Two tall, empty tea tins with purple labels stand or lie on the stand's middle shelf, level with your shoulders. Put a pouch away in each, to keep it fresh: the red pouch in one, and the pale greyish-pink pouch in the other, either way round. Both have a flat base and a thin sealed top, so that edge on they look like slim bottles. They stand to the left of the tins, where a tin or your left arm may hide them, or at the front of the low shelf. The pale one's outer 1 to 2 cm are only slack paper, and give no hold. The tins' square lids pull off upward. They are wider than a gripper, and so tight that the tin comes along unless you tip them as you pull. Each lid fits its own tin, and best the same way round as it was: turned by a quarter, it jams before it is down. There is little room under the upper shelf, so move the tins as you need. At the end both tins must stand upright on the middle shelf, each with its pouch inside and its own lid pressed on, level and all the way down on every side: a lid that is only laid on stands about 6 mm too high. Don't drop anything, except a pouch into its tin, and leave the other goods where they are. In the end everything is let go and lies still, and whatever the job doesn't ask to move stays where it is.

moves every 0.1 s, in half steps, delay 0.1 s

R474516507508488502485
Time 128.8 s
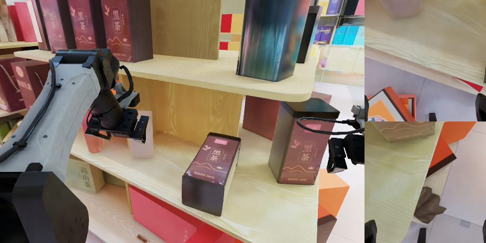C525 R598577342510590543597501476098 L463571372510586551598501478098

R449530513516478503485
R442526511518476503492
R430518507524470503483
R425520514528466503484
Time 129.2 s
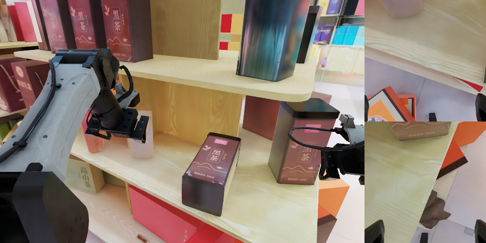C525 R593583344506587548599503483079 L463571372510586551598501478098

R432520509522470505493
R430524509520468505484
R425526514524466505484
R432522509520470505492
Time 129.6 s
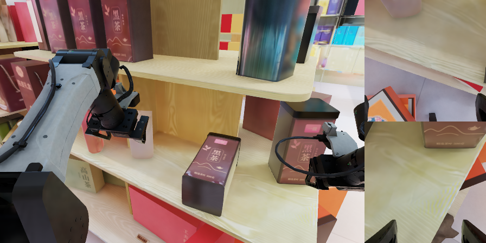C525 R583588347497581559600505498057 L463571372510586551598501478098

R430522507522468505484
R424526512526466505484
R432524505520468505493
R430526504520468505485
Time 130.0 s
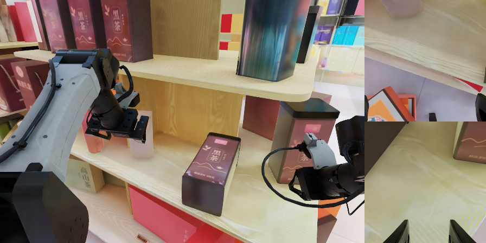C525 R573594350486573567599506514037 L463571372510586551598501478098

R426524512524466505485
R432522505520470505492
R432526503518468505488
R426526506524464507488
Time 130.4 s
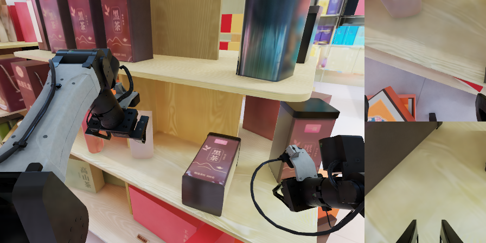C525 R563599352474565571595505529020 L463571372510586551598501478098

R436520501520468507494
R436522497516468507500
R436514499520470507500
R436516499518470507500
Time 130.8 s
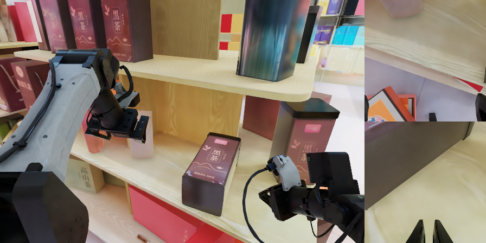C525 R554604354462556574590504543011 L463571372510586551598501478098

R454514494510478505500
R462512496508480506489
R464510498510480505489
R464512496508480504500
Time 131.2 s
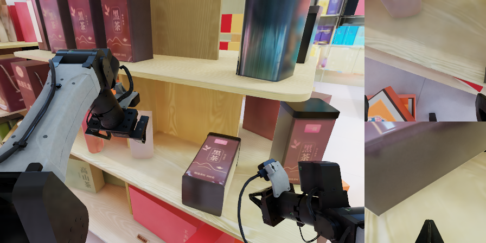C525 R547606355453549574585503552000 L463571372510586551598501478098

R466512494506482504500
R470508496508484504500
R472506497506484504500
R472508495506486502500
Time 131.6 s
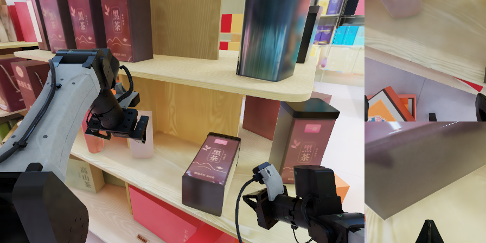C525 R543608355448545572582503557000 L463571372510586551598501478098

R472506495506486502500
R478506495506488502500
R484502495504490502500
R488500495502492502500
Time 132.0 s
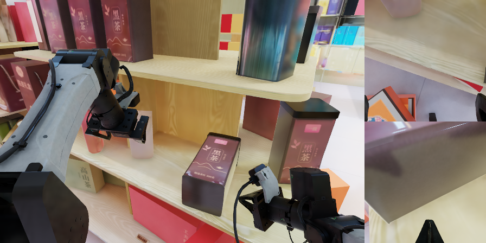C525 R541610355445543571579502561000 L463571372510586551598501478098

R488498495504492500500
R490498497504494500500
R490498497504494500500
R492500496
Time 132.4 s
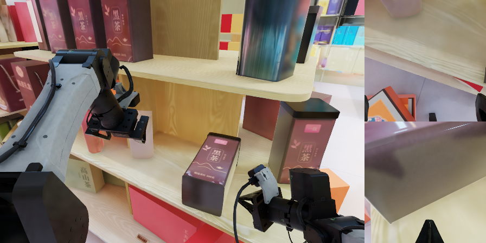C525 R540610355443543571579502562000 L463571372510586551598501478098

R496500496
hold
hold
hold
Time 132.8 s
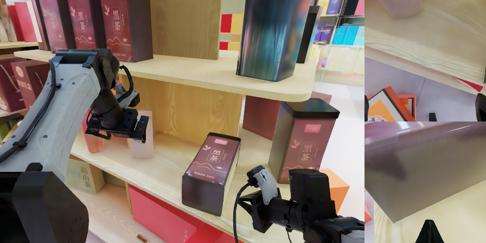C525 R539610355442542570577501563000 L463571372510586551598501478098

hold
R486498505
R472498509
R465502516
R469502522496508500500
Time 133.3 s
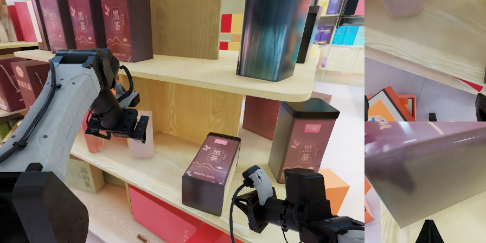C525 R535610354439541568575500567000 L463571372510586551598501478098

R467496522498512502500
R465488524504516506500
R463482526506518508500
R463490526504518508500
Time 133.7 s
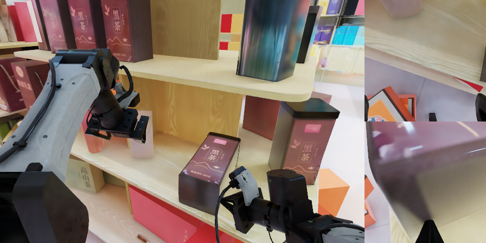C525 R527610356439540568574499567000 L463571372510586551598501478098

R465498526502518508500
R467500528502518508500
R467500530502518508500
R468500532502518508500
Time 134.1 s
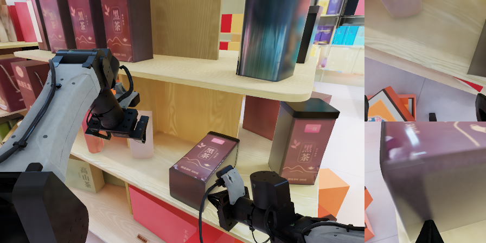C525 R519610358440535572576499565000 L463571372510586551598501478098

R466496534502518508500
R466490538504518508500
R464480544508518510500
R464476548509518512500
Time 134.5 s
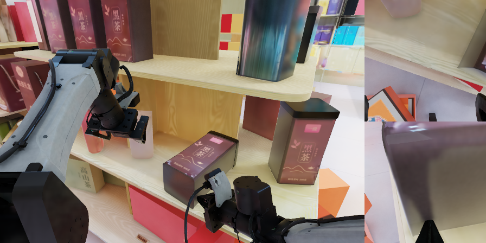C525 R512613360441533574578499563000 L463571372510586551598501478098

R464476550509518512500
R464478550509518512500
R467478552508518510500
R467478554508518510500
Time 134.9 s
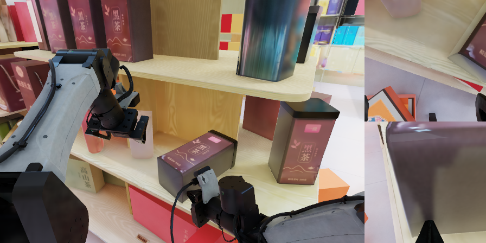C525 R505613365443528577580499560000 L463571372510586551598501478098

R473478551508516510500 L485510525504494502500
R478478547508514510500 L473518551510488501500
R482478545508514510500 L463530566510484501500
R488478537506512508500 L466530546504486502500
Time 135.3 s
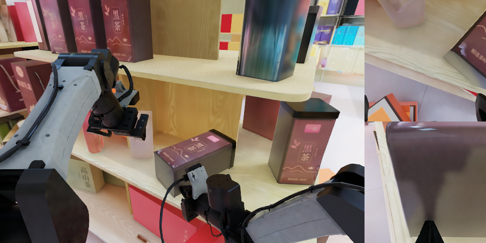C525 R499613371445524580582499557000 L461572378509582556598502480098

R493480528504512508500 L462532544504484502500
R499478522502510508500 L455530552508482504500
R501480520502510506500 L445536563510478503500
R501478520502508506500 L458534542504482502500
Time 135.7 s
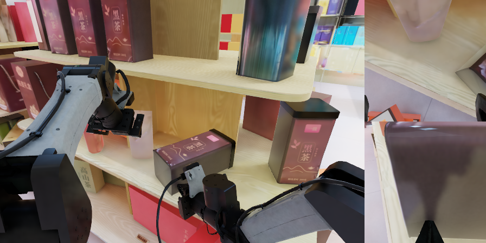C525 R498613372446522581583499556000 L456576388505578562599504488098

R522478505506510508514 L454536538504482502500
R543482488508512510509 L448532545510480503500
R565494469508512510505 L437538555512478503500
R559502469504508504500 L452538536504482502500
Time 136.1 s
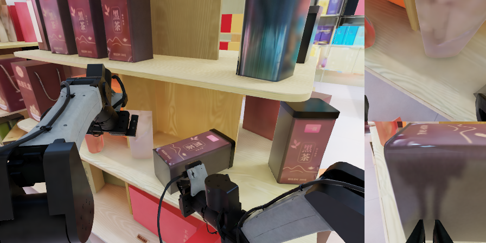C525 R500610372447517583584500554010 L449580397498573568600506497098

R565496487504508504509 L450538533506482502495
R576490500506508504509 L442534541512480503495
R586492502506506504505 L430540548516478503500
R562494497 L447540531506482502500
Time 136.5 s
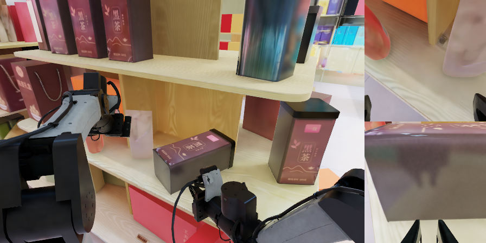C525 R511610371452513587588500548017 L441583405491566574600507506094

R560494501504498502510 L447540529508482500500
R566494507506496502510 L442532539518482501500
R575494510506498502505 L434536539520480501500
R573496508506496500510 L438546533518482501500
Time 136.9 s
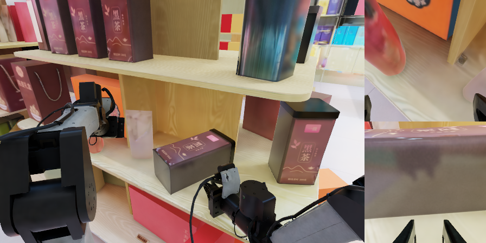C525 R523610374455510589589502545027 L433587412484557581599507515094

R572496506506494500510 L441542531522484501500
R570498506506494498500 L445536527522484499500
R568502507504494498509 L449536519520486499500
R566506507504492498509 L455534516522488499500
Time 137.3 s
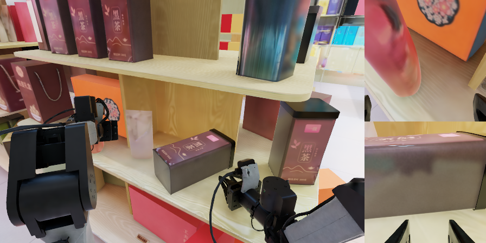C525 R536608378458506590591502542038 L424590419476542588597506523094

R562510505502492498505 L459532512520490499500
R538516500500492498500 L470530505510492498500
R526514499500492498510 L480524503508494498500
R526510501500492498509 L484512505512496499500
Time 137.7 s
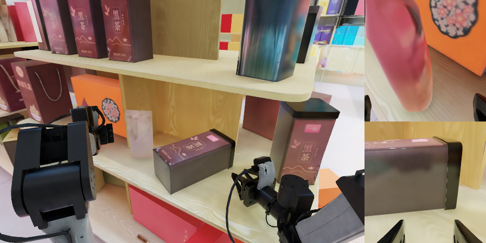C525 R546607381458503591591502542047 L418593422472530591596504528094

R532510504 L484512503512498499500
R528504505 L486518501506498498500
R520498505504496498500 L488520501504498498500
R518496503504496498500 L492514502506500498500
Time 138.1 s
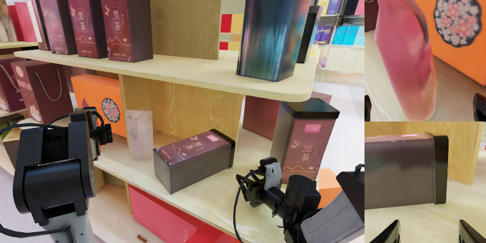C525 R551609382458504590591502542054 L417592423470523593595502530094

R516498505 L492514502
R518498505 L492516500504500498500
R518498505 L492514502
R516500503502498498500 L494516502502500498500
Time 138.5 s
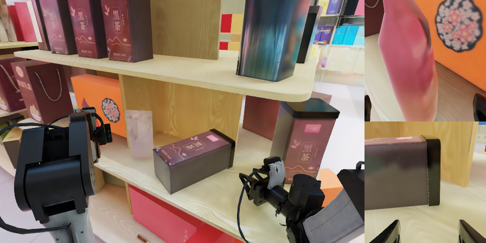C525 R554608383457503590590502543054 L416592423469519593595502531094

R510502501 L496516500
R506500502 L496514498
R506498502 L496514498
R506498502 L498512500
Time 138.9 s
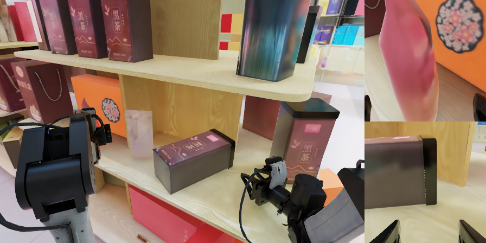C525 R555608383457503590590502543054 L415592423469518593595501531094

R506500500 L498512500
R506500500 L500508500
hold
hold
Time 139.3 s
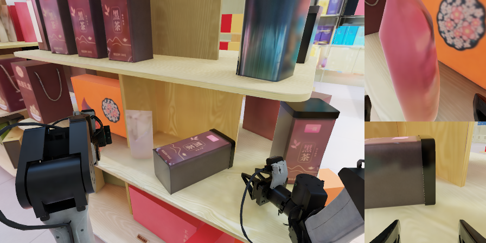C525 R556608383457503590590502543054 L415594423469519593595501531094

hold
hold
R491498520502496500500
R482500541500494500500
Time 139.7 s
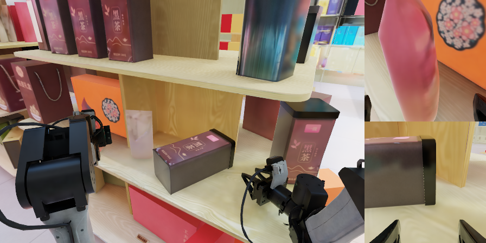C525 R556608383456502590590501544054 L415594423470519593595501531094

R475502553500492500500
R471504554498490500500
R463508552496488500500
R461508552496486500500
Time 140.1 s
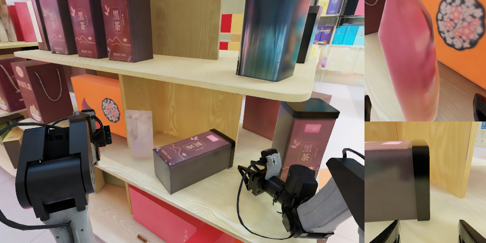C525 R554608393454501589589500546054 L415594423470519593595501531094

R461506552498486500500
R461508552498486502500
R460508542496490502500 L485500517
R462510534494494500500 L472502533
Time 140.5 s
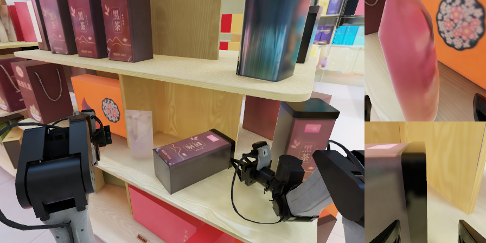C525 R550608403449500586586500551054 L415594423470519593595500531094

R471508517496496500500 L474494533
R479506513 L480476539506502504505
R481508511 L486464543508502504505
R481508511 L484468545506502504500
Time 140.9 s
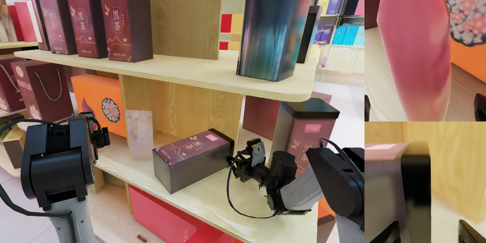C525 R547608406447501585585500553054 L411598428469521593595500531097

R482508507 L490472533506502504500
R484510505 L491474526
R484510503 L491476526
R484510503 L491474528
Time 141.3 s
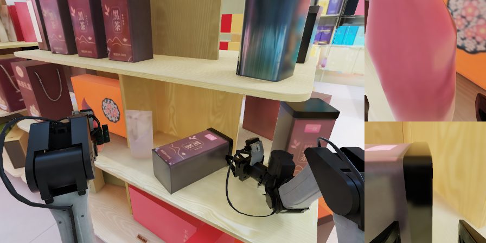C525 R546607407446500584584500554054 L410597432470520593595500531098

R484510503 L491474526
R486510505 L493476524
R490508504 L493476526
R494504504 L493476524
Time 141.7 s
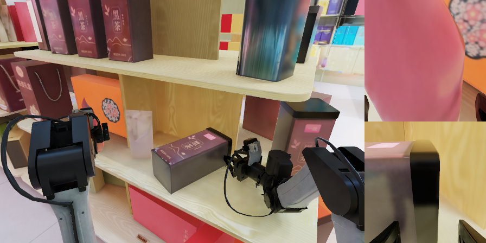C525 R545608407446501584584500554054 L408597435470519593595500531098

R498504502 L495478518
R498504502 L499478514
R498504502 L499480510
R498504502 L499480510
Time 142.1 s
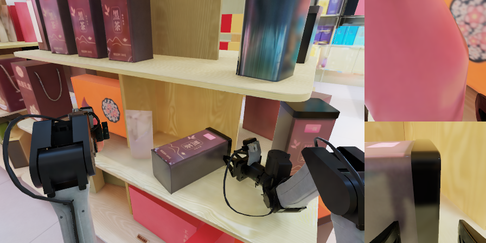C525 R544608408446501584584500554054 L408597437470519593595500531098

L499480510
L499480510
L500482508
L502488506
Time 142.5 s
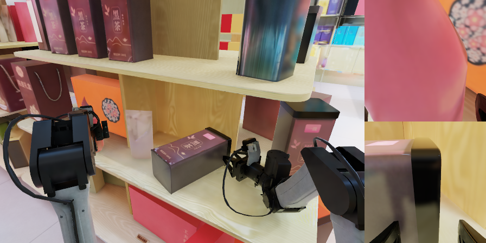C525 R544609408446502584584500554054 L407595438470518594595500531098

L502494504
hold
hold
hold
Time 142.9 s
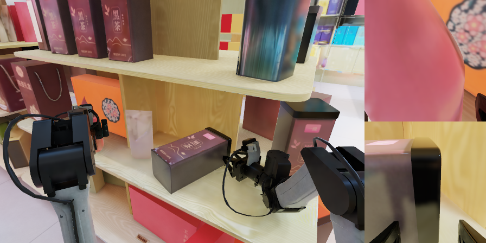C525 R544609408446502584584500554054 L407594438470518594595500531098

hold
R500500500498500502460 L502500500498500500460
R500500500498500502460 L500500500498500500460
R500498498500500502468 L500500500500500500460
R500498498500500500481 L498500498500498500460
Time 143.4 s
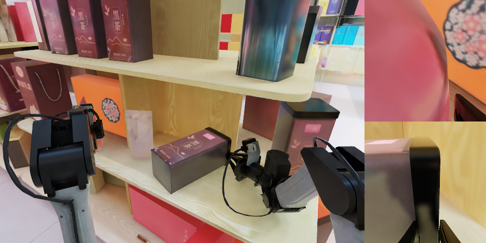C525 R544609408447502585585501553020 L408594438471518594596500530057

R500500498500500500482 L498500498500498500460
R500498498500500500482 L496500498500498500460
L498500498500498500460
L500500498500498500460
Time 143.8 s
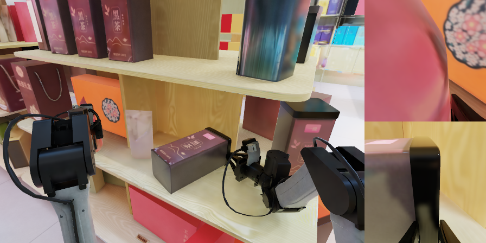C525 R544609408447502585585501553020 L408594438471518594596501530052

hold
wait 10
R513488485502502496490 L495474486500496498490
R525478473506504494490 L495446476500492498490
R529476471506506492490 L497436476500492500490
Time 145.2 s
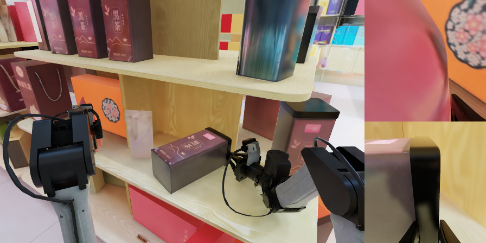C525 R544609407447503585585501553020 L407594437469520593595501531052

R530468466509510490490 L493414472504490502490
R536458462513516485490 L490390466510486501490
R534454468515516487490 L493384470512488503490
R537446470517520485490 L490364466518484505490
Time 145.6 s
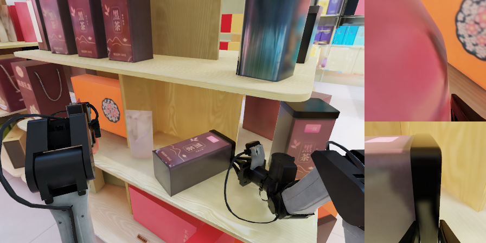C525 R547609401451506587587499549019 L406593432464529589593501538052

R536440468519522483490 L488342463522482507490
R533444476519518485490 L493344470526488507490
R526450491517514487490 L497354484530494508490
R522458497516512491490 L501372490526498507490
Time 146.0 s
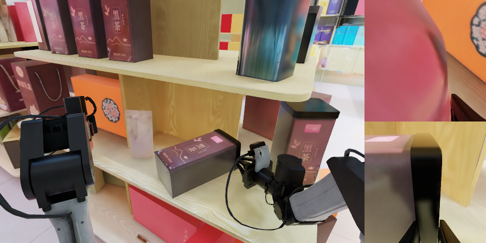C525 R550605396457507590590493544019 L404586427455531584589503546052

R527452483515518487490 L505372476522492505490
R531444470517524483490 L504354460522488505490
R529444479519522485490 L504348464526490507490
R524452493517516489490 L505352478530494508490
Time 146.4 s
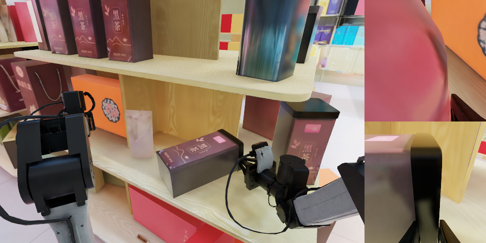C525 R551603393462508592592489538019 L402583423451533580586503551052

R522462497514514491490 L507370484528498509490
R525454483515520487490 L513374471522494507490
R529446471517526483490 L518362457522492505490
R527448479517522485490 L518356463526494507490
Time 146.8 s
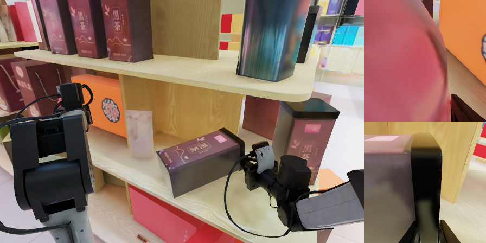C525 R552601390466508594593486534019 L401576420446532578583504556052

R526456493515518489490 L517360477530498508490
R524464497514516491490 L517376481528500509490
R510444494515514481490 L526376467522496507490
R496422492519512471490 L533360448522494505490
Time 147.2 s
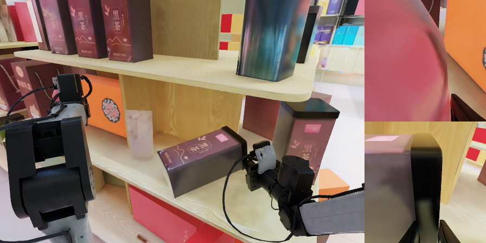C525 R553599388471507596594481530019 L402569417442529576580504559052

R498424496521510471490 L530356456526496507490
R502434504521506477490 L520360469532498508490
R492428504521504475490 L528364459530496508490
R480414503520504467490 L541368446524496505490
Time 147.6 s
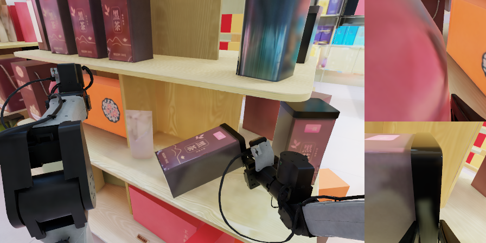C525 R551594386474508596592473527019 L404560412439527574578504563052

R464396498524504459490 L555356433524496505490
R472408499524502465490 L541356446530498506490
R472412497524502465490 L543352440532496508490
R466416496522502463490 L551370431526496505490
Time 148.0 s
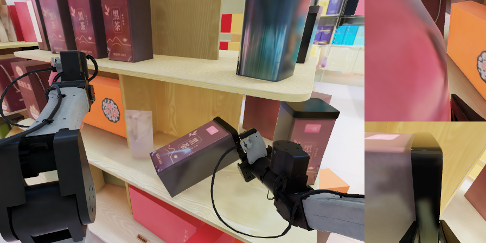C525 R546586385475507597587458526019 L410551405437526573576504565052

R454408492522500459490 L566378425524498503490
R449412491524500457490 L568376420526498503490
R449420491522500459490 L564376415528498503490
R462436494518502467490 L546392428528498501490
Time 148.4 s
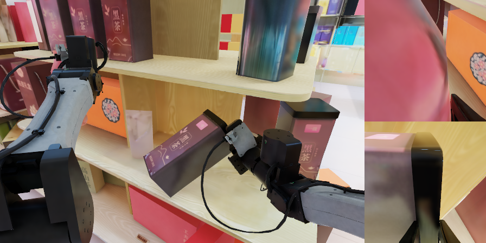C525 R538577383476506597579443523019 L419543397436525573576504565052

R462442494516502467490 L542404428526498501490
R458446492516502465490 L546412426524498499490
R464452492514502469490 L541422434520500499490
R462456494514502467490 L536414424526500499490
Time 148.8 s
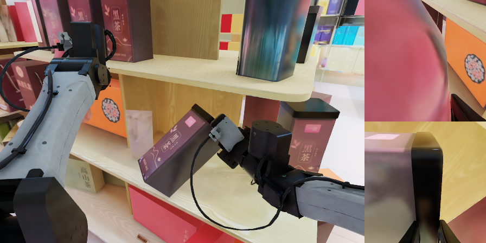C525 R530570381475504597569431520019 L427536389436523573576503565052

R456458494512502465490 L534412414526498499490
R460464496510502469490 L530422422524500497490
R456468498510502469490 L526420417528500497490
R450474499510504467490 L523426409526500495490
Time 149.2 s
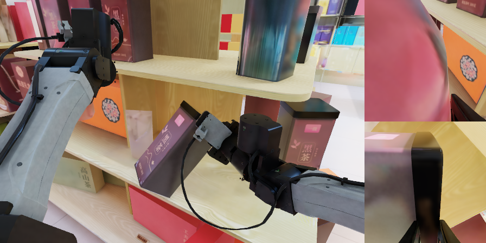C525 R523565379474502597559421517019 L433529380436520574576501565052

R456478500509504472490 L522436421524500495490
R454484500508504470490 L518434415526500493490
R452488500508506466490 L519442409526500493490
R458492504506506470490 L514450421522502493490
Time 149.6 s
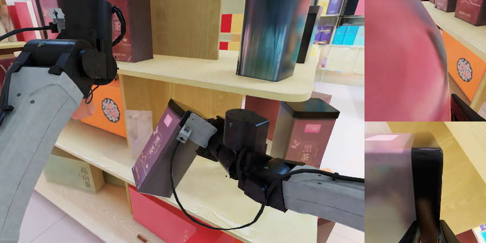C525 R515561376473501596548414514019 L438525369437517576577499564052

R456496504506506468490 L514458415524502491490
R452500502506506466490 L517468409519502489490
R458502504506506468490 L516476423517502489490
R452508504506508466490 L495468446521494487490
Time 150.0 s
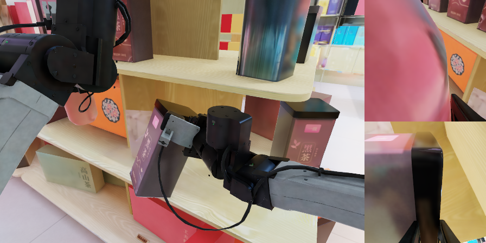C525 R506558374472500596536407511019 L444523358443516580581498558052

R444512503508508462490 L482470467521490487490
R438516503508508460490 L483476477517492489490
R444522505506510462490 L491482484512496493490
R456524508504510466490 L496484490510500494490
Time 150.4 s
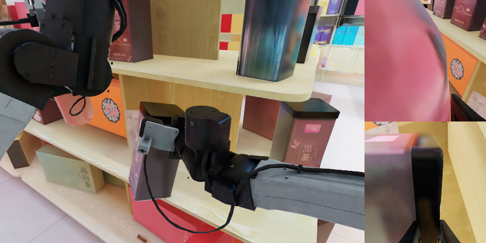C525 R495556371471499596522403506019 L443521353440512579579491561052

R475526513503510474490 L496486492508500494490
R481528515501510478490 L496486492508502494490
R481530515501510480490 L498490494506502496490
R483532517501510480490 L498496496
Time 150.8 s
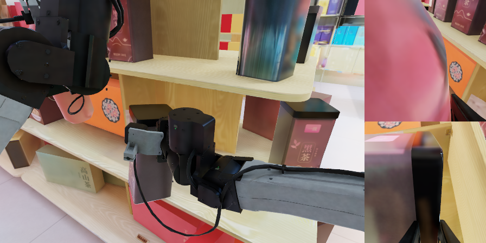C525 R489556369471499596512401502019 L442519352440511579578488561052

R485532517499510482490
R487532519499510482490
R487534519499510482490 L504500502
R487534519499510482490 L504500504
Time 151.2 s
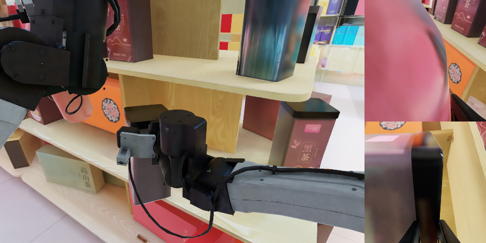C525 R486557368471498596506400500019 L442519352440511580578486561052

R491534520497510484490
R497534522497510488490 L502502502
R501532522498510490490 L502502502
R503534524496510490490
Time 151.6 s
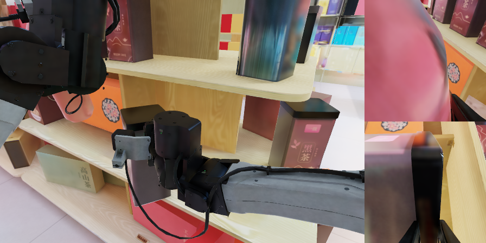C525 R484557367470498595503400499019 L442519352441511580579486560052

R503532524496510490490
R505532524496510492490
R505532524496510492490
R505532520496510492490
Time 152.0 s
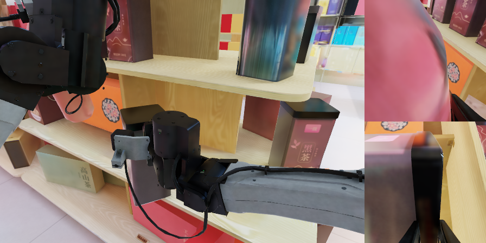C525 R483557368471498596502400499019 L442519352442511580579486559052

R507530518496508492490
R507530514496506494490
R507530514496506494490
R507530514496506492490
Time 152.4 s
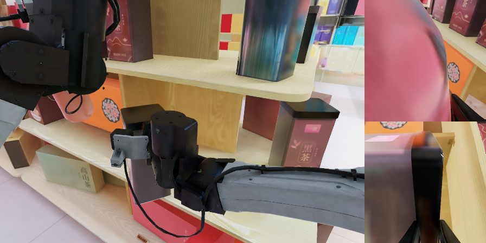C525 R483557368472498596502400499019 L442519352442511580579486559052

R502514502496502492490
R496498490496498492490
R518496493498496494490
R540496496500494498490
R558500499500492498490
R568500503500492496490
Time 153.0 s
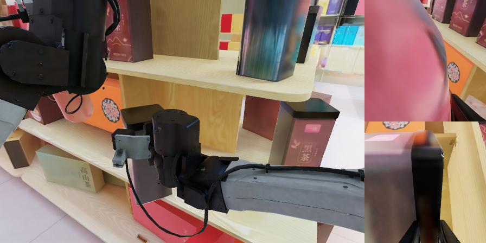C525 R485557368470500595501400500019 L442519352442511580579486559052

R558500503
R550500501500496496490
R542500500
R540500498500494498490
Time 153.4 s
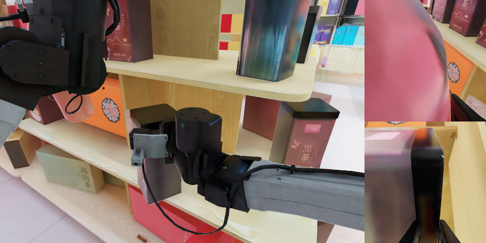C525 R492557369468501595500400501020 L442519352442511580579486559052

R538500498
R536500498
R530500498
R524500497
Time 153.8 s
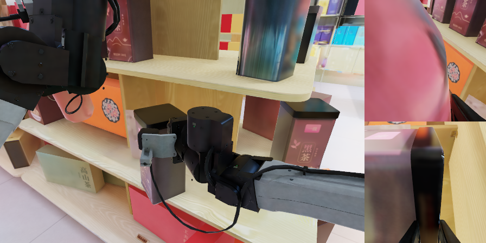C525 R495557369465501594500400501020 L442519352442511580579486559052

R522500497
R514500495
R510500494
R504500492
R504500492
R504500492
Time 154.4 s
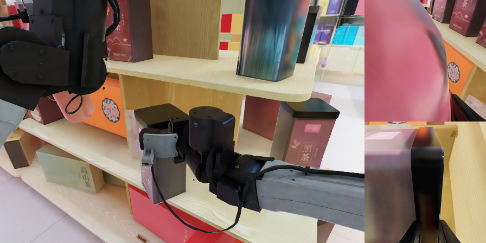C525 R496557369465501594500400501020 L442519352442511580579486559052

R506498494
R506498494
R504498494
R504500492
R506498494
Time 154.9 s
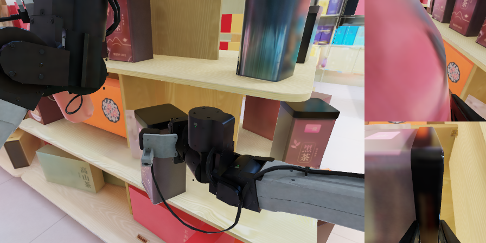C525 R496557369466501594500400501020 L442519352442511580579486559052

R506498496
R506498496
R506498496
R504498496
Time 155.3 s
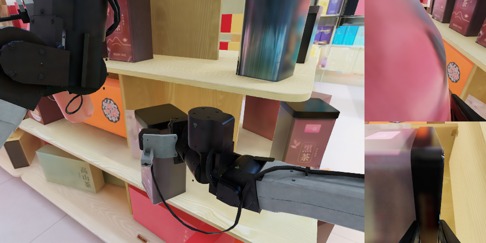C525 R496557369466501594500400501020 L442519352442511580579486559052

hold
hold
hold
hold
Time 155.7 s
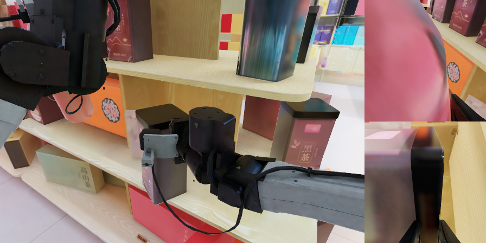C525 R497557369467501594500400501020 L442519352442511580579486559052

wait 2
R500494500496498496490
R500490500490498495490
R498478500488498495490
R492476502486498495490
R490482504490498499490
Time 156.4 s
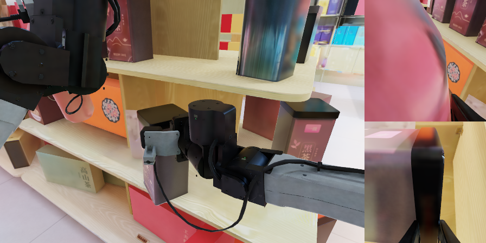C525 R498556368467508594495400507019 L442519352442511580579486559052

R488488507
R488496507
R486498507
R486498507
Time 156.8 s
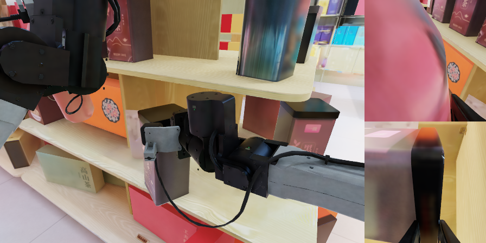C525 R498555368467511594493401510019 L442519352442511580579486559052

R486498507
R486498507
R488498505
R490498502
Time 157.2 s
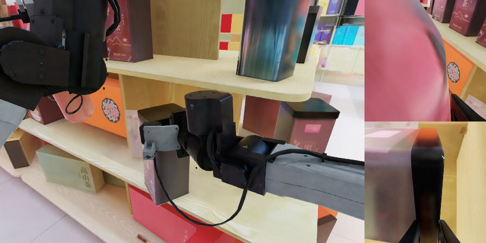C525 R498555368468512594493401510019 L442519352442511580579486559052

R492498500
R494498500
R496498498
R496498498
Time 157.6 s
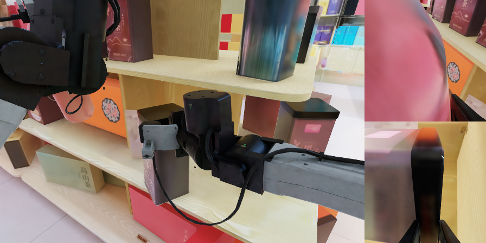C525 R497555369468512594494401510019 L442519352442511580579486559052

R496498498
R496498498
R496498498
R496498498
R496498498
R496498498
R496498498
R498498498
hold
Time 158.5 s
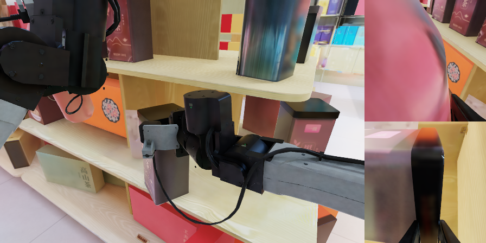C525 R497555369468512594494401511019 L442519352442511580579486559052

hold
hold
hold
R500498498506500504490
R500496498512500505490
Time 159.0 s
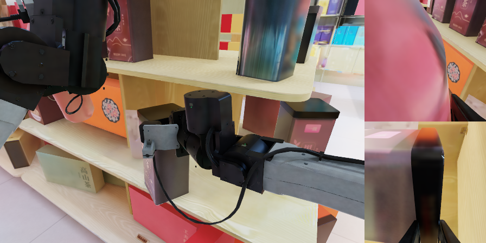C525 R497555369467512594494401511019 L442519352442511580579486559052

R502498498518500507490
R506494498521502511490
R510492496514504509490
R512486495510504505490
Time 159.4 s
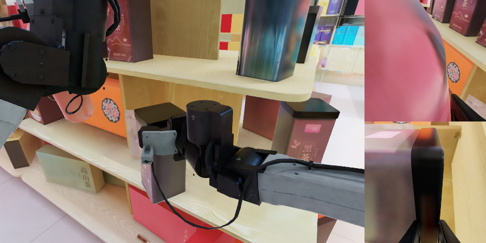C525 R495556370465504594497400503019 L442519352442511580579486559052

R514486495506504504490
R514492495504504502490
R514494495504506502490
R514494495504506502490
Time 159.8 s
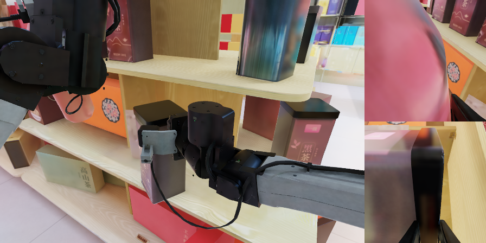C525 R495555370465501594499400501019 L442519352442511580579486559052

R514494495
R514492495
R512488495
R512488495
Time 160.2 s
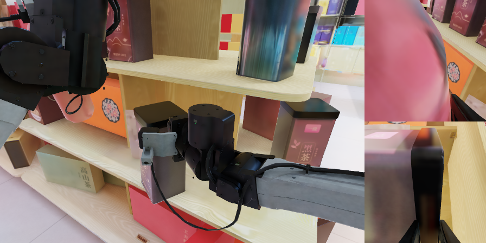C525 R495556369465501594498400500019 L442519352442511580579486559052

R510488498
R508490498
R506492500
R506494500
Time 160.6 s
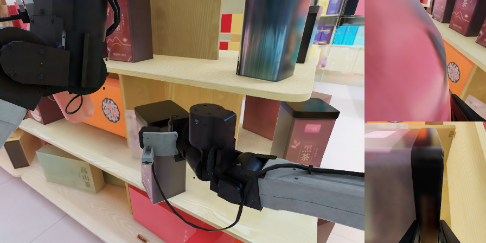C525 R496555369465500594498400500019 L442519352442511580579486559052

R504496502
R504496502
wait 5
R502484500498500500490
R500470500496500498490
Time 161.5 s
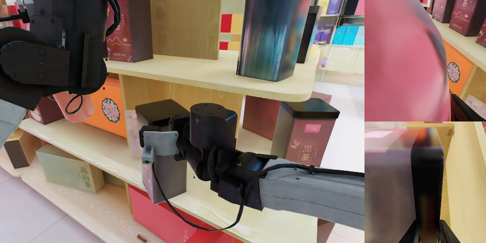C525 R496555369466500594499400500019 L442519352442511580579486559052

R500456500490500497490
R498444502486500497490
R496442504484500499490
R490446508484500501490
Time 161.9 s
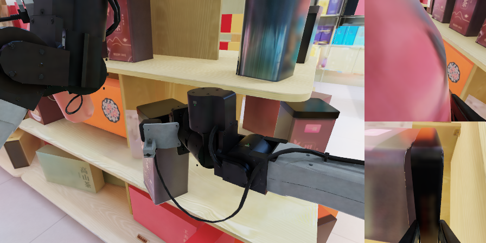C525 R498550368467510594491401507020 L442519352442511580579486559052

R485472513488498503490
R477504515490498502490
R475526517490496499490
R475528515492496498490
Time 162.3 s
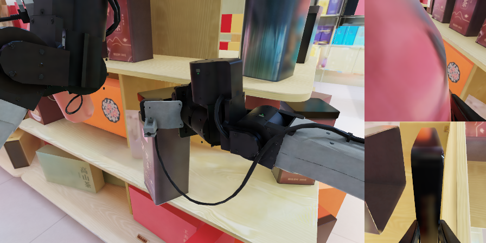C525 R499542367468512594493401510020 L442519352442511580579486559052

R477520513494496498490
R479518513494496500490
R483516511494496500490
R488512507
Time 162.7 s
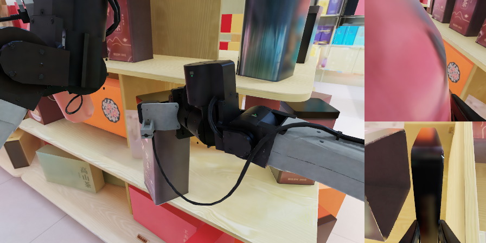C525 R497544369468514594492401512020 L442519352442511580579486559052

R494502502
hold
hold
hold
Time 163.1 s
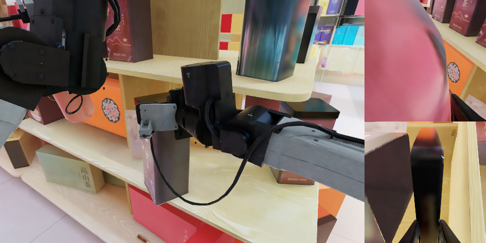C525 R496545369467515593493401513020 L442519352442511580579486559052

hold
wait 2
R527502489 L521508515502502496490
R555502477500498498490 L542516530505506490490
R565502471 L548520534505506488490
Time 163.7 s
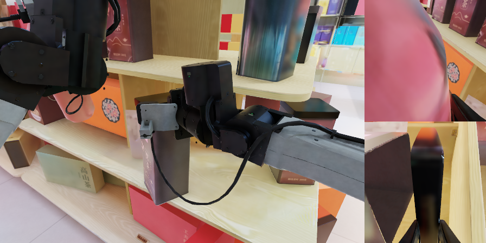C525 R497545369467516593493401514020 L443519352442511581579485559052

R576494460502494500490 L552522537507506484490
R578494454502492500490 L550518534511504479490
R566504459500492496490 L539514522513502481490
R562506457500492496490 L533508516515502477490
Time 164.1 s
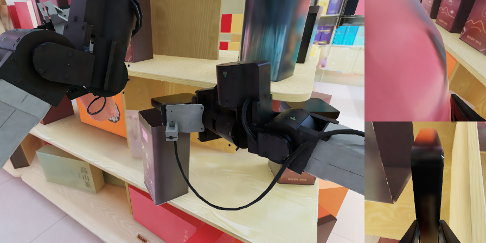C525 R510544365466515593494401514020 L451522358447512584581476554052

R564512457500492496490 L531504512517500475490
R560516461500494496490 L527500511517500477490
R562510457502494496490 L529500511517500477490
R564512455502492494490 L526500509517500475490
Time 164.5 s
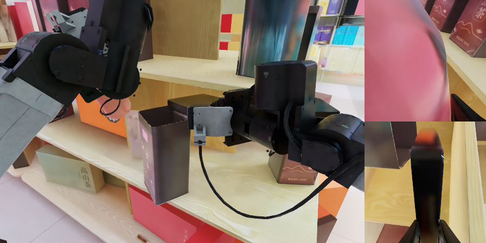C525 R521543359465515592495401514020 L456522360450512586578463550052

R556514459500492494490 L524500509515500479490
R556512457502492496490 L529502513517498477490
R556514457500492496490 L533504514517500477490
R552520461500492494490 L531506512513498479490
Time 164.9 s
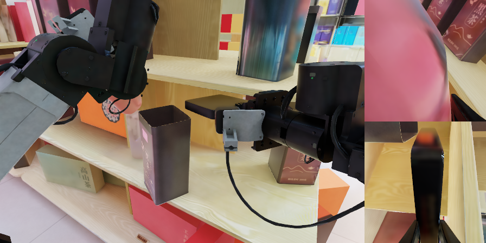C525 R533542353465515592495401514020 L460522361453510587573450546052

R542514464502490496490 L527508513509500486490
R532518468500490494490 L523506511505500488490
R527522473498490494490 L518506509504500492490
R519522477498490494490 L516504505504500494490
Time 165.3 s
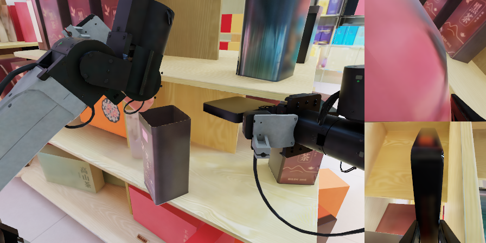C525 R543542348465514593496401514020 L465524364453510588570443544052

R513520479500490494490 L512500501504500494490
R509522482500490494490 L510500501
R501522486498490494490 L506500502
R496522492498492494490 L510498503504500496490
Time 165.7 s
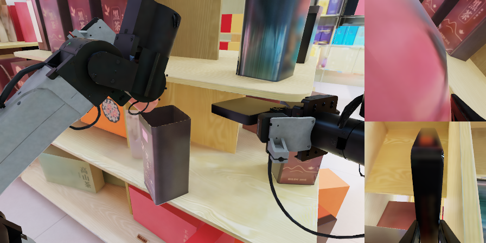C525 R547541346464514592495401513020 L466524364454511588568441543052

R492522494498494496490 L512500503
R494520496498496496490 L516502507504500496490
R496520498 L518506509504500496490
R496520498 L518508509
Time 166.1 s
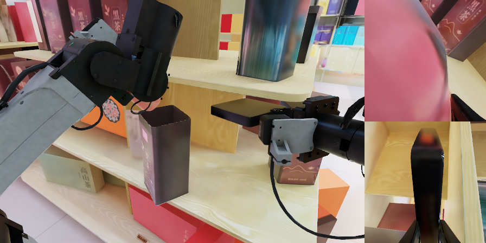C525 R547542345462514591495401514020 L467524365455510589567438541052

R498516498 L514506505
R498508498 L510504503
L506502502
L506502502
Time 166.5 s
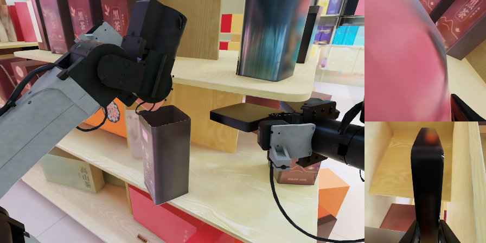C525 R547544345461516591493401514020 L469525366455510589566437541052

L506502502
L506502502
L504502502
hold
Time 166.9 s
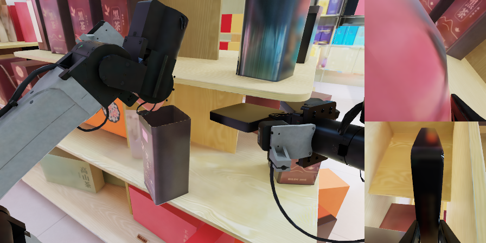C525 R547544345461516591493401514020 L469525366455510589566437541052

hold
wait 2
L508508506498502500490
L514516509496502502490
L521524515494502504490
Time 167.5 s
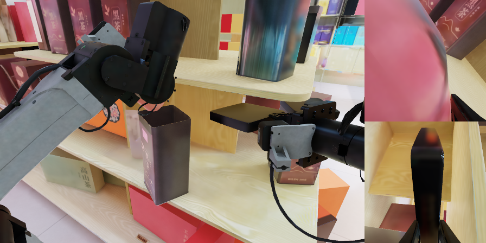C525 R547544345461516591493401514020 L470526366455510589567438541052

L523526517494502504490
L523526517494502504490
L521524515496502502490
L523526517494502504490
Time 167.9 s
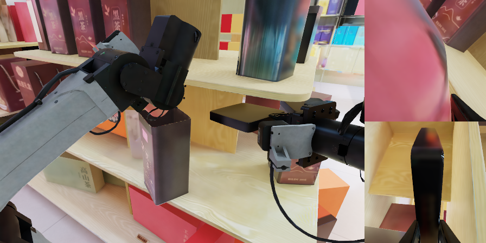C525 R547544345461516591493401514020 L473530369455512588569441543052

L525530519492502508490
L529536521489502513490
L529540521487502515490
L527540519487502517490
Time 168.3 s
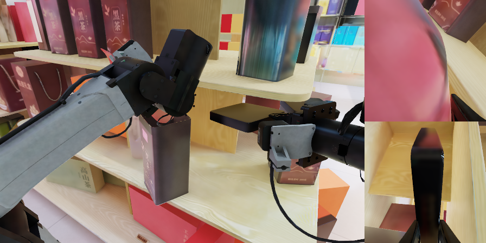C525 R547544345461516591493401514020 L478535372454513588571446545052

L523538515487504517490
L519532513487504515490
L512520509491502510490
L510518507491504510490
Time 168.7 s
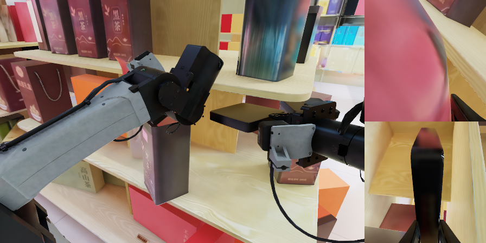C525 R547544345461516591493401514020 L482541375454515587575454547052

L508518506489504511490
L508518506489504511490
L508518506489504511490
L508516506491504510490
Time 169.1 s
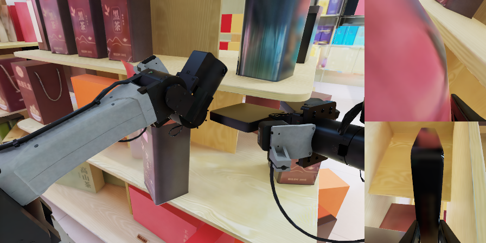C525 R547544345461516591493401514020 L483544376454516587577460549052

L506516506491504510490
L506514504491504510490
L504508504492504506490
L502504502494502504490
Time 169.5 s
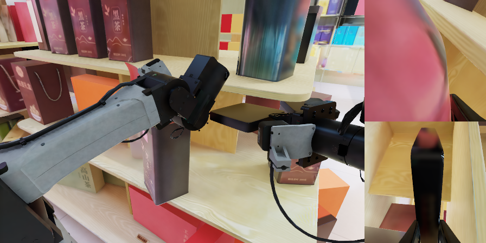C525 R547544345461516591493401514020 L484546377454517587579463549052

L502504502494502504490
L502504502496502504490
hold
hold
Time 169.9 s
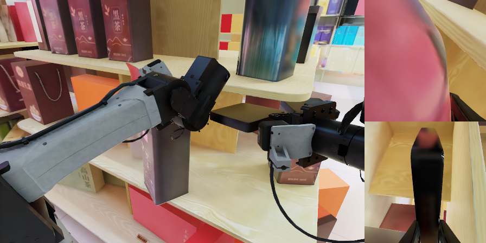C525 R547544345461516591493401514020 L484546377454518587580465549052

hold
L502500502498502500530
L502500502498502500530
L502500502498502500523
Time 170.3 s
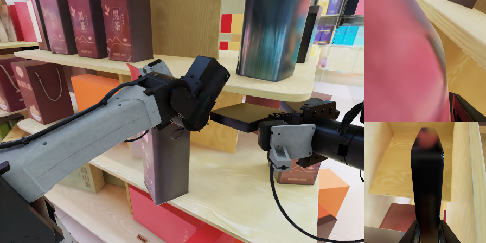C525 R547544345461516591493401514020 L484546377454518587580466549068

hold
hold
hold
hold
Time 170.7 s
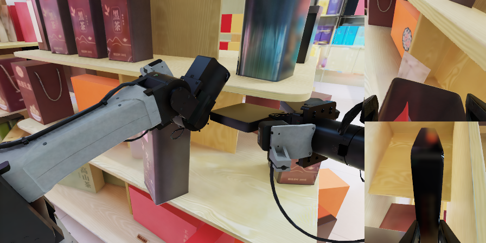C525 R547544345461516591493401514020 L484546377454518587581467549080

hold
hold
hold
hold
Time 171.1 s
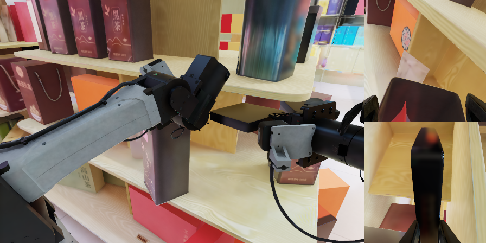C525 R547544345461516591493401514020 L484546377455518587581466549080

hold
L487488477496498502500
L476474451492498504500
L480466453500496496500
R477500511 L465486478503490488500
R453500524 L446514499498486490500
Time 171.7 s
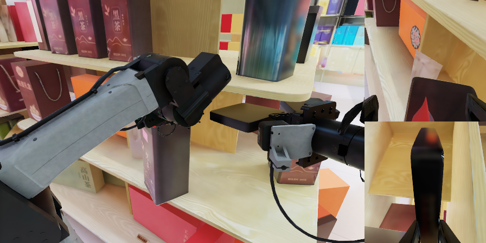C525 R546544345461516591493401514020 L480543370454523586583477551080

R445500529 L434528503488486497500
R450508541496510498490 L425534514486488495507
R452502538498512500490 L427534528487490489507
R454492536502512500490 L428538536486492491500
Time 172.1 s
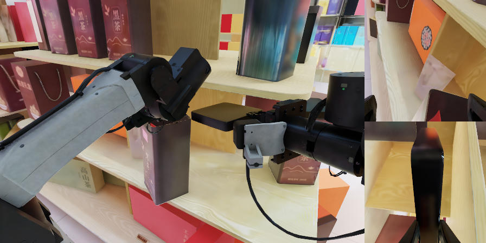C525 R535546349457517589491401515020 L470545373448527581575469559085

R456484534504512502490 L434540539486500495505
R454476532504512504490 L436540545488504497505
R452474532504510504490 L438540543488508501500
R450474533504510504490 L438534543490512506505
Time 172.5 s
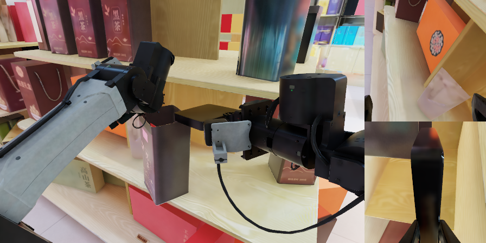C525 R524548355460518590490402516020 L457548381444531577567462564091

R450474533504510504490 L440532545493516510505
R448474533504508504490 L440528543495518512500
R446476533504508504490 L442536543491520518500
R444476533504506504490 L444544543489524523500
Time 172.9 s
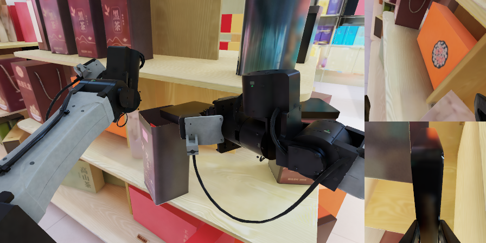C525 R514548361462519591490402516020 L444549389444527578568461562096

R443476531504506506490 L448548541487524525500
R440476535504506506490 L466562538481532527500
R432476535504506506490 L484574539479536529500
R441478531504506504490 L498574534477534525500
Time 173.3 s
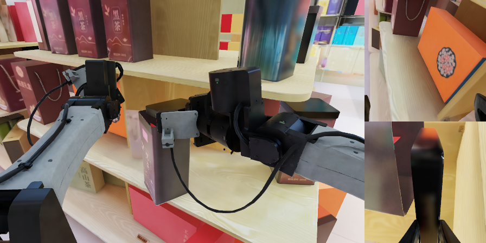C525 R504548367463518591490402515020 L433554396447522582576470558096

R467480518502504504490 L510580534477538525500
R490476506504504504490 L514582535479540523500
R500474500504504504490 L513574527481534519500
R500476500504502504490 L521574525481534517500
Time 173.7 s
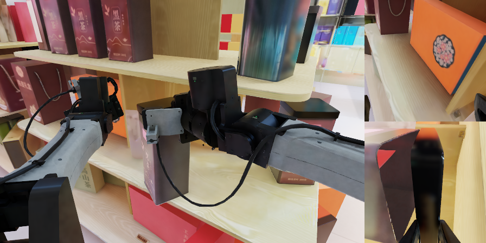C525 R498548370464518592490402516020 L432563401457523588587483547096

R498476500 L525562521487534517500
R496476498 L525562519489532515500
R496482498 L521556513489526511500
R496492500 L520550509490522508500
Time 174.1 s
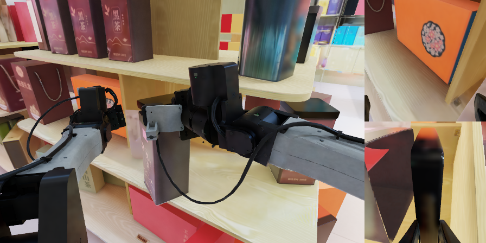C525 R498545370464516592492401514020 L435570404469524592594492534096

L518542507492520508500
L516542505492518508500
L514542505492516506500
L512542503492516506500
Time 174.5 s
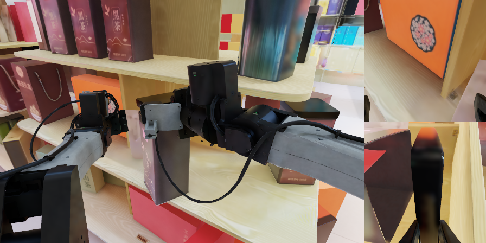C525 R498545370465516592492401514020 L437573406476524594597497526096

L512540503494516506500
L512540503494516506500
L510536501494512504500
L506532500494508502500
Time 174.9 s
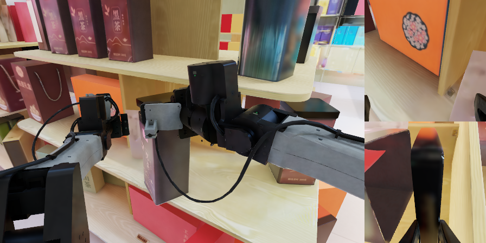C525 R498545370465516592492401514020 L439576407481524595598500519096

L504526498496506500500
L502526498
L500526496
L500526496
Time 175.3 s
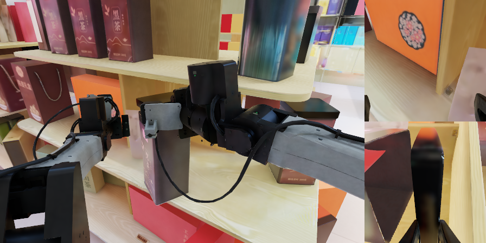C525 R498545370465516592492401514020 L439577407483524595599500517096

L500520496
L502510498
hold
hold
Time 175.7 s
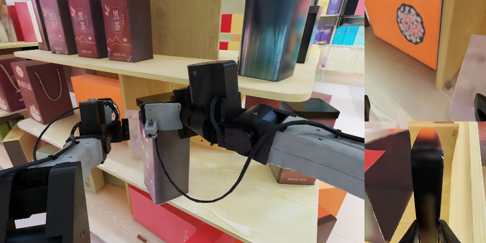C525 R498545370465516592492401514020 L439579407484526595599500516096

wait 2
R492496502502498492490
R482490505503496482490
R474488507507496476490
R472488507508494470490
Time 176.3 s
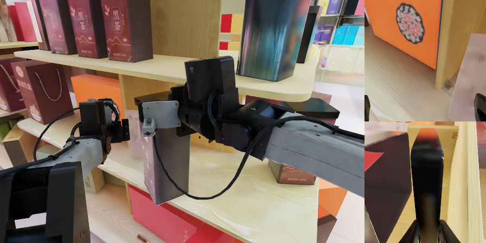C525 R496543371464516592489402513020 L440580407484526595599500516096

R482506507507496476490
R494518504505498484490
R500526502503500490490
R502530502502500492490
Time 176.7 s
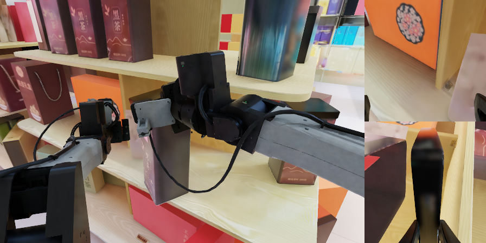C525 R493542371463516592480402509020 L440580407484526595599500516096

R502536500499500490490
R504532498500500492490
R506532498500500494490
R506532498
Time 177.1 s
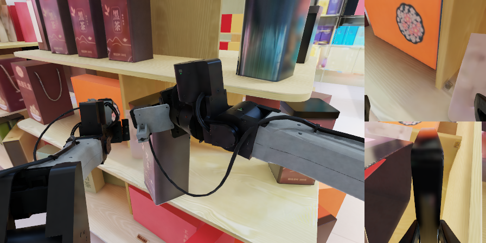C525 R492546372463517591479403510020 L440580407484526595599500516096

R508524496
R510514494
R512508493
R512506493
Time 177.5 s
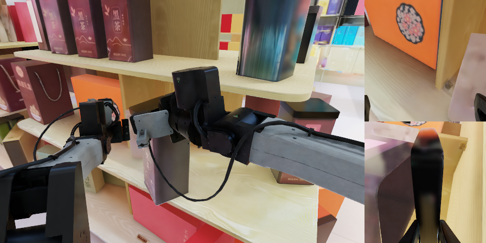C525 R492549372463518591478403510020 L440580407484526595599500516096

R512506493
R512504493
R510500494
R508494496
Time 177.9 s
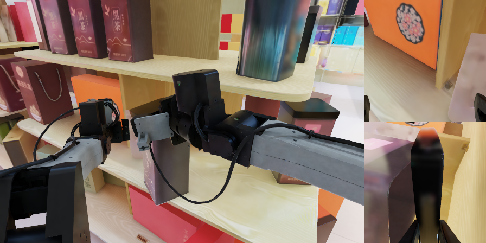C525 R492550372464518591477403510020 L440580407484526595599500516096

R506494498
hold
hold
R500504502
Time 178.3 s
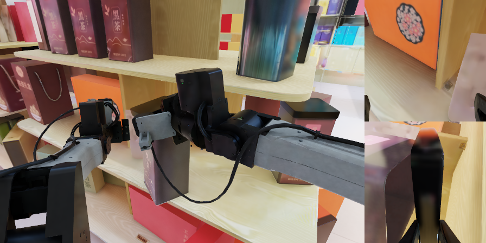C525 R493549371463518591477403509020 L440580407484526595599500516096

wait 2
R512502497
R522502495
R530498491
R534494490
R536494494
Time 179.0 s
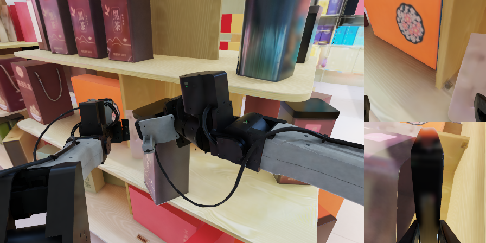C525 R495550370463518591477403509020 L440580407484526595599500516096

R530500497
R522506497498502506490
R522514499495504514490
R520520501493508522490
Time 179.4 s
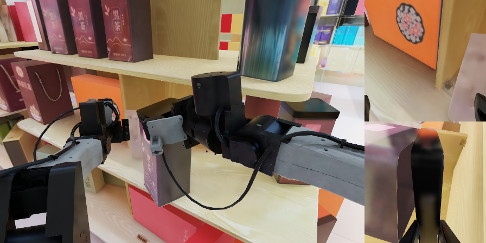C525 R498550368462517591478403509020 L440580407484526595599500516096

R518524501489508529490
R516526503497508526490
R516524503503506520490
R514524501505506514490
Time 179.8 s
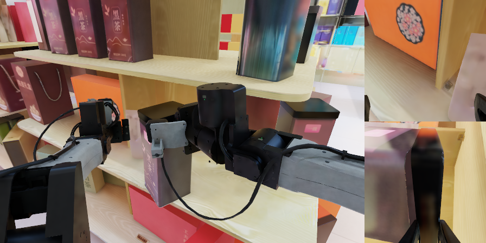C525 R500553367461512591491401509020 L440580407484526595599500516096

R512522501506504510490
R512520501508504508490
R512522501508504508490
R510516503504504504490
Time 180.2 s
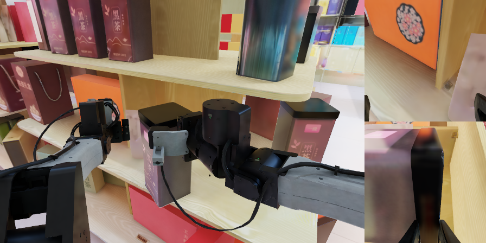C525 R500555367461504592498400503020 L440580406484526595599500516096

R508512504
R506508504
R506508504
R506508506
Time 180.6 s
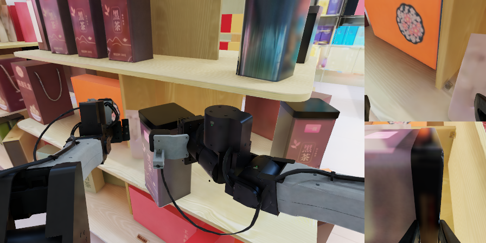C525 R500556367461502592499400502020 L440580406484526595599500516096

R506508506
R506508504
R506508504
R506506504
R506506504
R506506504
R506506504
R504506504
R504506504
R504506504
R502504504
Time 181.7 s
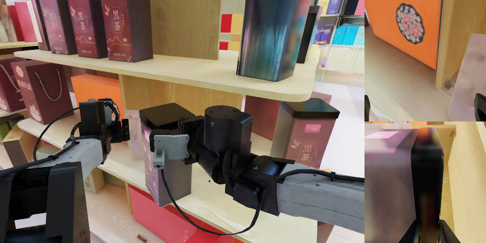C525 R501556367462502592499400501020 L440580406484526595599500516096

R502504502
R502504502
R502504502
R502504502
R502504502
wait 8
R508500504500510498490
R516498505500518500490
R526498507500528500490
R528498507500532498490
R528500505500534498490
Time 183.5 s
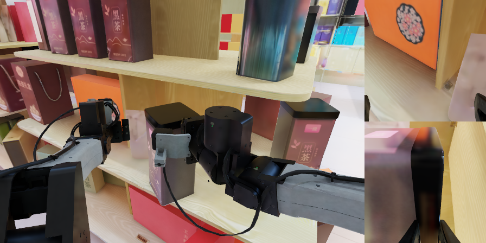C525 R504556368469501595500400501020 L440580406484526595599500516096

R526500505500534498490
R522498505500534498490
R520498507500534500490
R510498505500524500490
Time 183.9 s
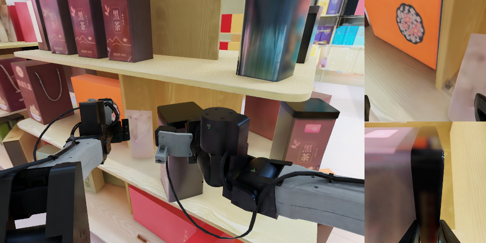C525 R509556368485501599499400501019 L440580406484526595599500516096

R504498504500514500490
R488498497492508498522
R476498491486504499522
R472496493474500501539
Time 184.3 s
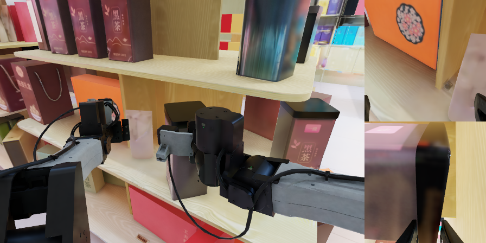C525 R513559369496506600495400506031 L440580406484526595599500516096

R462478494469494514523
R456478504465492522530
R449476515465492530520
R441488523464490534526
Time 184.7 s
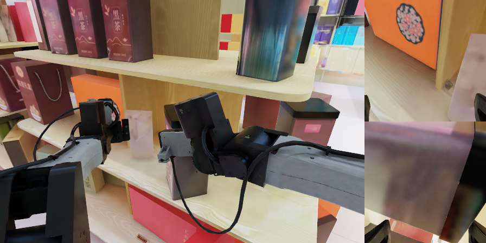C525 R515563368504529595485406530077 L440580406484526595599500516096

R439494525462488534517
R439510515470486532508
R436524503477484527500
R438542493477480519500
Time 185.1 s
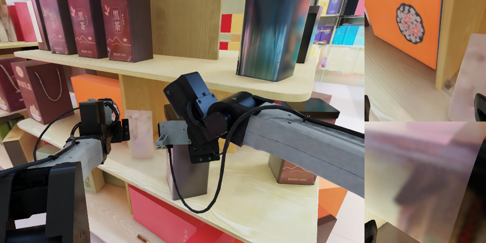C525 R514565372507547588489413548098 L440580406484526595599500516096

R440558493475480511500
R438570493472478507500
R436582493470478505500
R436588493468476504500
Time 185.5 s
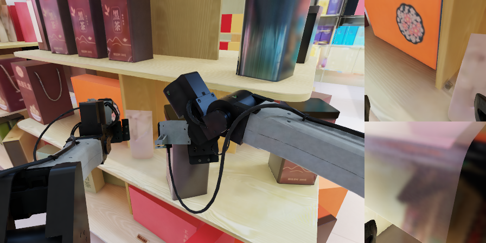C525 R514566372505549587492414550098 L440580406484526595599500516096

R436588493468476502500
R434596493466476502500
R434602493464476500500
R433606491462474500500
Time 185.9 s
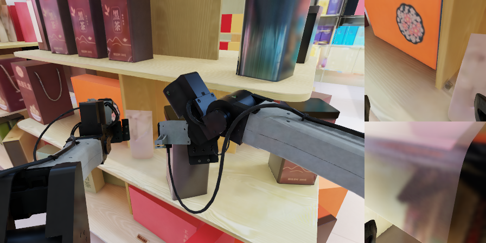C525 R514566372505550587493414550098 L440580406484526595599500516096

R433612491462474498500
R431616491460474498500
R431622491458474496500
R431624491458474496500
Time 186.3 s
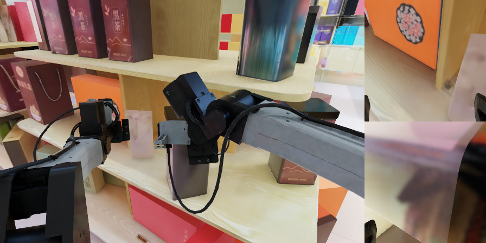C525 R514566372506550586493414551099 L440580406484526595599500516096

R433622489460474498500
R433620489460474498500
R433620489460474498500
R431622491460474498500
R431622489460474498500
R431622491460474498500
R433622491460474498500
R431622491460474498500
R436594493466476502500
R438566497474478505500
R440544501480480509500
R442520505487480513500
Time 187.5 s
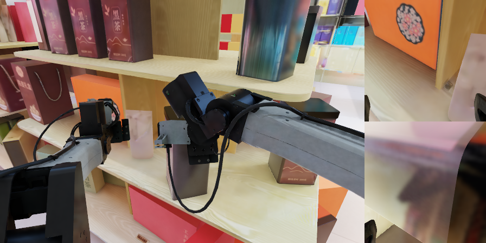C525 R514566372506551586493414551099 L440580406484526595599500516096

R444494507495482516500
R448472509501484518500
R455468476507484518500
R463466442511484515500
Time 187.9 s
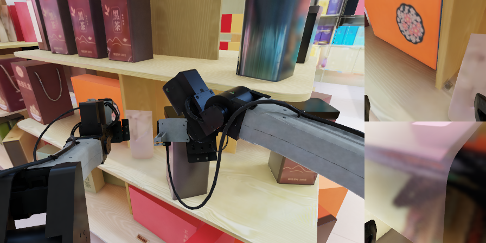C525 R513566373504551586494415552099 L440580406484526595599500516096

R474464415517486515500
R474462425515486515500
R499460438517490517492
R523468445521494517493
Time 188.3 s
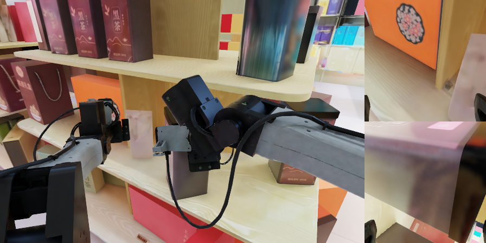C525 R513564364502546589492412546097 L440580406484526595599500516096

R527472443521492513500
R538468454521490511487
R547472470520490509487
R555480479520490507494
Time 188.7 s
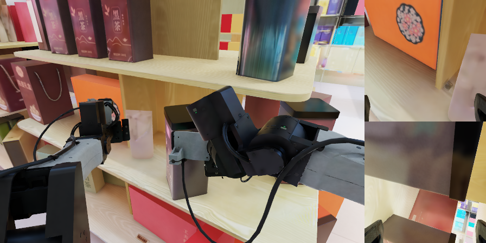C525 R523562357502536593497407536082 L440580406484526595599500516096

R533482486512490503500
R531482486512488501487
R534484490516486503487
R549486488518486505494
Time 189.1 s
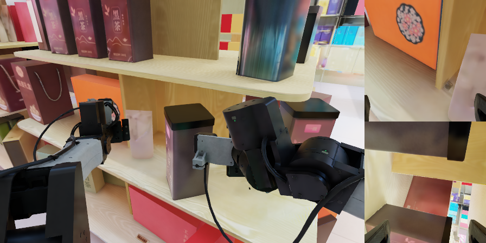C525 R535562356506528596499404528070 L440580406484526595599500516096

R523480487514482503500
R518480493512480503493
R524482503512478503493
R538484506514480503500
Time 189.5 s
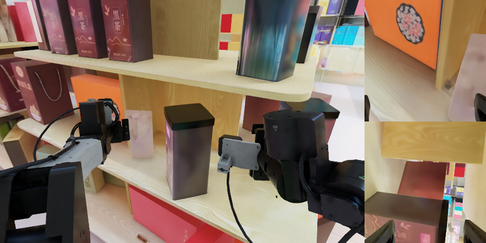C525 R548562355510520597499402520062 L440580406484526595599500516096

R510478501512476503500
R504478508510472501500 L514510503500504500500
R513478517510474501500 L528520507502508500500
R529476521512476503500 L540532506502510500500
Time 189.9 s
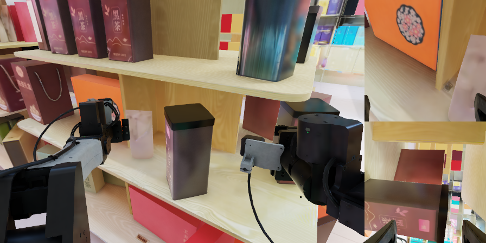C525 R561562357514517598500401517061 L440579407484525596599500516096

R499474514512470503500 L536530504500510500500
R497474516512468501500 L540532506500510500500
R505472520512470501500 L544532508502512500500
R525472523514472501500 L553540509500514500500
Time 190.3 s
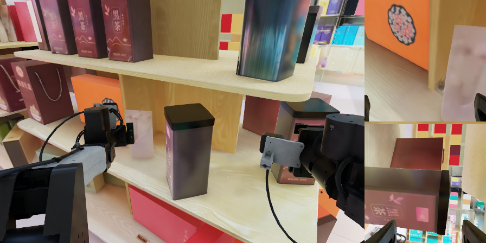C525 R573562359516514598501401514061 L444582407489522597599501512096

R497474518512470501500 L538538508496510500500
R493480522510468501495 L538542508496510500500
R505480528512470499495 L543546510498512500500
R522478531512474499500 L549554512496514498500
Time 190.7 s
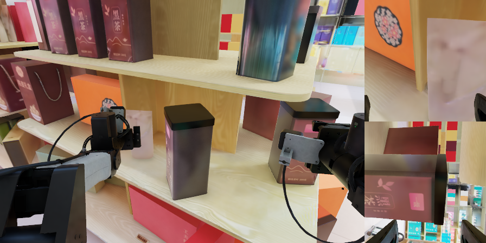C525 R584561361518510598502400510058 L450584408494518598600501506096

R499482526510470499500 L539550510494510498500
R487482525508468500500 L534544508494510498500
R485478523510470498500 L532538508496508500500
R489476523510474498500 L532538508494508500500
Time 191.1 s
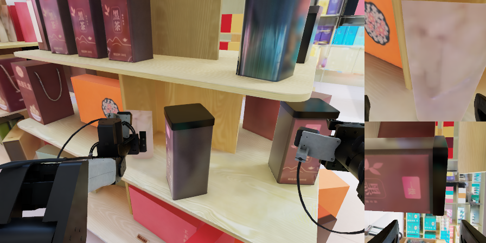C525 R593561364518508598502400507057 L455588409498516599600501502096

R485476521510474498500 L528538507494508500500
R481476517508474498500 L524534505494508500500
R477476517508476498500 L522532505494506500500
R475472515510476498500 L522532505494506500500
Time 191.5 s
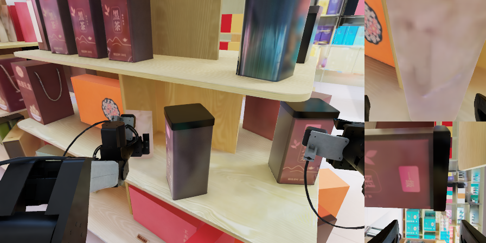C525 R598561366517507598503400506057 L457590409500516599600501500096

R475470515510478498500 L522532505494506500500
R477472515510478498500 L520532505494506500500
R479472517510478498500 L522532505494506500500
R473472515510478498500 L518528505494506500500
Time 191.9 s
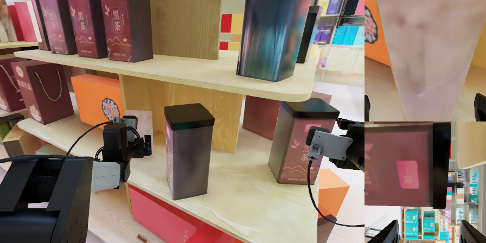C525 R600561366517505598502400505057 L459592409502515599600501498096

R467472514508478498500 L516526505494504500500
R463472512508478498500 L514524503494504500500
R465472512508480498500 L514524503494504500500
R465472512508480498500 L512524503494504500500
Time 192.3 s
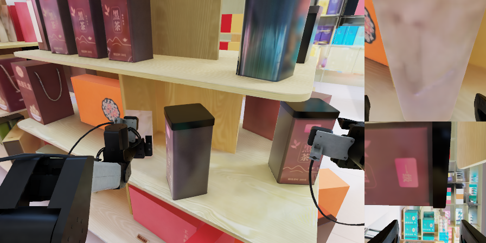C525 R601561367516505599502400505057 L459592410502515599600501498096

R464472510508480498500 L512524503494504500500
R466474510506482498500 L510520501
R474474505506486498500 L508510502
R480476505506490498500 L504504502
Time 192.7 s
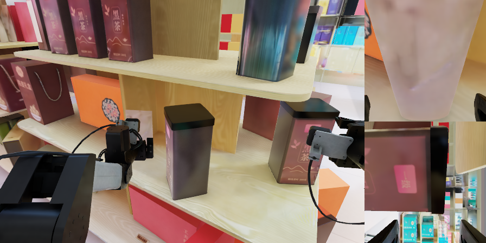C525 R599560368512504599502400504057 L460595410503518598600501497096

R486482503504494500500
R494492500
hold
hold
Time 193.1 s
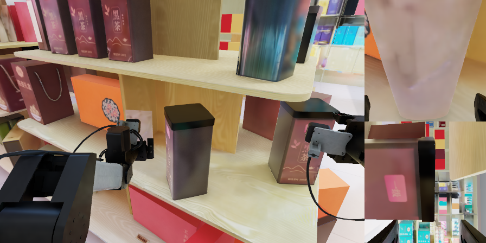C525 R597558368508501600501400501057 L461595410504518598600501496096

hold
R501502522
R498502544
R499506560
R505506562
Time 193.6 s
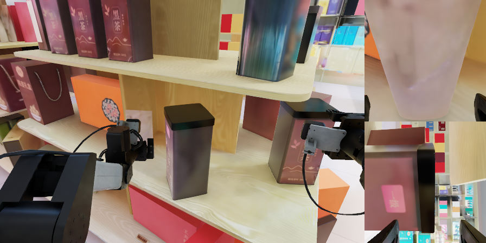C525 R595558373505502600501400501057 L461595410504518598600501496096

R511502552500506500500 L501498520
R514498543500508500500 L502498540
R513498529502508500500 L503492554
R511498519502506500500 L503474554506500500500
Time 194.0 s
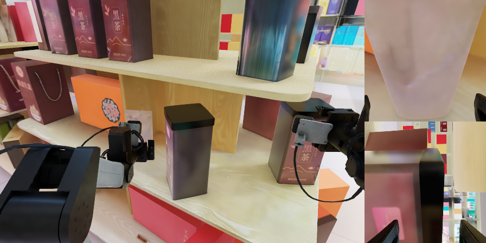C525 R595559382504502600502400502057 L461599413504521598600500496096

R511500513 L500468548508500500500
R510498509 L500472532508500500500
R508500508 L501474528506500500500
R508500506 L501474526
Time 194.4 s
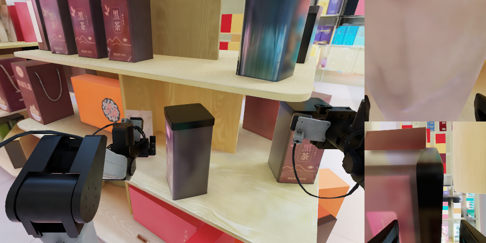C525 R596559384505502600502400502056 L461599419504521598600500496096

R508500506 L501472528506498500500
R508500506 L501476528
R506500506 L499478528
R506502506 L497478526
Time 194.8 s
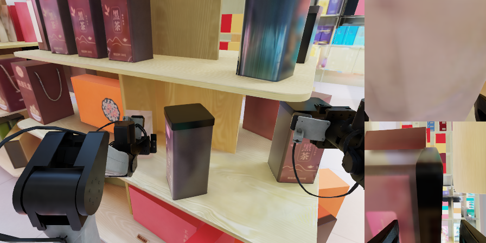C525 R596558384505502600502400502056 L462598422505520598600500495096

R506500506 L497476522
R506502504 L497476516
R506502502 L497476512
R506502500 L497478510
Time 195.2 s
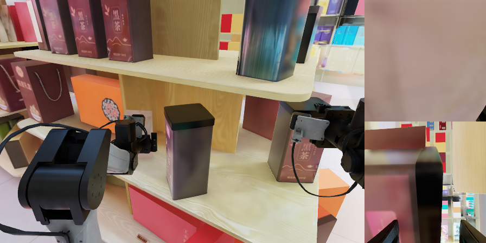C525 R596558385506502600502400502056 L462598424505520598600500495096

R506502500 L497476510
R504502500 L497476510
R504502500 L496482508
L496492504
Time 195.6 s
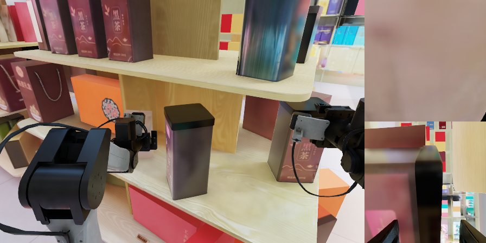C525 R596558385506501600502400501056 L462596425505518598600501495096

hold
hold
hold
hold
hold
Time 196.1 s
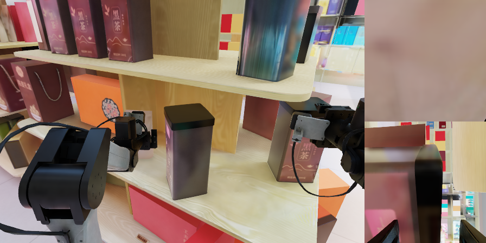C525 R596558385507501600501400501056 L462595425505518598600501495096

hold
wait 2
R500502500500500500460 L500500500500500500460
R500502500500500500460 L500500500500500500460
R500502500500500500466 L500500500500500500460
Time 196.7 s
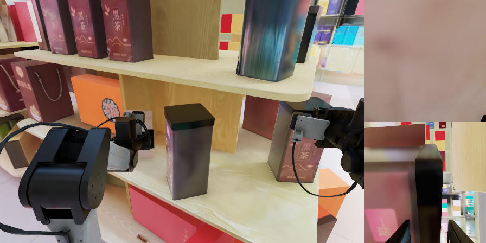C525 R596558385507501600501400501028 L462595425504518598600501496068

R500504500498500500481 L502500500500502500460
R500504500498500500482 L500500500500502500460
R500502500498500500482 L500500500500502500460
R500502500498500500482 L500500500500500500460
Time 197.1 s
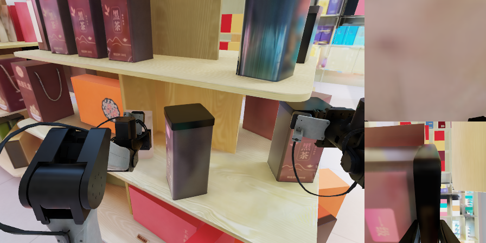C525 R597558385507501600501400501019 L462595425504518598600501496056

L500500500500500500460
hold
hold
hold
hold
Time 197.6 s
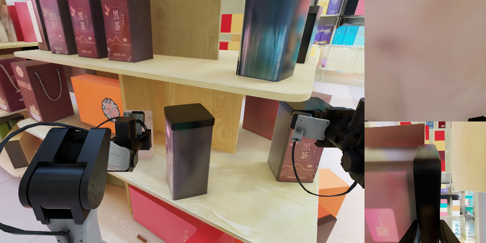C525 R597558385507501600501400501019 L462595425504518598600501496056

hold
L499474486500494500490
L500448470500490500490
L502432460502488500490
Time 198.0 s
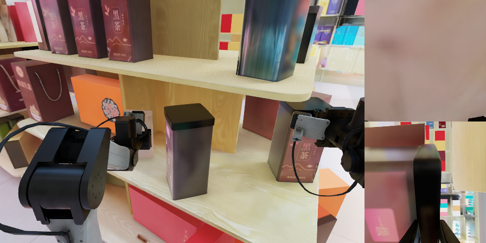C525 R597558385507501600501400501019 L462595425503520598600501496056

L501416446510476499490
L497402436516466501490
L491406438518464501490
R487500489500496500490 L480416429518462501490
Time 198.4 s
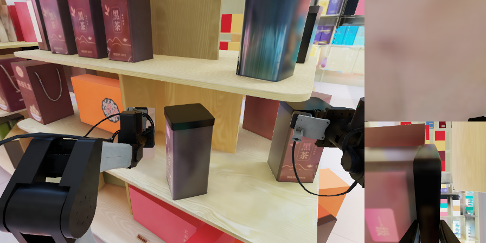C525 R597558385507501600501400501020 L465589418495523597600502504056

R475500475500494500490 L474430421516458499490
R464498466500490500490 L478436413514458499490
R454500458502488500490 L475438409516460501490
R448500459502486500490 L473440407516460501490
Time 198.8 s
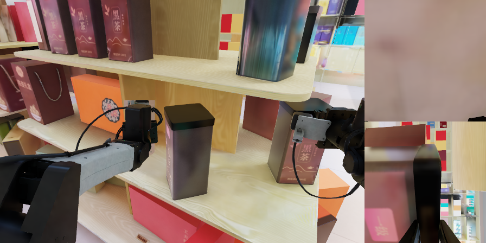C525 R595558382507502600502400502020 L465579407480519596598503520056

R444502459502482500490 L471446405516462501490
R442500461502482500490 L475444407516466501490
R440500459502480500490 L479444407516470501490
R438500459502478500490 L483442409516472501490
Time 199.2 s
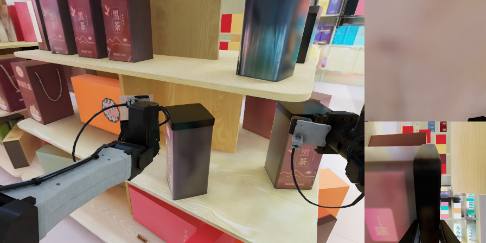C525 R590558376504502600501400502020 L466570395468512594595504532056

R438502459502478500490 L490438414518480501490
R436502459504478500490 L494434420518484501490
R434502459504476500490 L498430424518490501490
R436502459502476500490 L502428428516494501490
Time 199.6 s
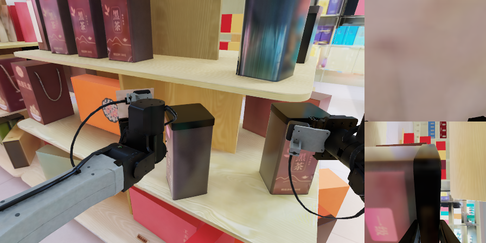C525 R584558371499503600501400503020 L468561383463505593593501537056

R438502459502476500490 L504420430516498501490
R436502459504476500490 L504412430516500499490
R446502471504480500490 L493434448512498499490
R448502471502480500490 L489438448510500499490
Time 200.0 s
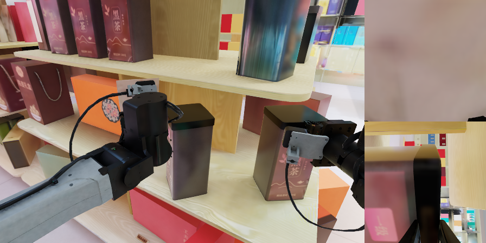C525 R578558365494502600501400503020 L473551374467498594594499533056

R448502469502480500490 L493438444508504502490
R444502461502478500490 L501424434510510499490
R452502470504482500490 L491440448510504498490
R452502468504482500490 L492444450508508500490
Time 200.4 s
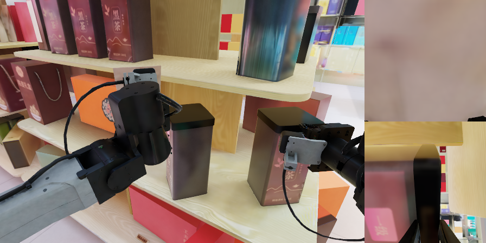C525 R573558361489503599501400503020 L475542366472493596596497528056

R448502465504480500490 L499442446506516500490
R446502461502480500490 L505434442506522498490
R440502453502478500490 L515440443506530500490
R435502449504478500490 L523448445506534500490
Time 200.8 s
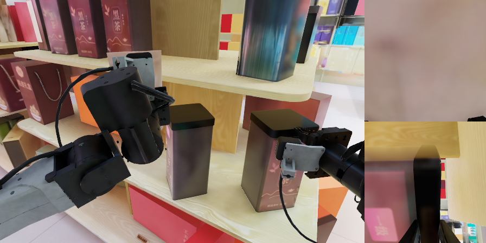C525 R567558356483503599501400503020 L478533358483490598598495517055

R431502443504478500490 L537460448504540502490
R433502443504478500490 L556472453504542508490
R441502449504480500490 L560484455504540510490
R452502456504484502490 L554488461504534510490
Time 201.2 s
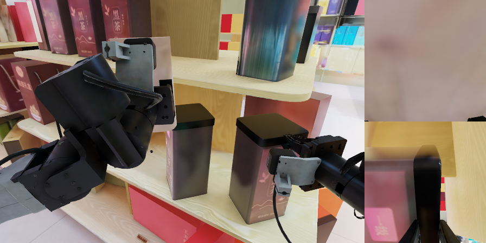C525 R557558347473503596500400503020 L486527349506488599600494493055

R460498462504488502490 L548496468505528512490
R475498475504494502490 L529498481502518508490
R481498479504494502490 L527498481502516506490
R483498481504494502490 L527496481504516504490
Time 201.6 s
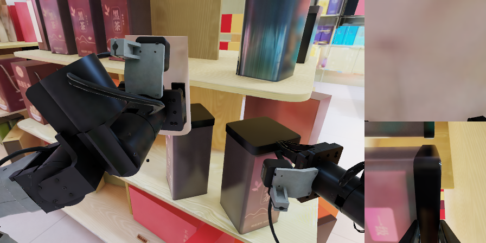C525 R551558342468502595500400502020 L494527345521488597598499479055

R479498479504492502490 L527494479504516502490
R479498479504492502490 L523498483504514504490
R481498481504492502490 L521502485504512506490
R483498483504492502490 L519502485502512506490
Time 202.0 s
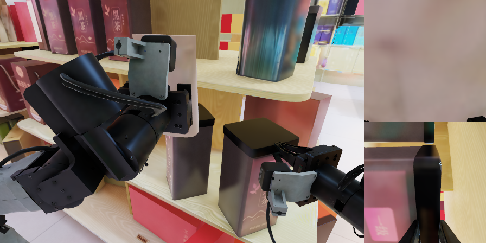C525 R549558340467502594499400502020 L497526342527488595596499472055

R483498483504492502490 L521502485502512506490
R481498483504492502490 L521502485502512504490
R481498483504492502490 L517498487502510500490
R485498487504492502490 L510498492502508500490
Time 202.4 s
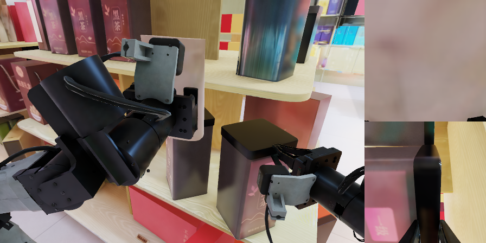C525 R548558338466502594499400502020 L500527340532488594595502468055

R490498491504492502490 L506496496502506500490
R492498490504492502490 L502496496502506498490
R492498490504492502490 L502494496502506498490
R490498491504492502490 L502494496502506496490
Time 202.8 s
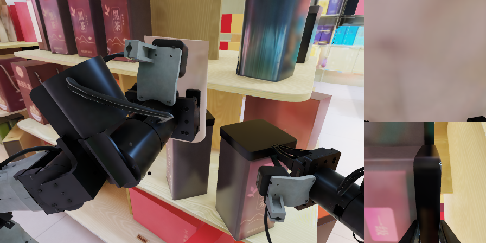C525 R547558338465502594499400502020 L501527340533488594594503467055

R490498493502494502490 L502494496502506496490
R492498496502494502490 L502494498502506496490
R494498496 L500494498502504498490
R494498498 L500496498
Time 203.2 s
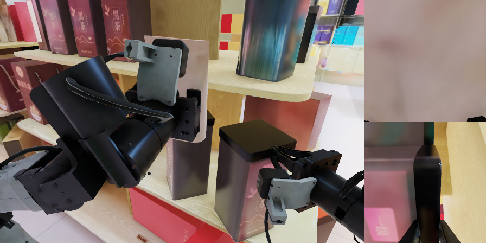C525 R547558337464501593500400501020 L501527340534488593594503466055

R496498498 L498496498
R500496500
hold
hold
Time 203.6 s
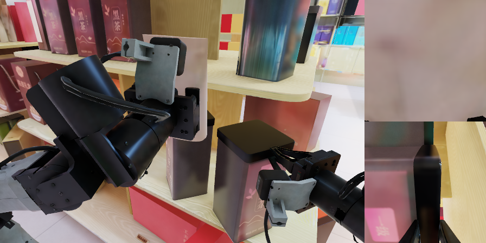C525 R546558336462501593500400501020 L501526339535487593594501465055

hold
hold
hold
hold
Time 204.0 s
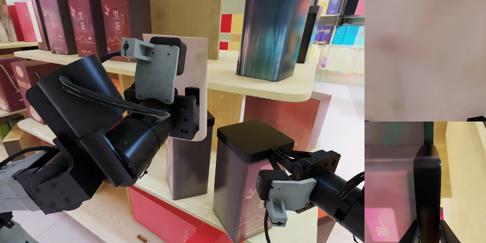C525 R546558336462501593500400501020 L501526339535487593594502465055

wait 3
R502494502496502498490
R502490502490502497490
R502484502486502495490
R502480500484502493490
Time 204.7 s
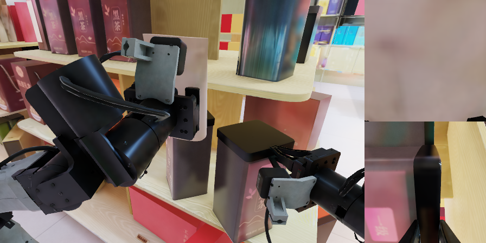C525 R546557337462504592499400504020 L501526339535487593594502465055

R502484500490502495490
R502490500494502496490
R502496502
R504496500
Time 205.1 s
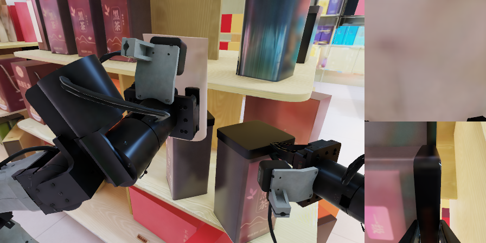C525 R546556336462510592497401510020 L501526339535487593594502465055

R502496500
R502496500
R502496502
hold
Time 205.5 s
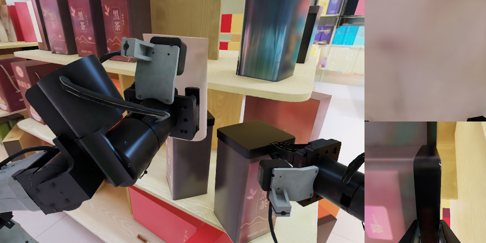C525 R546556336462511592497401510020 L501526339535487593594502465055

hold
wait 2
R502498500506500502490
R502498500512500503490
R502500500518500507490
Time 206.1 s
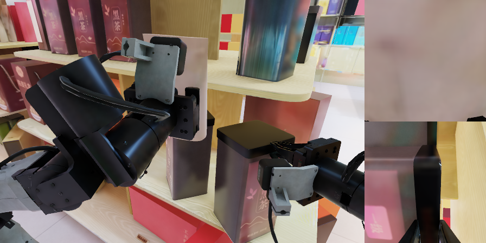C525 R546556337462511592497401510020 L501526339535487593594502465055

R504498498524502509490
R504500496518502505490
R506496494512500503490
R506506496
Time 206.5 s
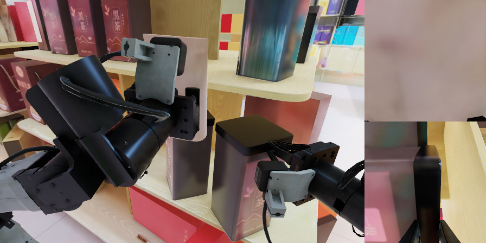C525 R545554337462500592501400500020 L501526339535487593594502465055

R502516502
R502518504
R502518504
R502514502
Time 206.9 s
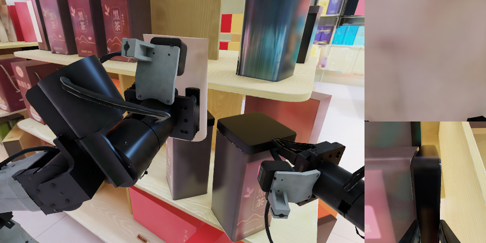C525 R546554336462498592502400499020 L501526339535487593594502465055

R500508500
R500508502
R500506502
R500506502
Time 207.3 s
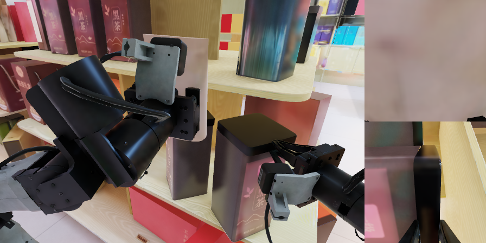C525 R546554336462498592502400498020 L501526339535487593594502465055

R500506502
R500506502
R500506502
R500506502
R500506502
R500506502
R500506502
R500504502
R500504502
R500504502
R500504502
R500504502
R500504502
R500504502
R500490502496502498490
R500476500494502496490
R498460500490500495490
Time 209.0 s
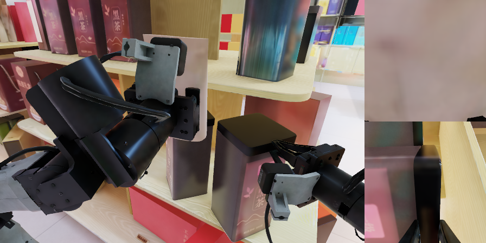C525 R546554336461499592501400499020 L501526339535487593594502465055

R500448502486500495490
R498444502484500495490
R496442502484500495490
R498452502492500500490
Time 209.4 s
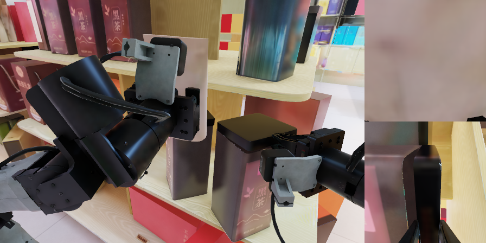C525 R546550337462513592495401512020 L501526339535487593594502465055

R498462500
R500470496504500506490
R502470494506500506490
R502470494506500506490
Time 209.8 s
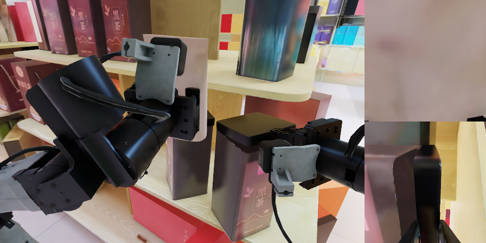C525 R545549338462517591493402516020 L501526339535487593594502465055

R502470494506500506490
R502470494506500506490
R502472494506500506490
R502480494504500506490
R500488496
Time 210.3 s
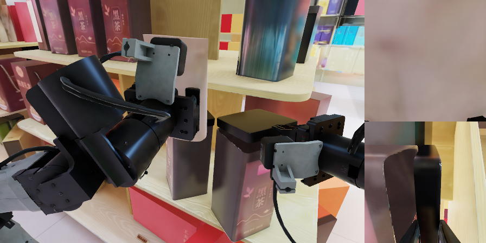C525 R546547337462516591493401514020 L501526339535487593594502465055

R500492498
R500494498
R500496498
hold
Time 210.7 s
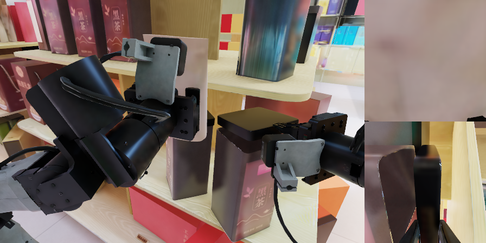C525 R546546337462515591494401514020 L501526339535487593594502465055

hold
hold
R527498515500510500490 L526494503506506492490
R554498531500522500490 L552488503511512485490
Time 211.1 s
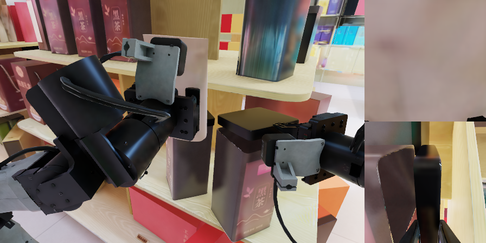C525 R546546337463515592495401514020 L501526339535487593594501465055

R556498535500524500490 L566486501515516489490
R558500529498524498490 L578488494520524491490
R565504523498526498490 L578484490521528487490
R559502517498524498490 L562482489519526487490
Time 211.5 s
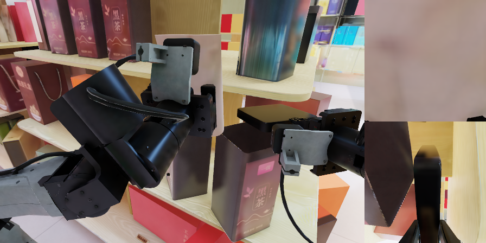C525 R557545342480514597498401514020 L509525340538479590592495460055

R561504511498524498490 L561484487519528487490
R571502508498528498490 L563486487521532485490
R564504507498524498490 L557488487517528487490
R564504503498526498490 L552492491516524491490
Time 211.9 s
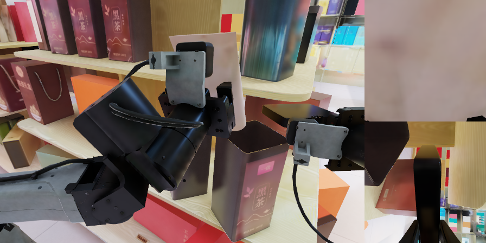C525 R570545344497514599501401514020 L517523339545468583586491449055

R570504500498528498490 L542494500512518491490
R562504499498524498490 L530494504510512494490
R568504495498526498490 L530496504508510494490
R572504490498530498490 L528494507508510492490
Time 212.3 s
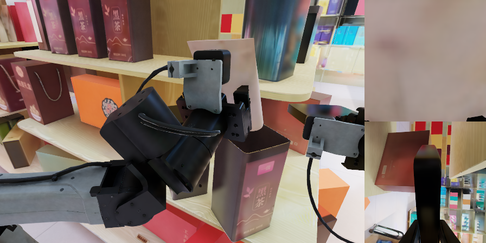C525 R581545343515514598504401514020 L524524339550463578582491443055

R562504491498526498490 L524496507508508494490
R534506496498514498490 L524508509504508500490
R516506501 L523514511500506504490
R508506504 L523518515498506504490
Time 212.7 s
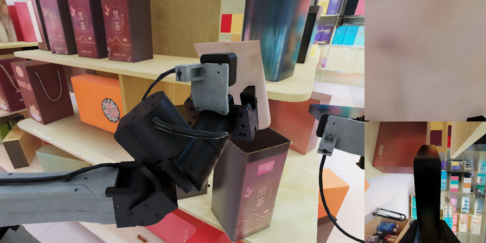C525 R589545342526514595505401513020 L527524340551460576580490441055

R506506504 L525522517496506506490
R504506504 L525528519494506508490
R504506504 L525530519494506508490
R504506504 L523534521492506508490
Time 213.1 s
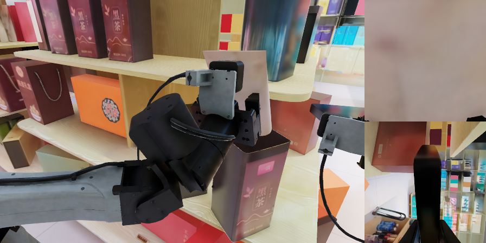C525 R590545341527514595505401513020 L530529343553465577580492441055

R502506504 L523538523488506509490
R502504502 L523544525486508509490
L521540523486508507490
L517534519486508505490
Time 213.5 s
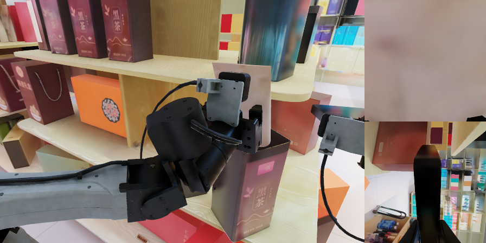C525 R591545342528515595505401514020 L533536347557474578580495440055

R496502502 L513520513490508501490
R496504502 L509516512492506500490
R498502500 L506514510492506500490
R498502500 L507516512492506502490
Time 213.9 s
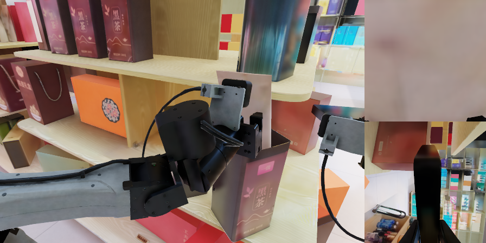C525 R591545342528515595505401514020 L535541348560481577578494438055

R498502500 L505514512492506502490
R498502500 L504512510494504502490
L502510510494504500490
L502510510494504500490
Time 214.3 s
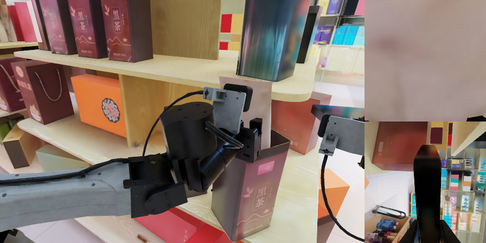C525 R591545342528515595505401514020 L536544349563486576577494436055

L501508510
L500502508
L498500506
L498500508
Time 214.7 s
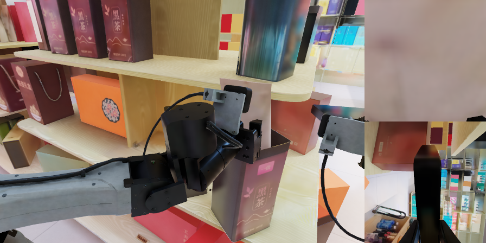C525 R591545342528515595505401514020 L537545350564487576575493435055

L498500508
L498500508
L498500506
hold
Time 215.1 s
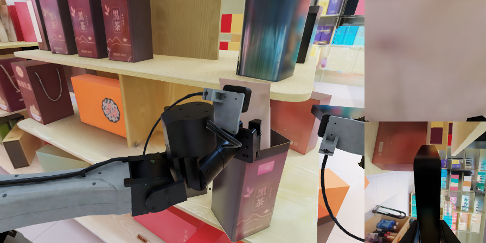C525 R591545342528515595505401514020 L536546350564487576576493435055

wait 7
L500496500
hold
L500496500
L498496500
L498494500
L498494498
L498494498
L498494500
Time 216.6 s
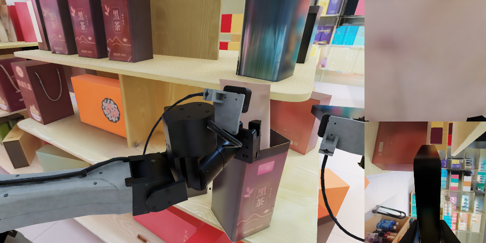C525 R591545342528515595505401514020 L537546351564488576576493435055

L498494500
L498494498
L498494498
L498494500500500498530
L498494500500500500530
L498496498500500500523
L500508500
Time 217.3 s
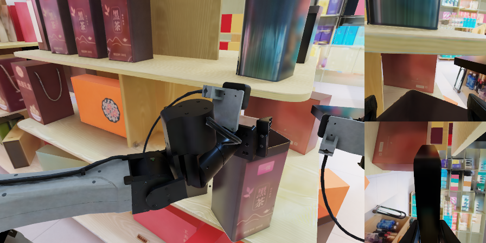C525 R591545342528515595505401514020 L536544351564487576576492435083

L502514500
L504514500
L502512500
L502512500
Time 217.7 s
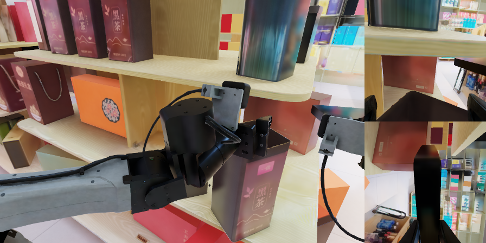C525 R591545342528515595505401514020 L536544351564487576576492435083

L502512500
L502510500
L502510500
L502510502
L502510502
L502508502
L500504500
hold
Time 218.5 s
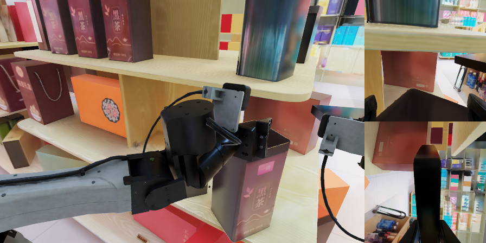C525 R591545342528515595505401514020 L536545351564488576576492435083

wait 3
R470500507500486500490 L483488485498500502500
R439500513500472500490 L466476470498502504500
R437500513500472500490 L460460470
R428500510500468500490 L441448491498504500510
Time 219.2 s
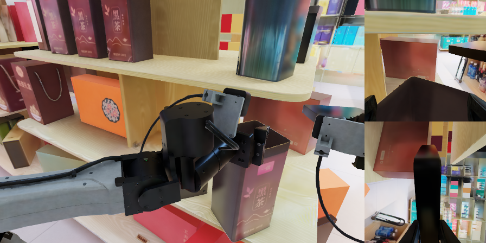C525 R585545343520515597504401514020 L534548348566494575575496434083

R422502508500466500490 L427456514494506508510
R428502506500470500490 L435454517496508504500
R428500502500468500490 L438454503494514500506
R426498498500468500490 L438472495490516508506
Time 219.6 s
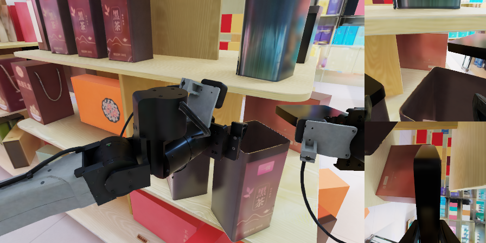C525 R573545344503515599501401515020 L522547351564504577577501436094

R432498497500470500490 L444478493490514506500
R427498492500468500490 L443470479492514502500
R427498490500468500490 L444476471492512502500
R429498488500468500490 L446476469494510502500
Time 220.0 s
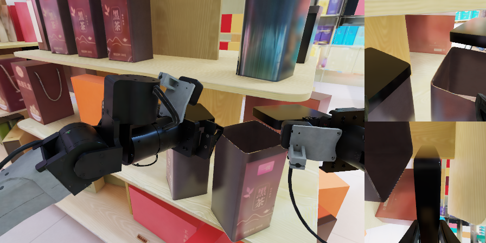C525 R562546343486515598498401515020 L510550352564518575576502435098

R441498487500474500490 L458458466502510494500
R451498486500478500490 L472450467508510492500
R459498488500482500490 L480450469512508491500
R470498492500486500490 L483454473512506493500
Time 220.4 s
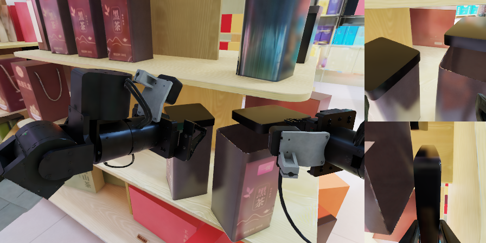C525 R552546341472515595496401514020 L502548348565521574575500434098

R476498493500488500490 L483458477510504494500
R480498493500490500490 L485458481510504494500
R478498493500490500490 L483460483510504494500
R476498493500490500490 L483460483510502494500
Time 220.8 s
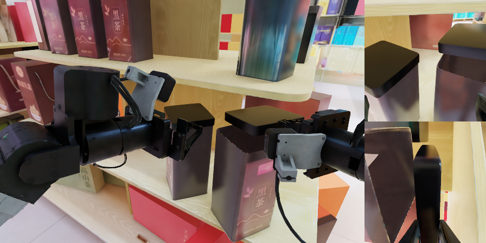C525 R549546340467515593496401514020 L500546346565518573575499434098

R478498493500490500490 L485460479510504496500
R484498495500492500490 L487462481510504496500
R490498499 L491466484510504496500
R492498498 L493470488510504496500
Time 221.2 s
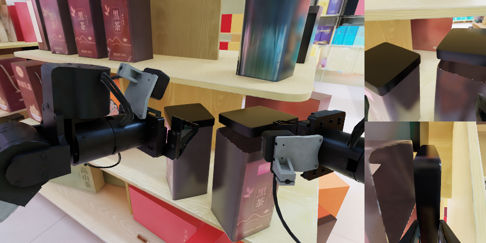C525 R547546339463515592495401514020 L498544344566517574575499434098

R492498498 L496472490508502496500
R494498498 L496472490508502498500
R494498500 L496474492508502498500
R494498500 L496478494508502498500
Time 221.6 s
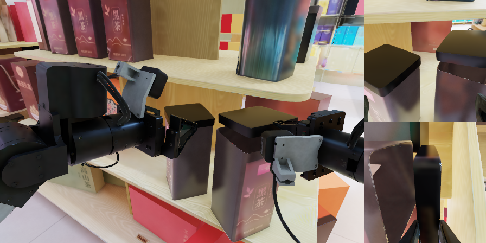C525 R546546339463515592495401514020 L497542344566515574575499433098

R494498500 L498488496
R496498500 L500490496
L500492498
L500494498
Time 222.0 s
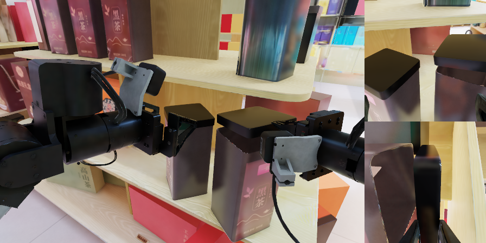C525 R546546339462515591495401514020 L497541343567514573574501432098

R500496500
R502496500
R502496500
R502496500
R502494500
R502496500
R502496500
R502494500
R502494498
R502496498
hold
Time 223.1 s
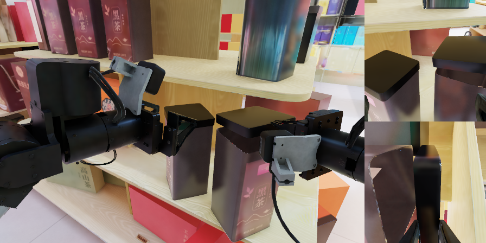C525 R545545339461515591495401514020 L497540343567513573573501432098

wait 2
R492494502502500492490
R482490507503498482490
R475486511505496476490
R477490515505498472490
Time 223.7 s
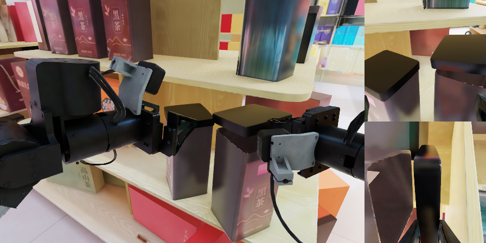C525 R543544339459516590490401513020 L497540343567513573573501432098

R489504511505502478490
R498514506503504488490
R504522504504504494490
R502526504
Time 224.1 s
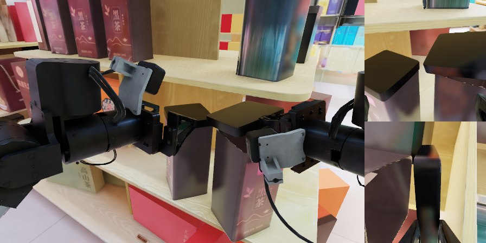C525 R540544341460519590480403511020 L497540343567513573573501432098

R500532504
R500530502
R500532502
R500534502
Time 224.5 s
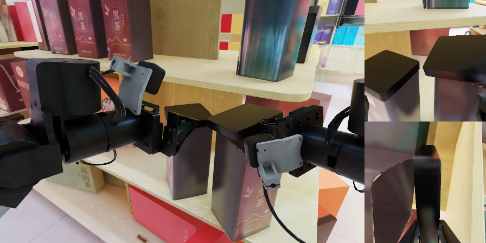C525 R540546341460518590479403511020 L497540343567513573573501432098

R500530502
R500524502
R500518502
R500516504
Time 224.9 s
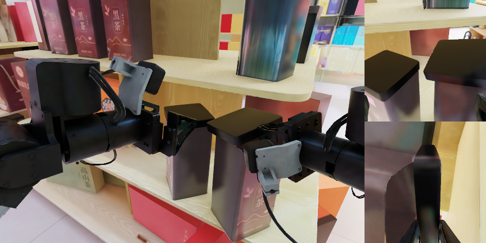C525 R540548341460519590479403511020 L497540343567513573573501432098

R500516504
R500516504
R500514502
R500506502
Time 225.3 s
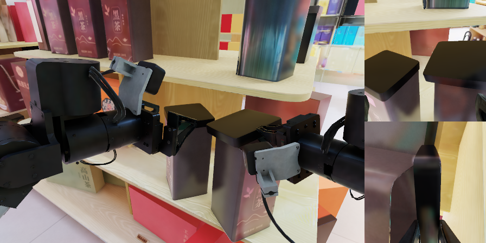C525 R540550341460519590479403511020 L497540343567513573573501432098

hold
hold
hold
hold
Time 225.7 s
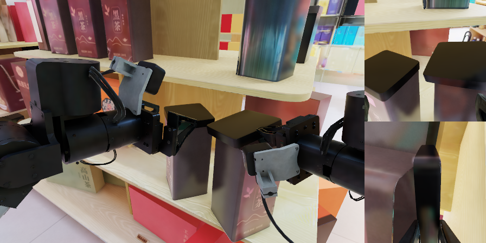C525 R541550341461519590479403512020 L497540343567513573573501432098

R510502494
R519502489
R527500487
R527502485
R521506485496496498490
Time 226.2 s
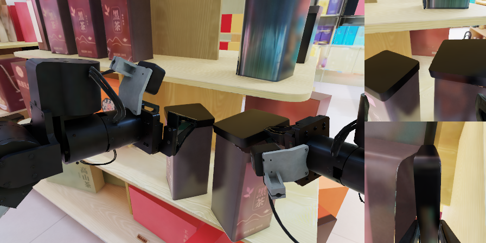C525 R544549340462518591480403511020 L497540343567513573573501432098

R521504487
R520508491496500506490
R516512493497502514490
R510520494495504522490
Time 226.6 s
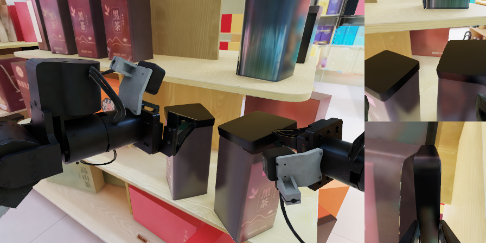C525 R547550338460518590481402511020 L497540343567513573573501432098

R508522494494506530490
R508524496499504528490
R506522496505502522490
R506520496505502516490
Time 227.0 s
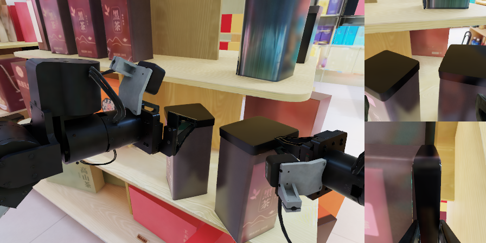C525 R548553337460511591492401509020 L497540343567513573573501432098

R504520496505502512490
R504518498506502510490
R504518498508500510490
R506516498504502508490
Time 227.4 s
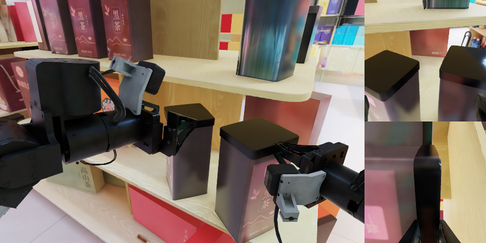C525 R548556336460503591497400502020 L497540343567513573573501432098

R502512500500500506490
R500508502
R500508502
R500508502
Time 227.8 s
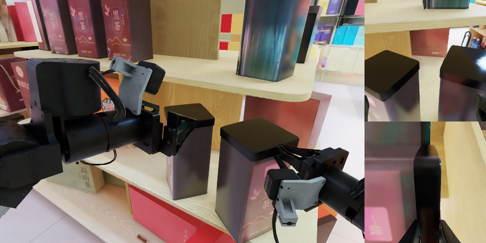C525 R548557336460500592499400499020 L497540343567513573573501432098

R500508502
R500506502
R500508502
R500506500
R500506500
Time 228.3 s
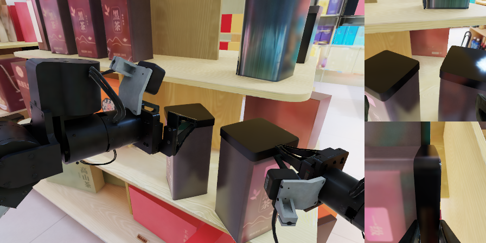C525 R548557336460500592500400500020 L497540343567513573573501432098

R500506500
R500506500
R500504502
R500504502
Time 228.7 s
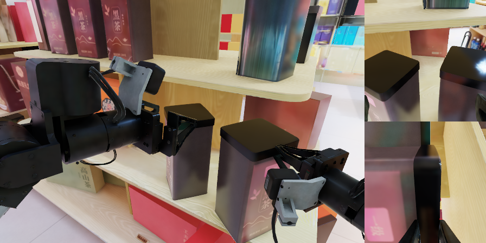C525 R548557336460500592500400500020 L497540343567513573573501432098

R500504502
R500504502
R500504502
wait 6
R503500520500506500490
R506498536500512500490
R511498552498516500490
R515502559498522500490
R514500543498518498490
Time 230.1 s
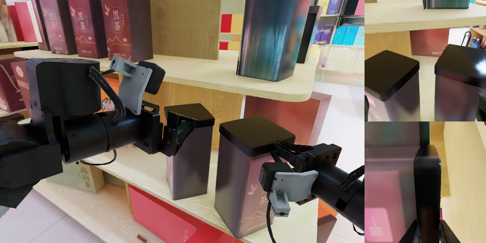C525 R548557341462500593501400500020 L497540343567513573573501432098

R515500525498516498490
R514500509492512496522
R516498505486512495522
R516498505474510491539
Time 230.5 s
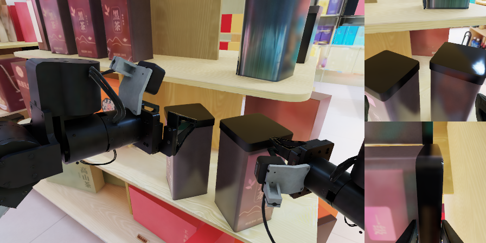C525 R549558344466504594499400505032 L497540343567513573573501432098

R510486505469508490523
R505484514469506488530
R501484522469504488520
R495486526469502490525
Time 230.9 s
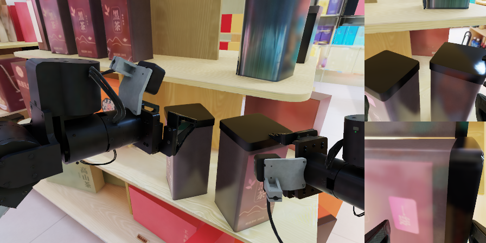C525 R550563345470531590492405529077 L497540343567513573573501432098

R493488528469500490517
R497504520476500491508
R500520508482500493500
R502540498482500493500
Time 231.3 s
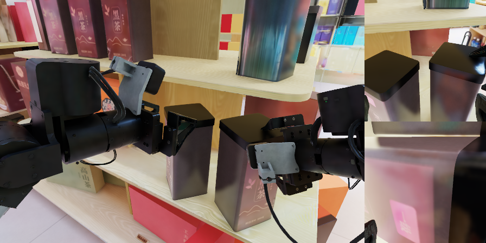C525 R549565348473549583486413547098 L497540343567513573573501432098

R502554498478500491500
R502566500473500489500
R502574498471500489500
R502584498469500490500
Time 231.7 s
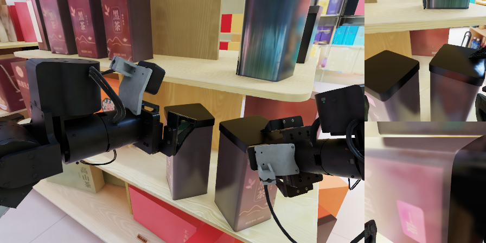C525 R549566347473551582486414549099 L497540343567513573573501432098

R502584498469500490500
R502588498467500488500
R502594496465500488500
R502600496463500486500
R502604496461500486500
R502610494459500486500
R504616494457500484500
R504618494457500484500
R504618494457500484500
R504618494457500484500
R504618494457500484500
R502618494457500484500
R504616494457500484500
R504618494457500484500
R504616494457500484500
R504616494457500484500
R502590498465500488500
R500564504474500491500
R498538508484500493500
R497514512492500496500
R497492516500500498500
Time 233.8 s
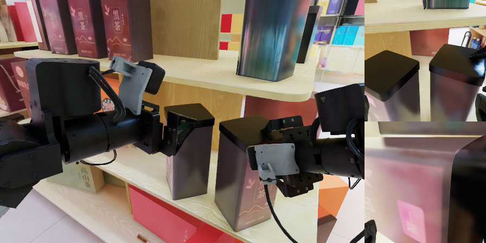C525 R549566347473552581485415550099 L497540343567513573573501432098

R495468520508500502500
R503468488512500501500
R514466455516500503500
R514470453516500503500
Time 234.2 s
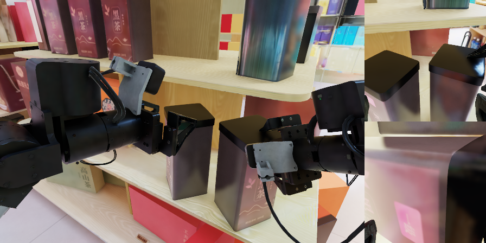C525 R550566347474552581485415550099 L497540343567513573573501432098

R515466443518500505500
R513470447518500505500
R513476449516500503500
R510474461514500503500
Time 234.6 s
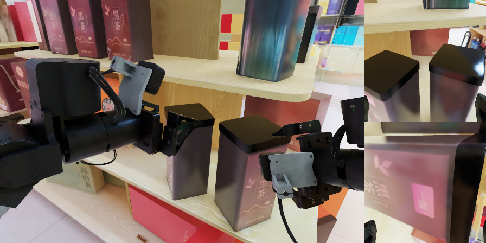C525 R553564338473547584487412545099 L497540343567513573574501432098

R510456457510500501500
R510442451508498502500
R506432464512498503500
R503434482518498505500
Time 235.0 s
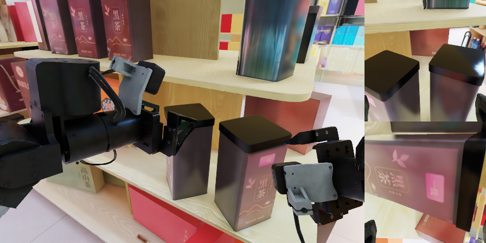C525 R555562331474547584487412546099 L497540343567513573574501432098

R499456490514498503500
R500464492512498503500
R500464492512498503500
R500464492512498503500
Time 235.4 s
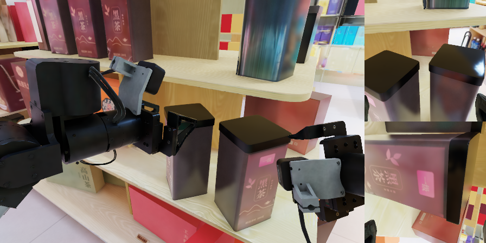C525 R555560330473546585487411544099 L497540343567513573574501432098

R500468492510500501500
R500476494508500502500
R500488498
R502496500
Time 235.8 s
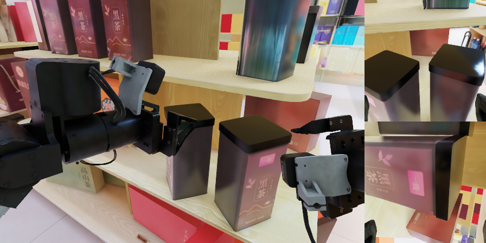C525 R555556329472542586488409540099 L497540343567513573574501432098

hold
hold
hold
hold
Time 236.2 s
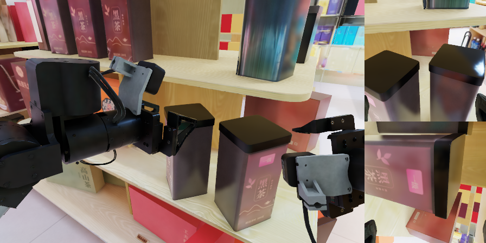C525 R555556329473541587488409540099 L497540343567513573574501432098

hold
hold
hold
hold
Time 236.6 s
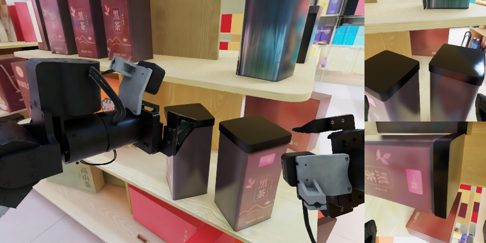C525 R555555329473541587489409540099 L497540343567513573574501432098

hold
hold
hold
hold
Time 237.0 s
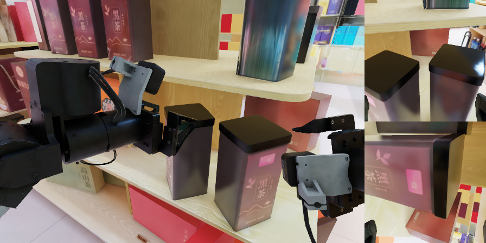C525 R555555329473541587489409540099 L497540343567513573574501432098

hold
hold
hold
hold
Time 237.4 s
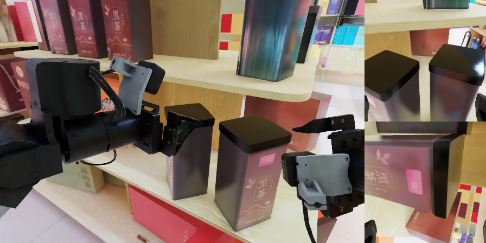C525 R555555329473541587489409540099 L497540343567513573574501432098

done
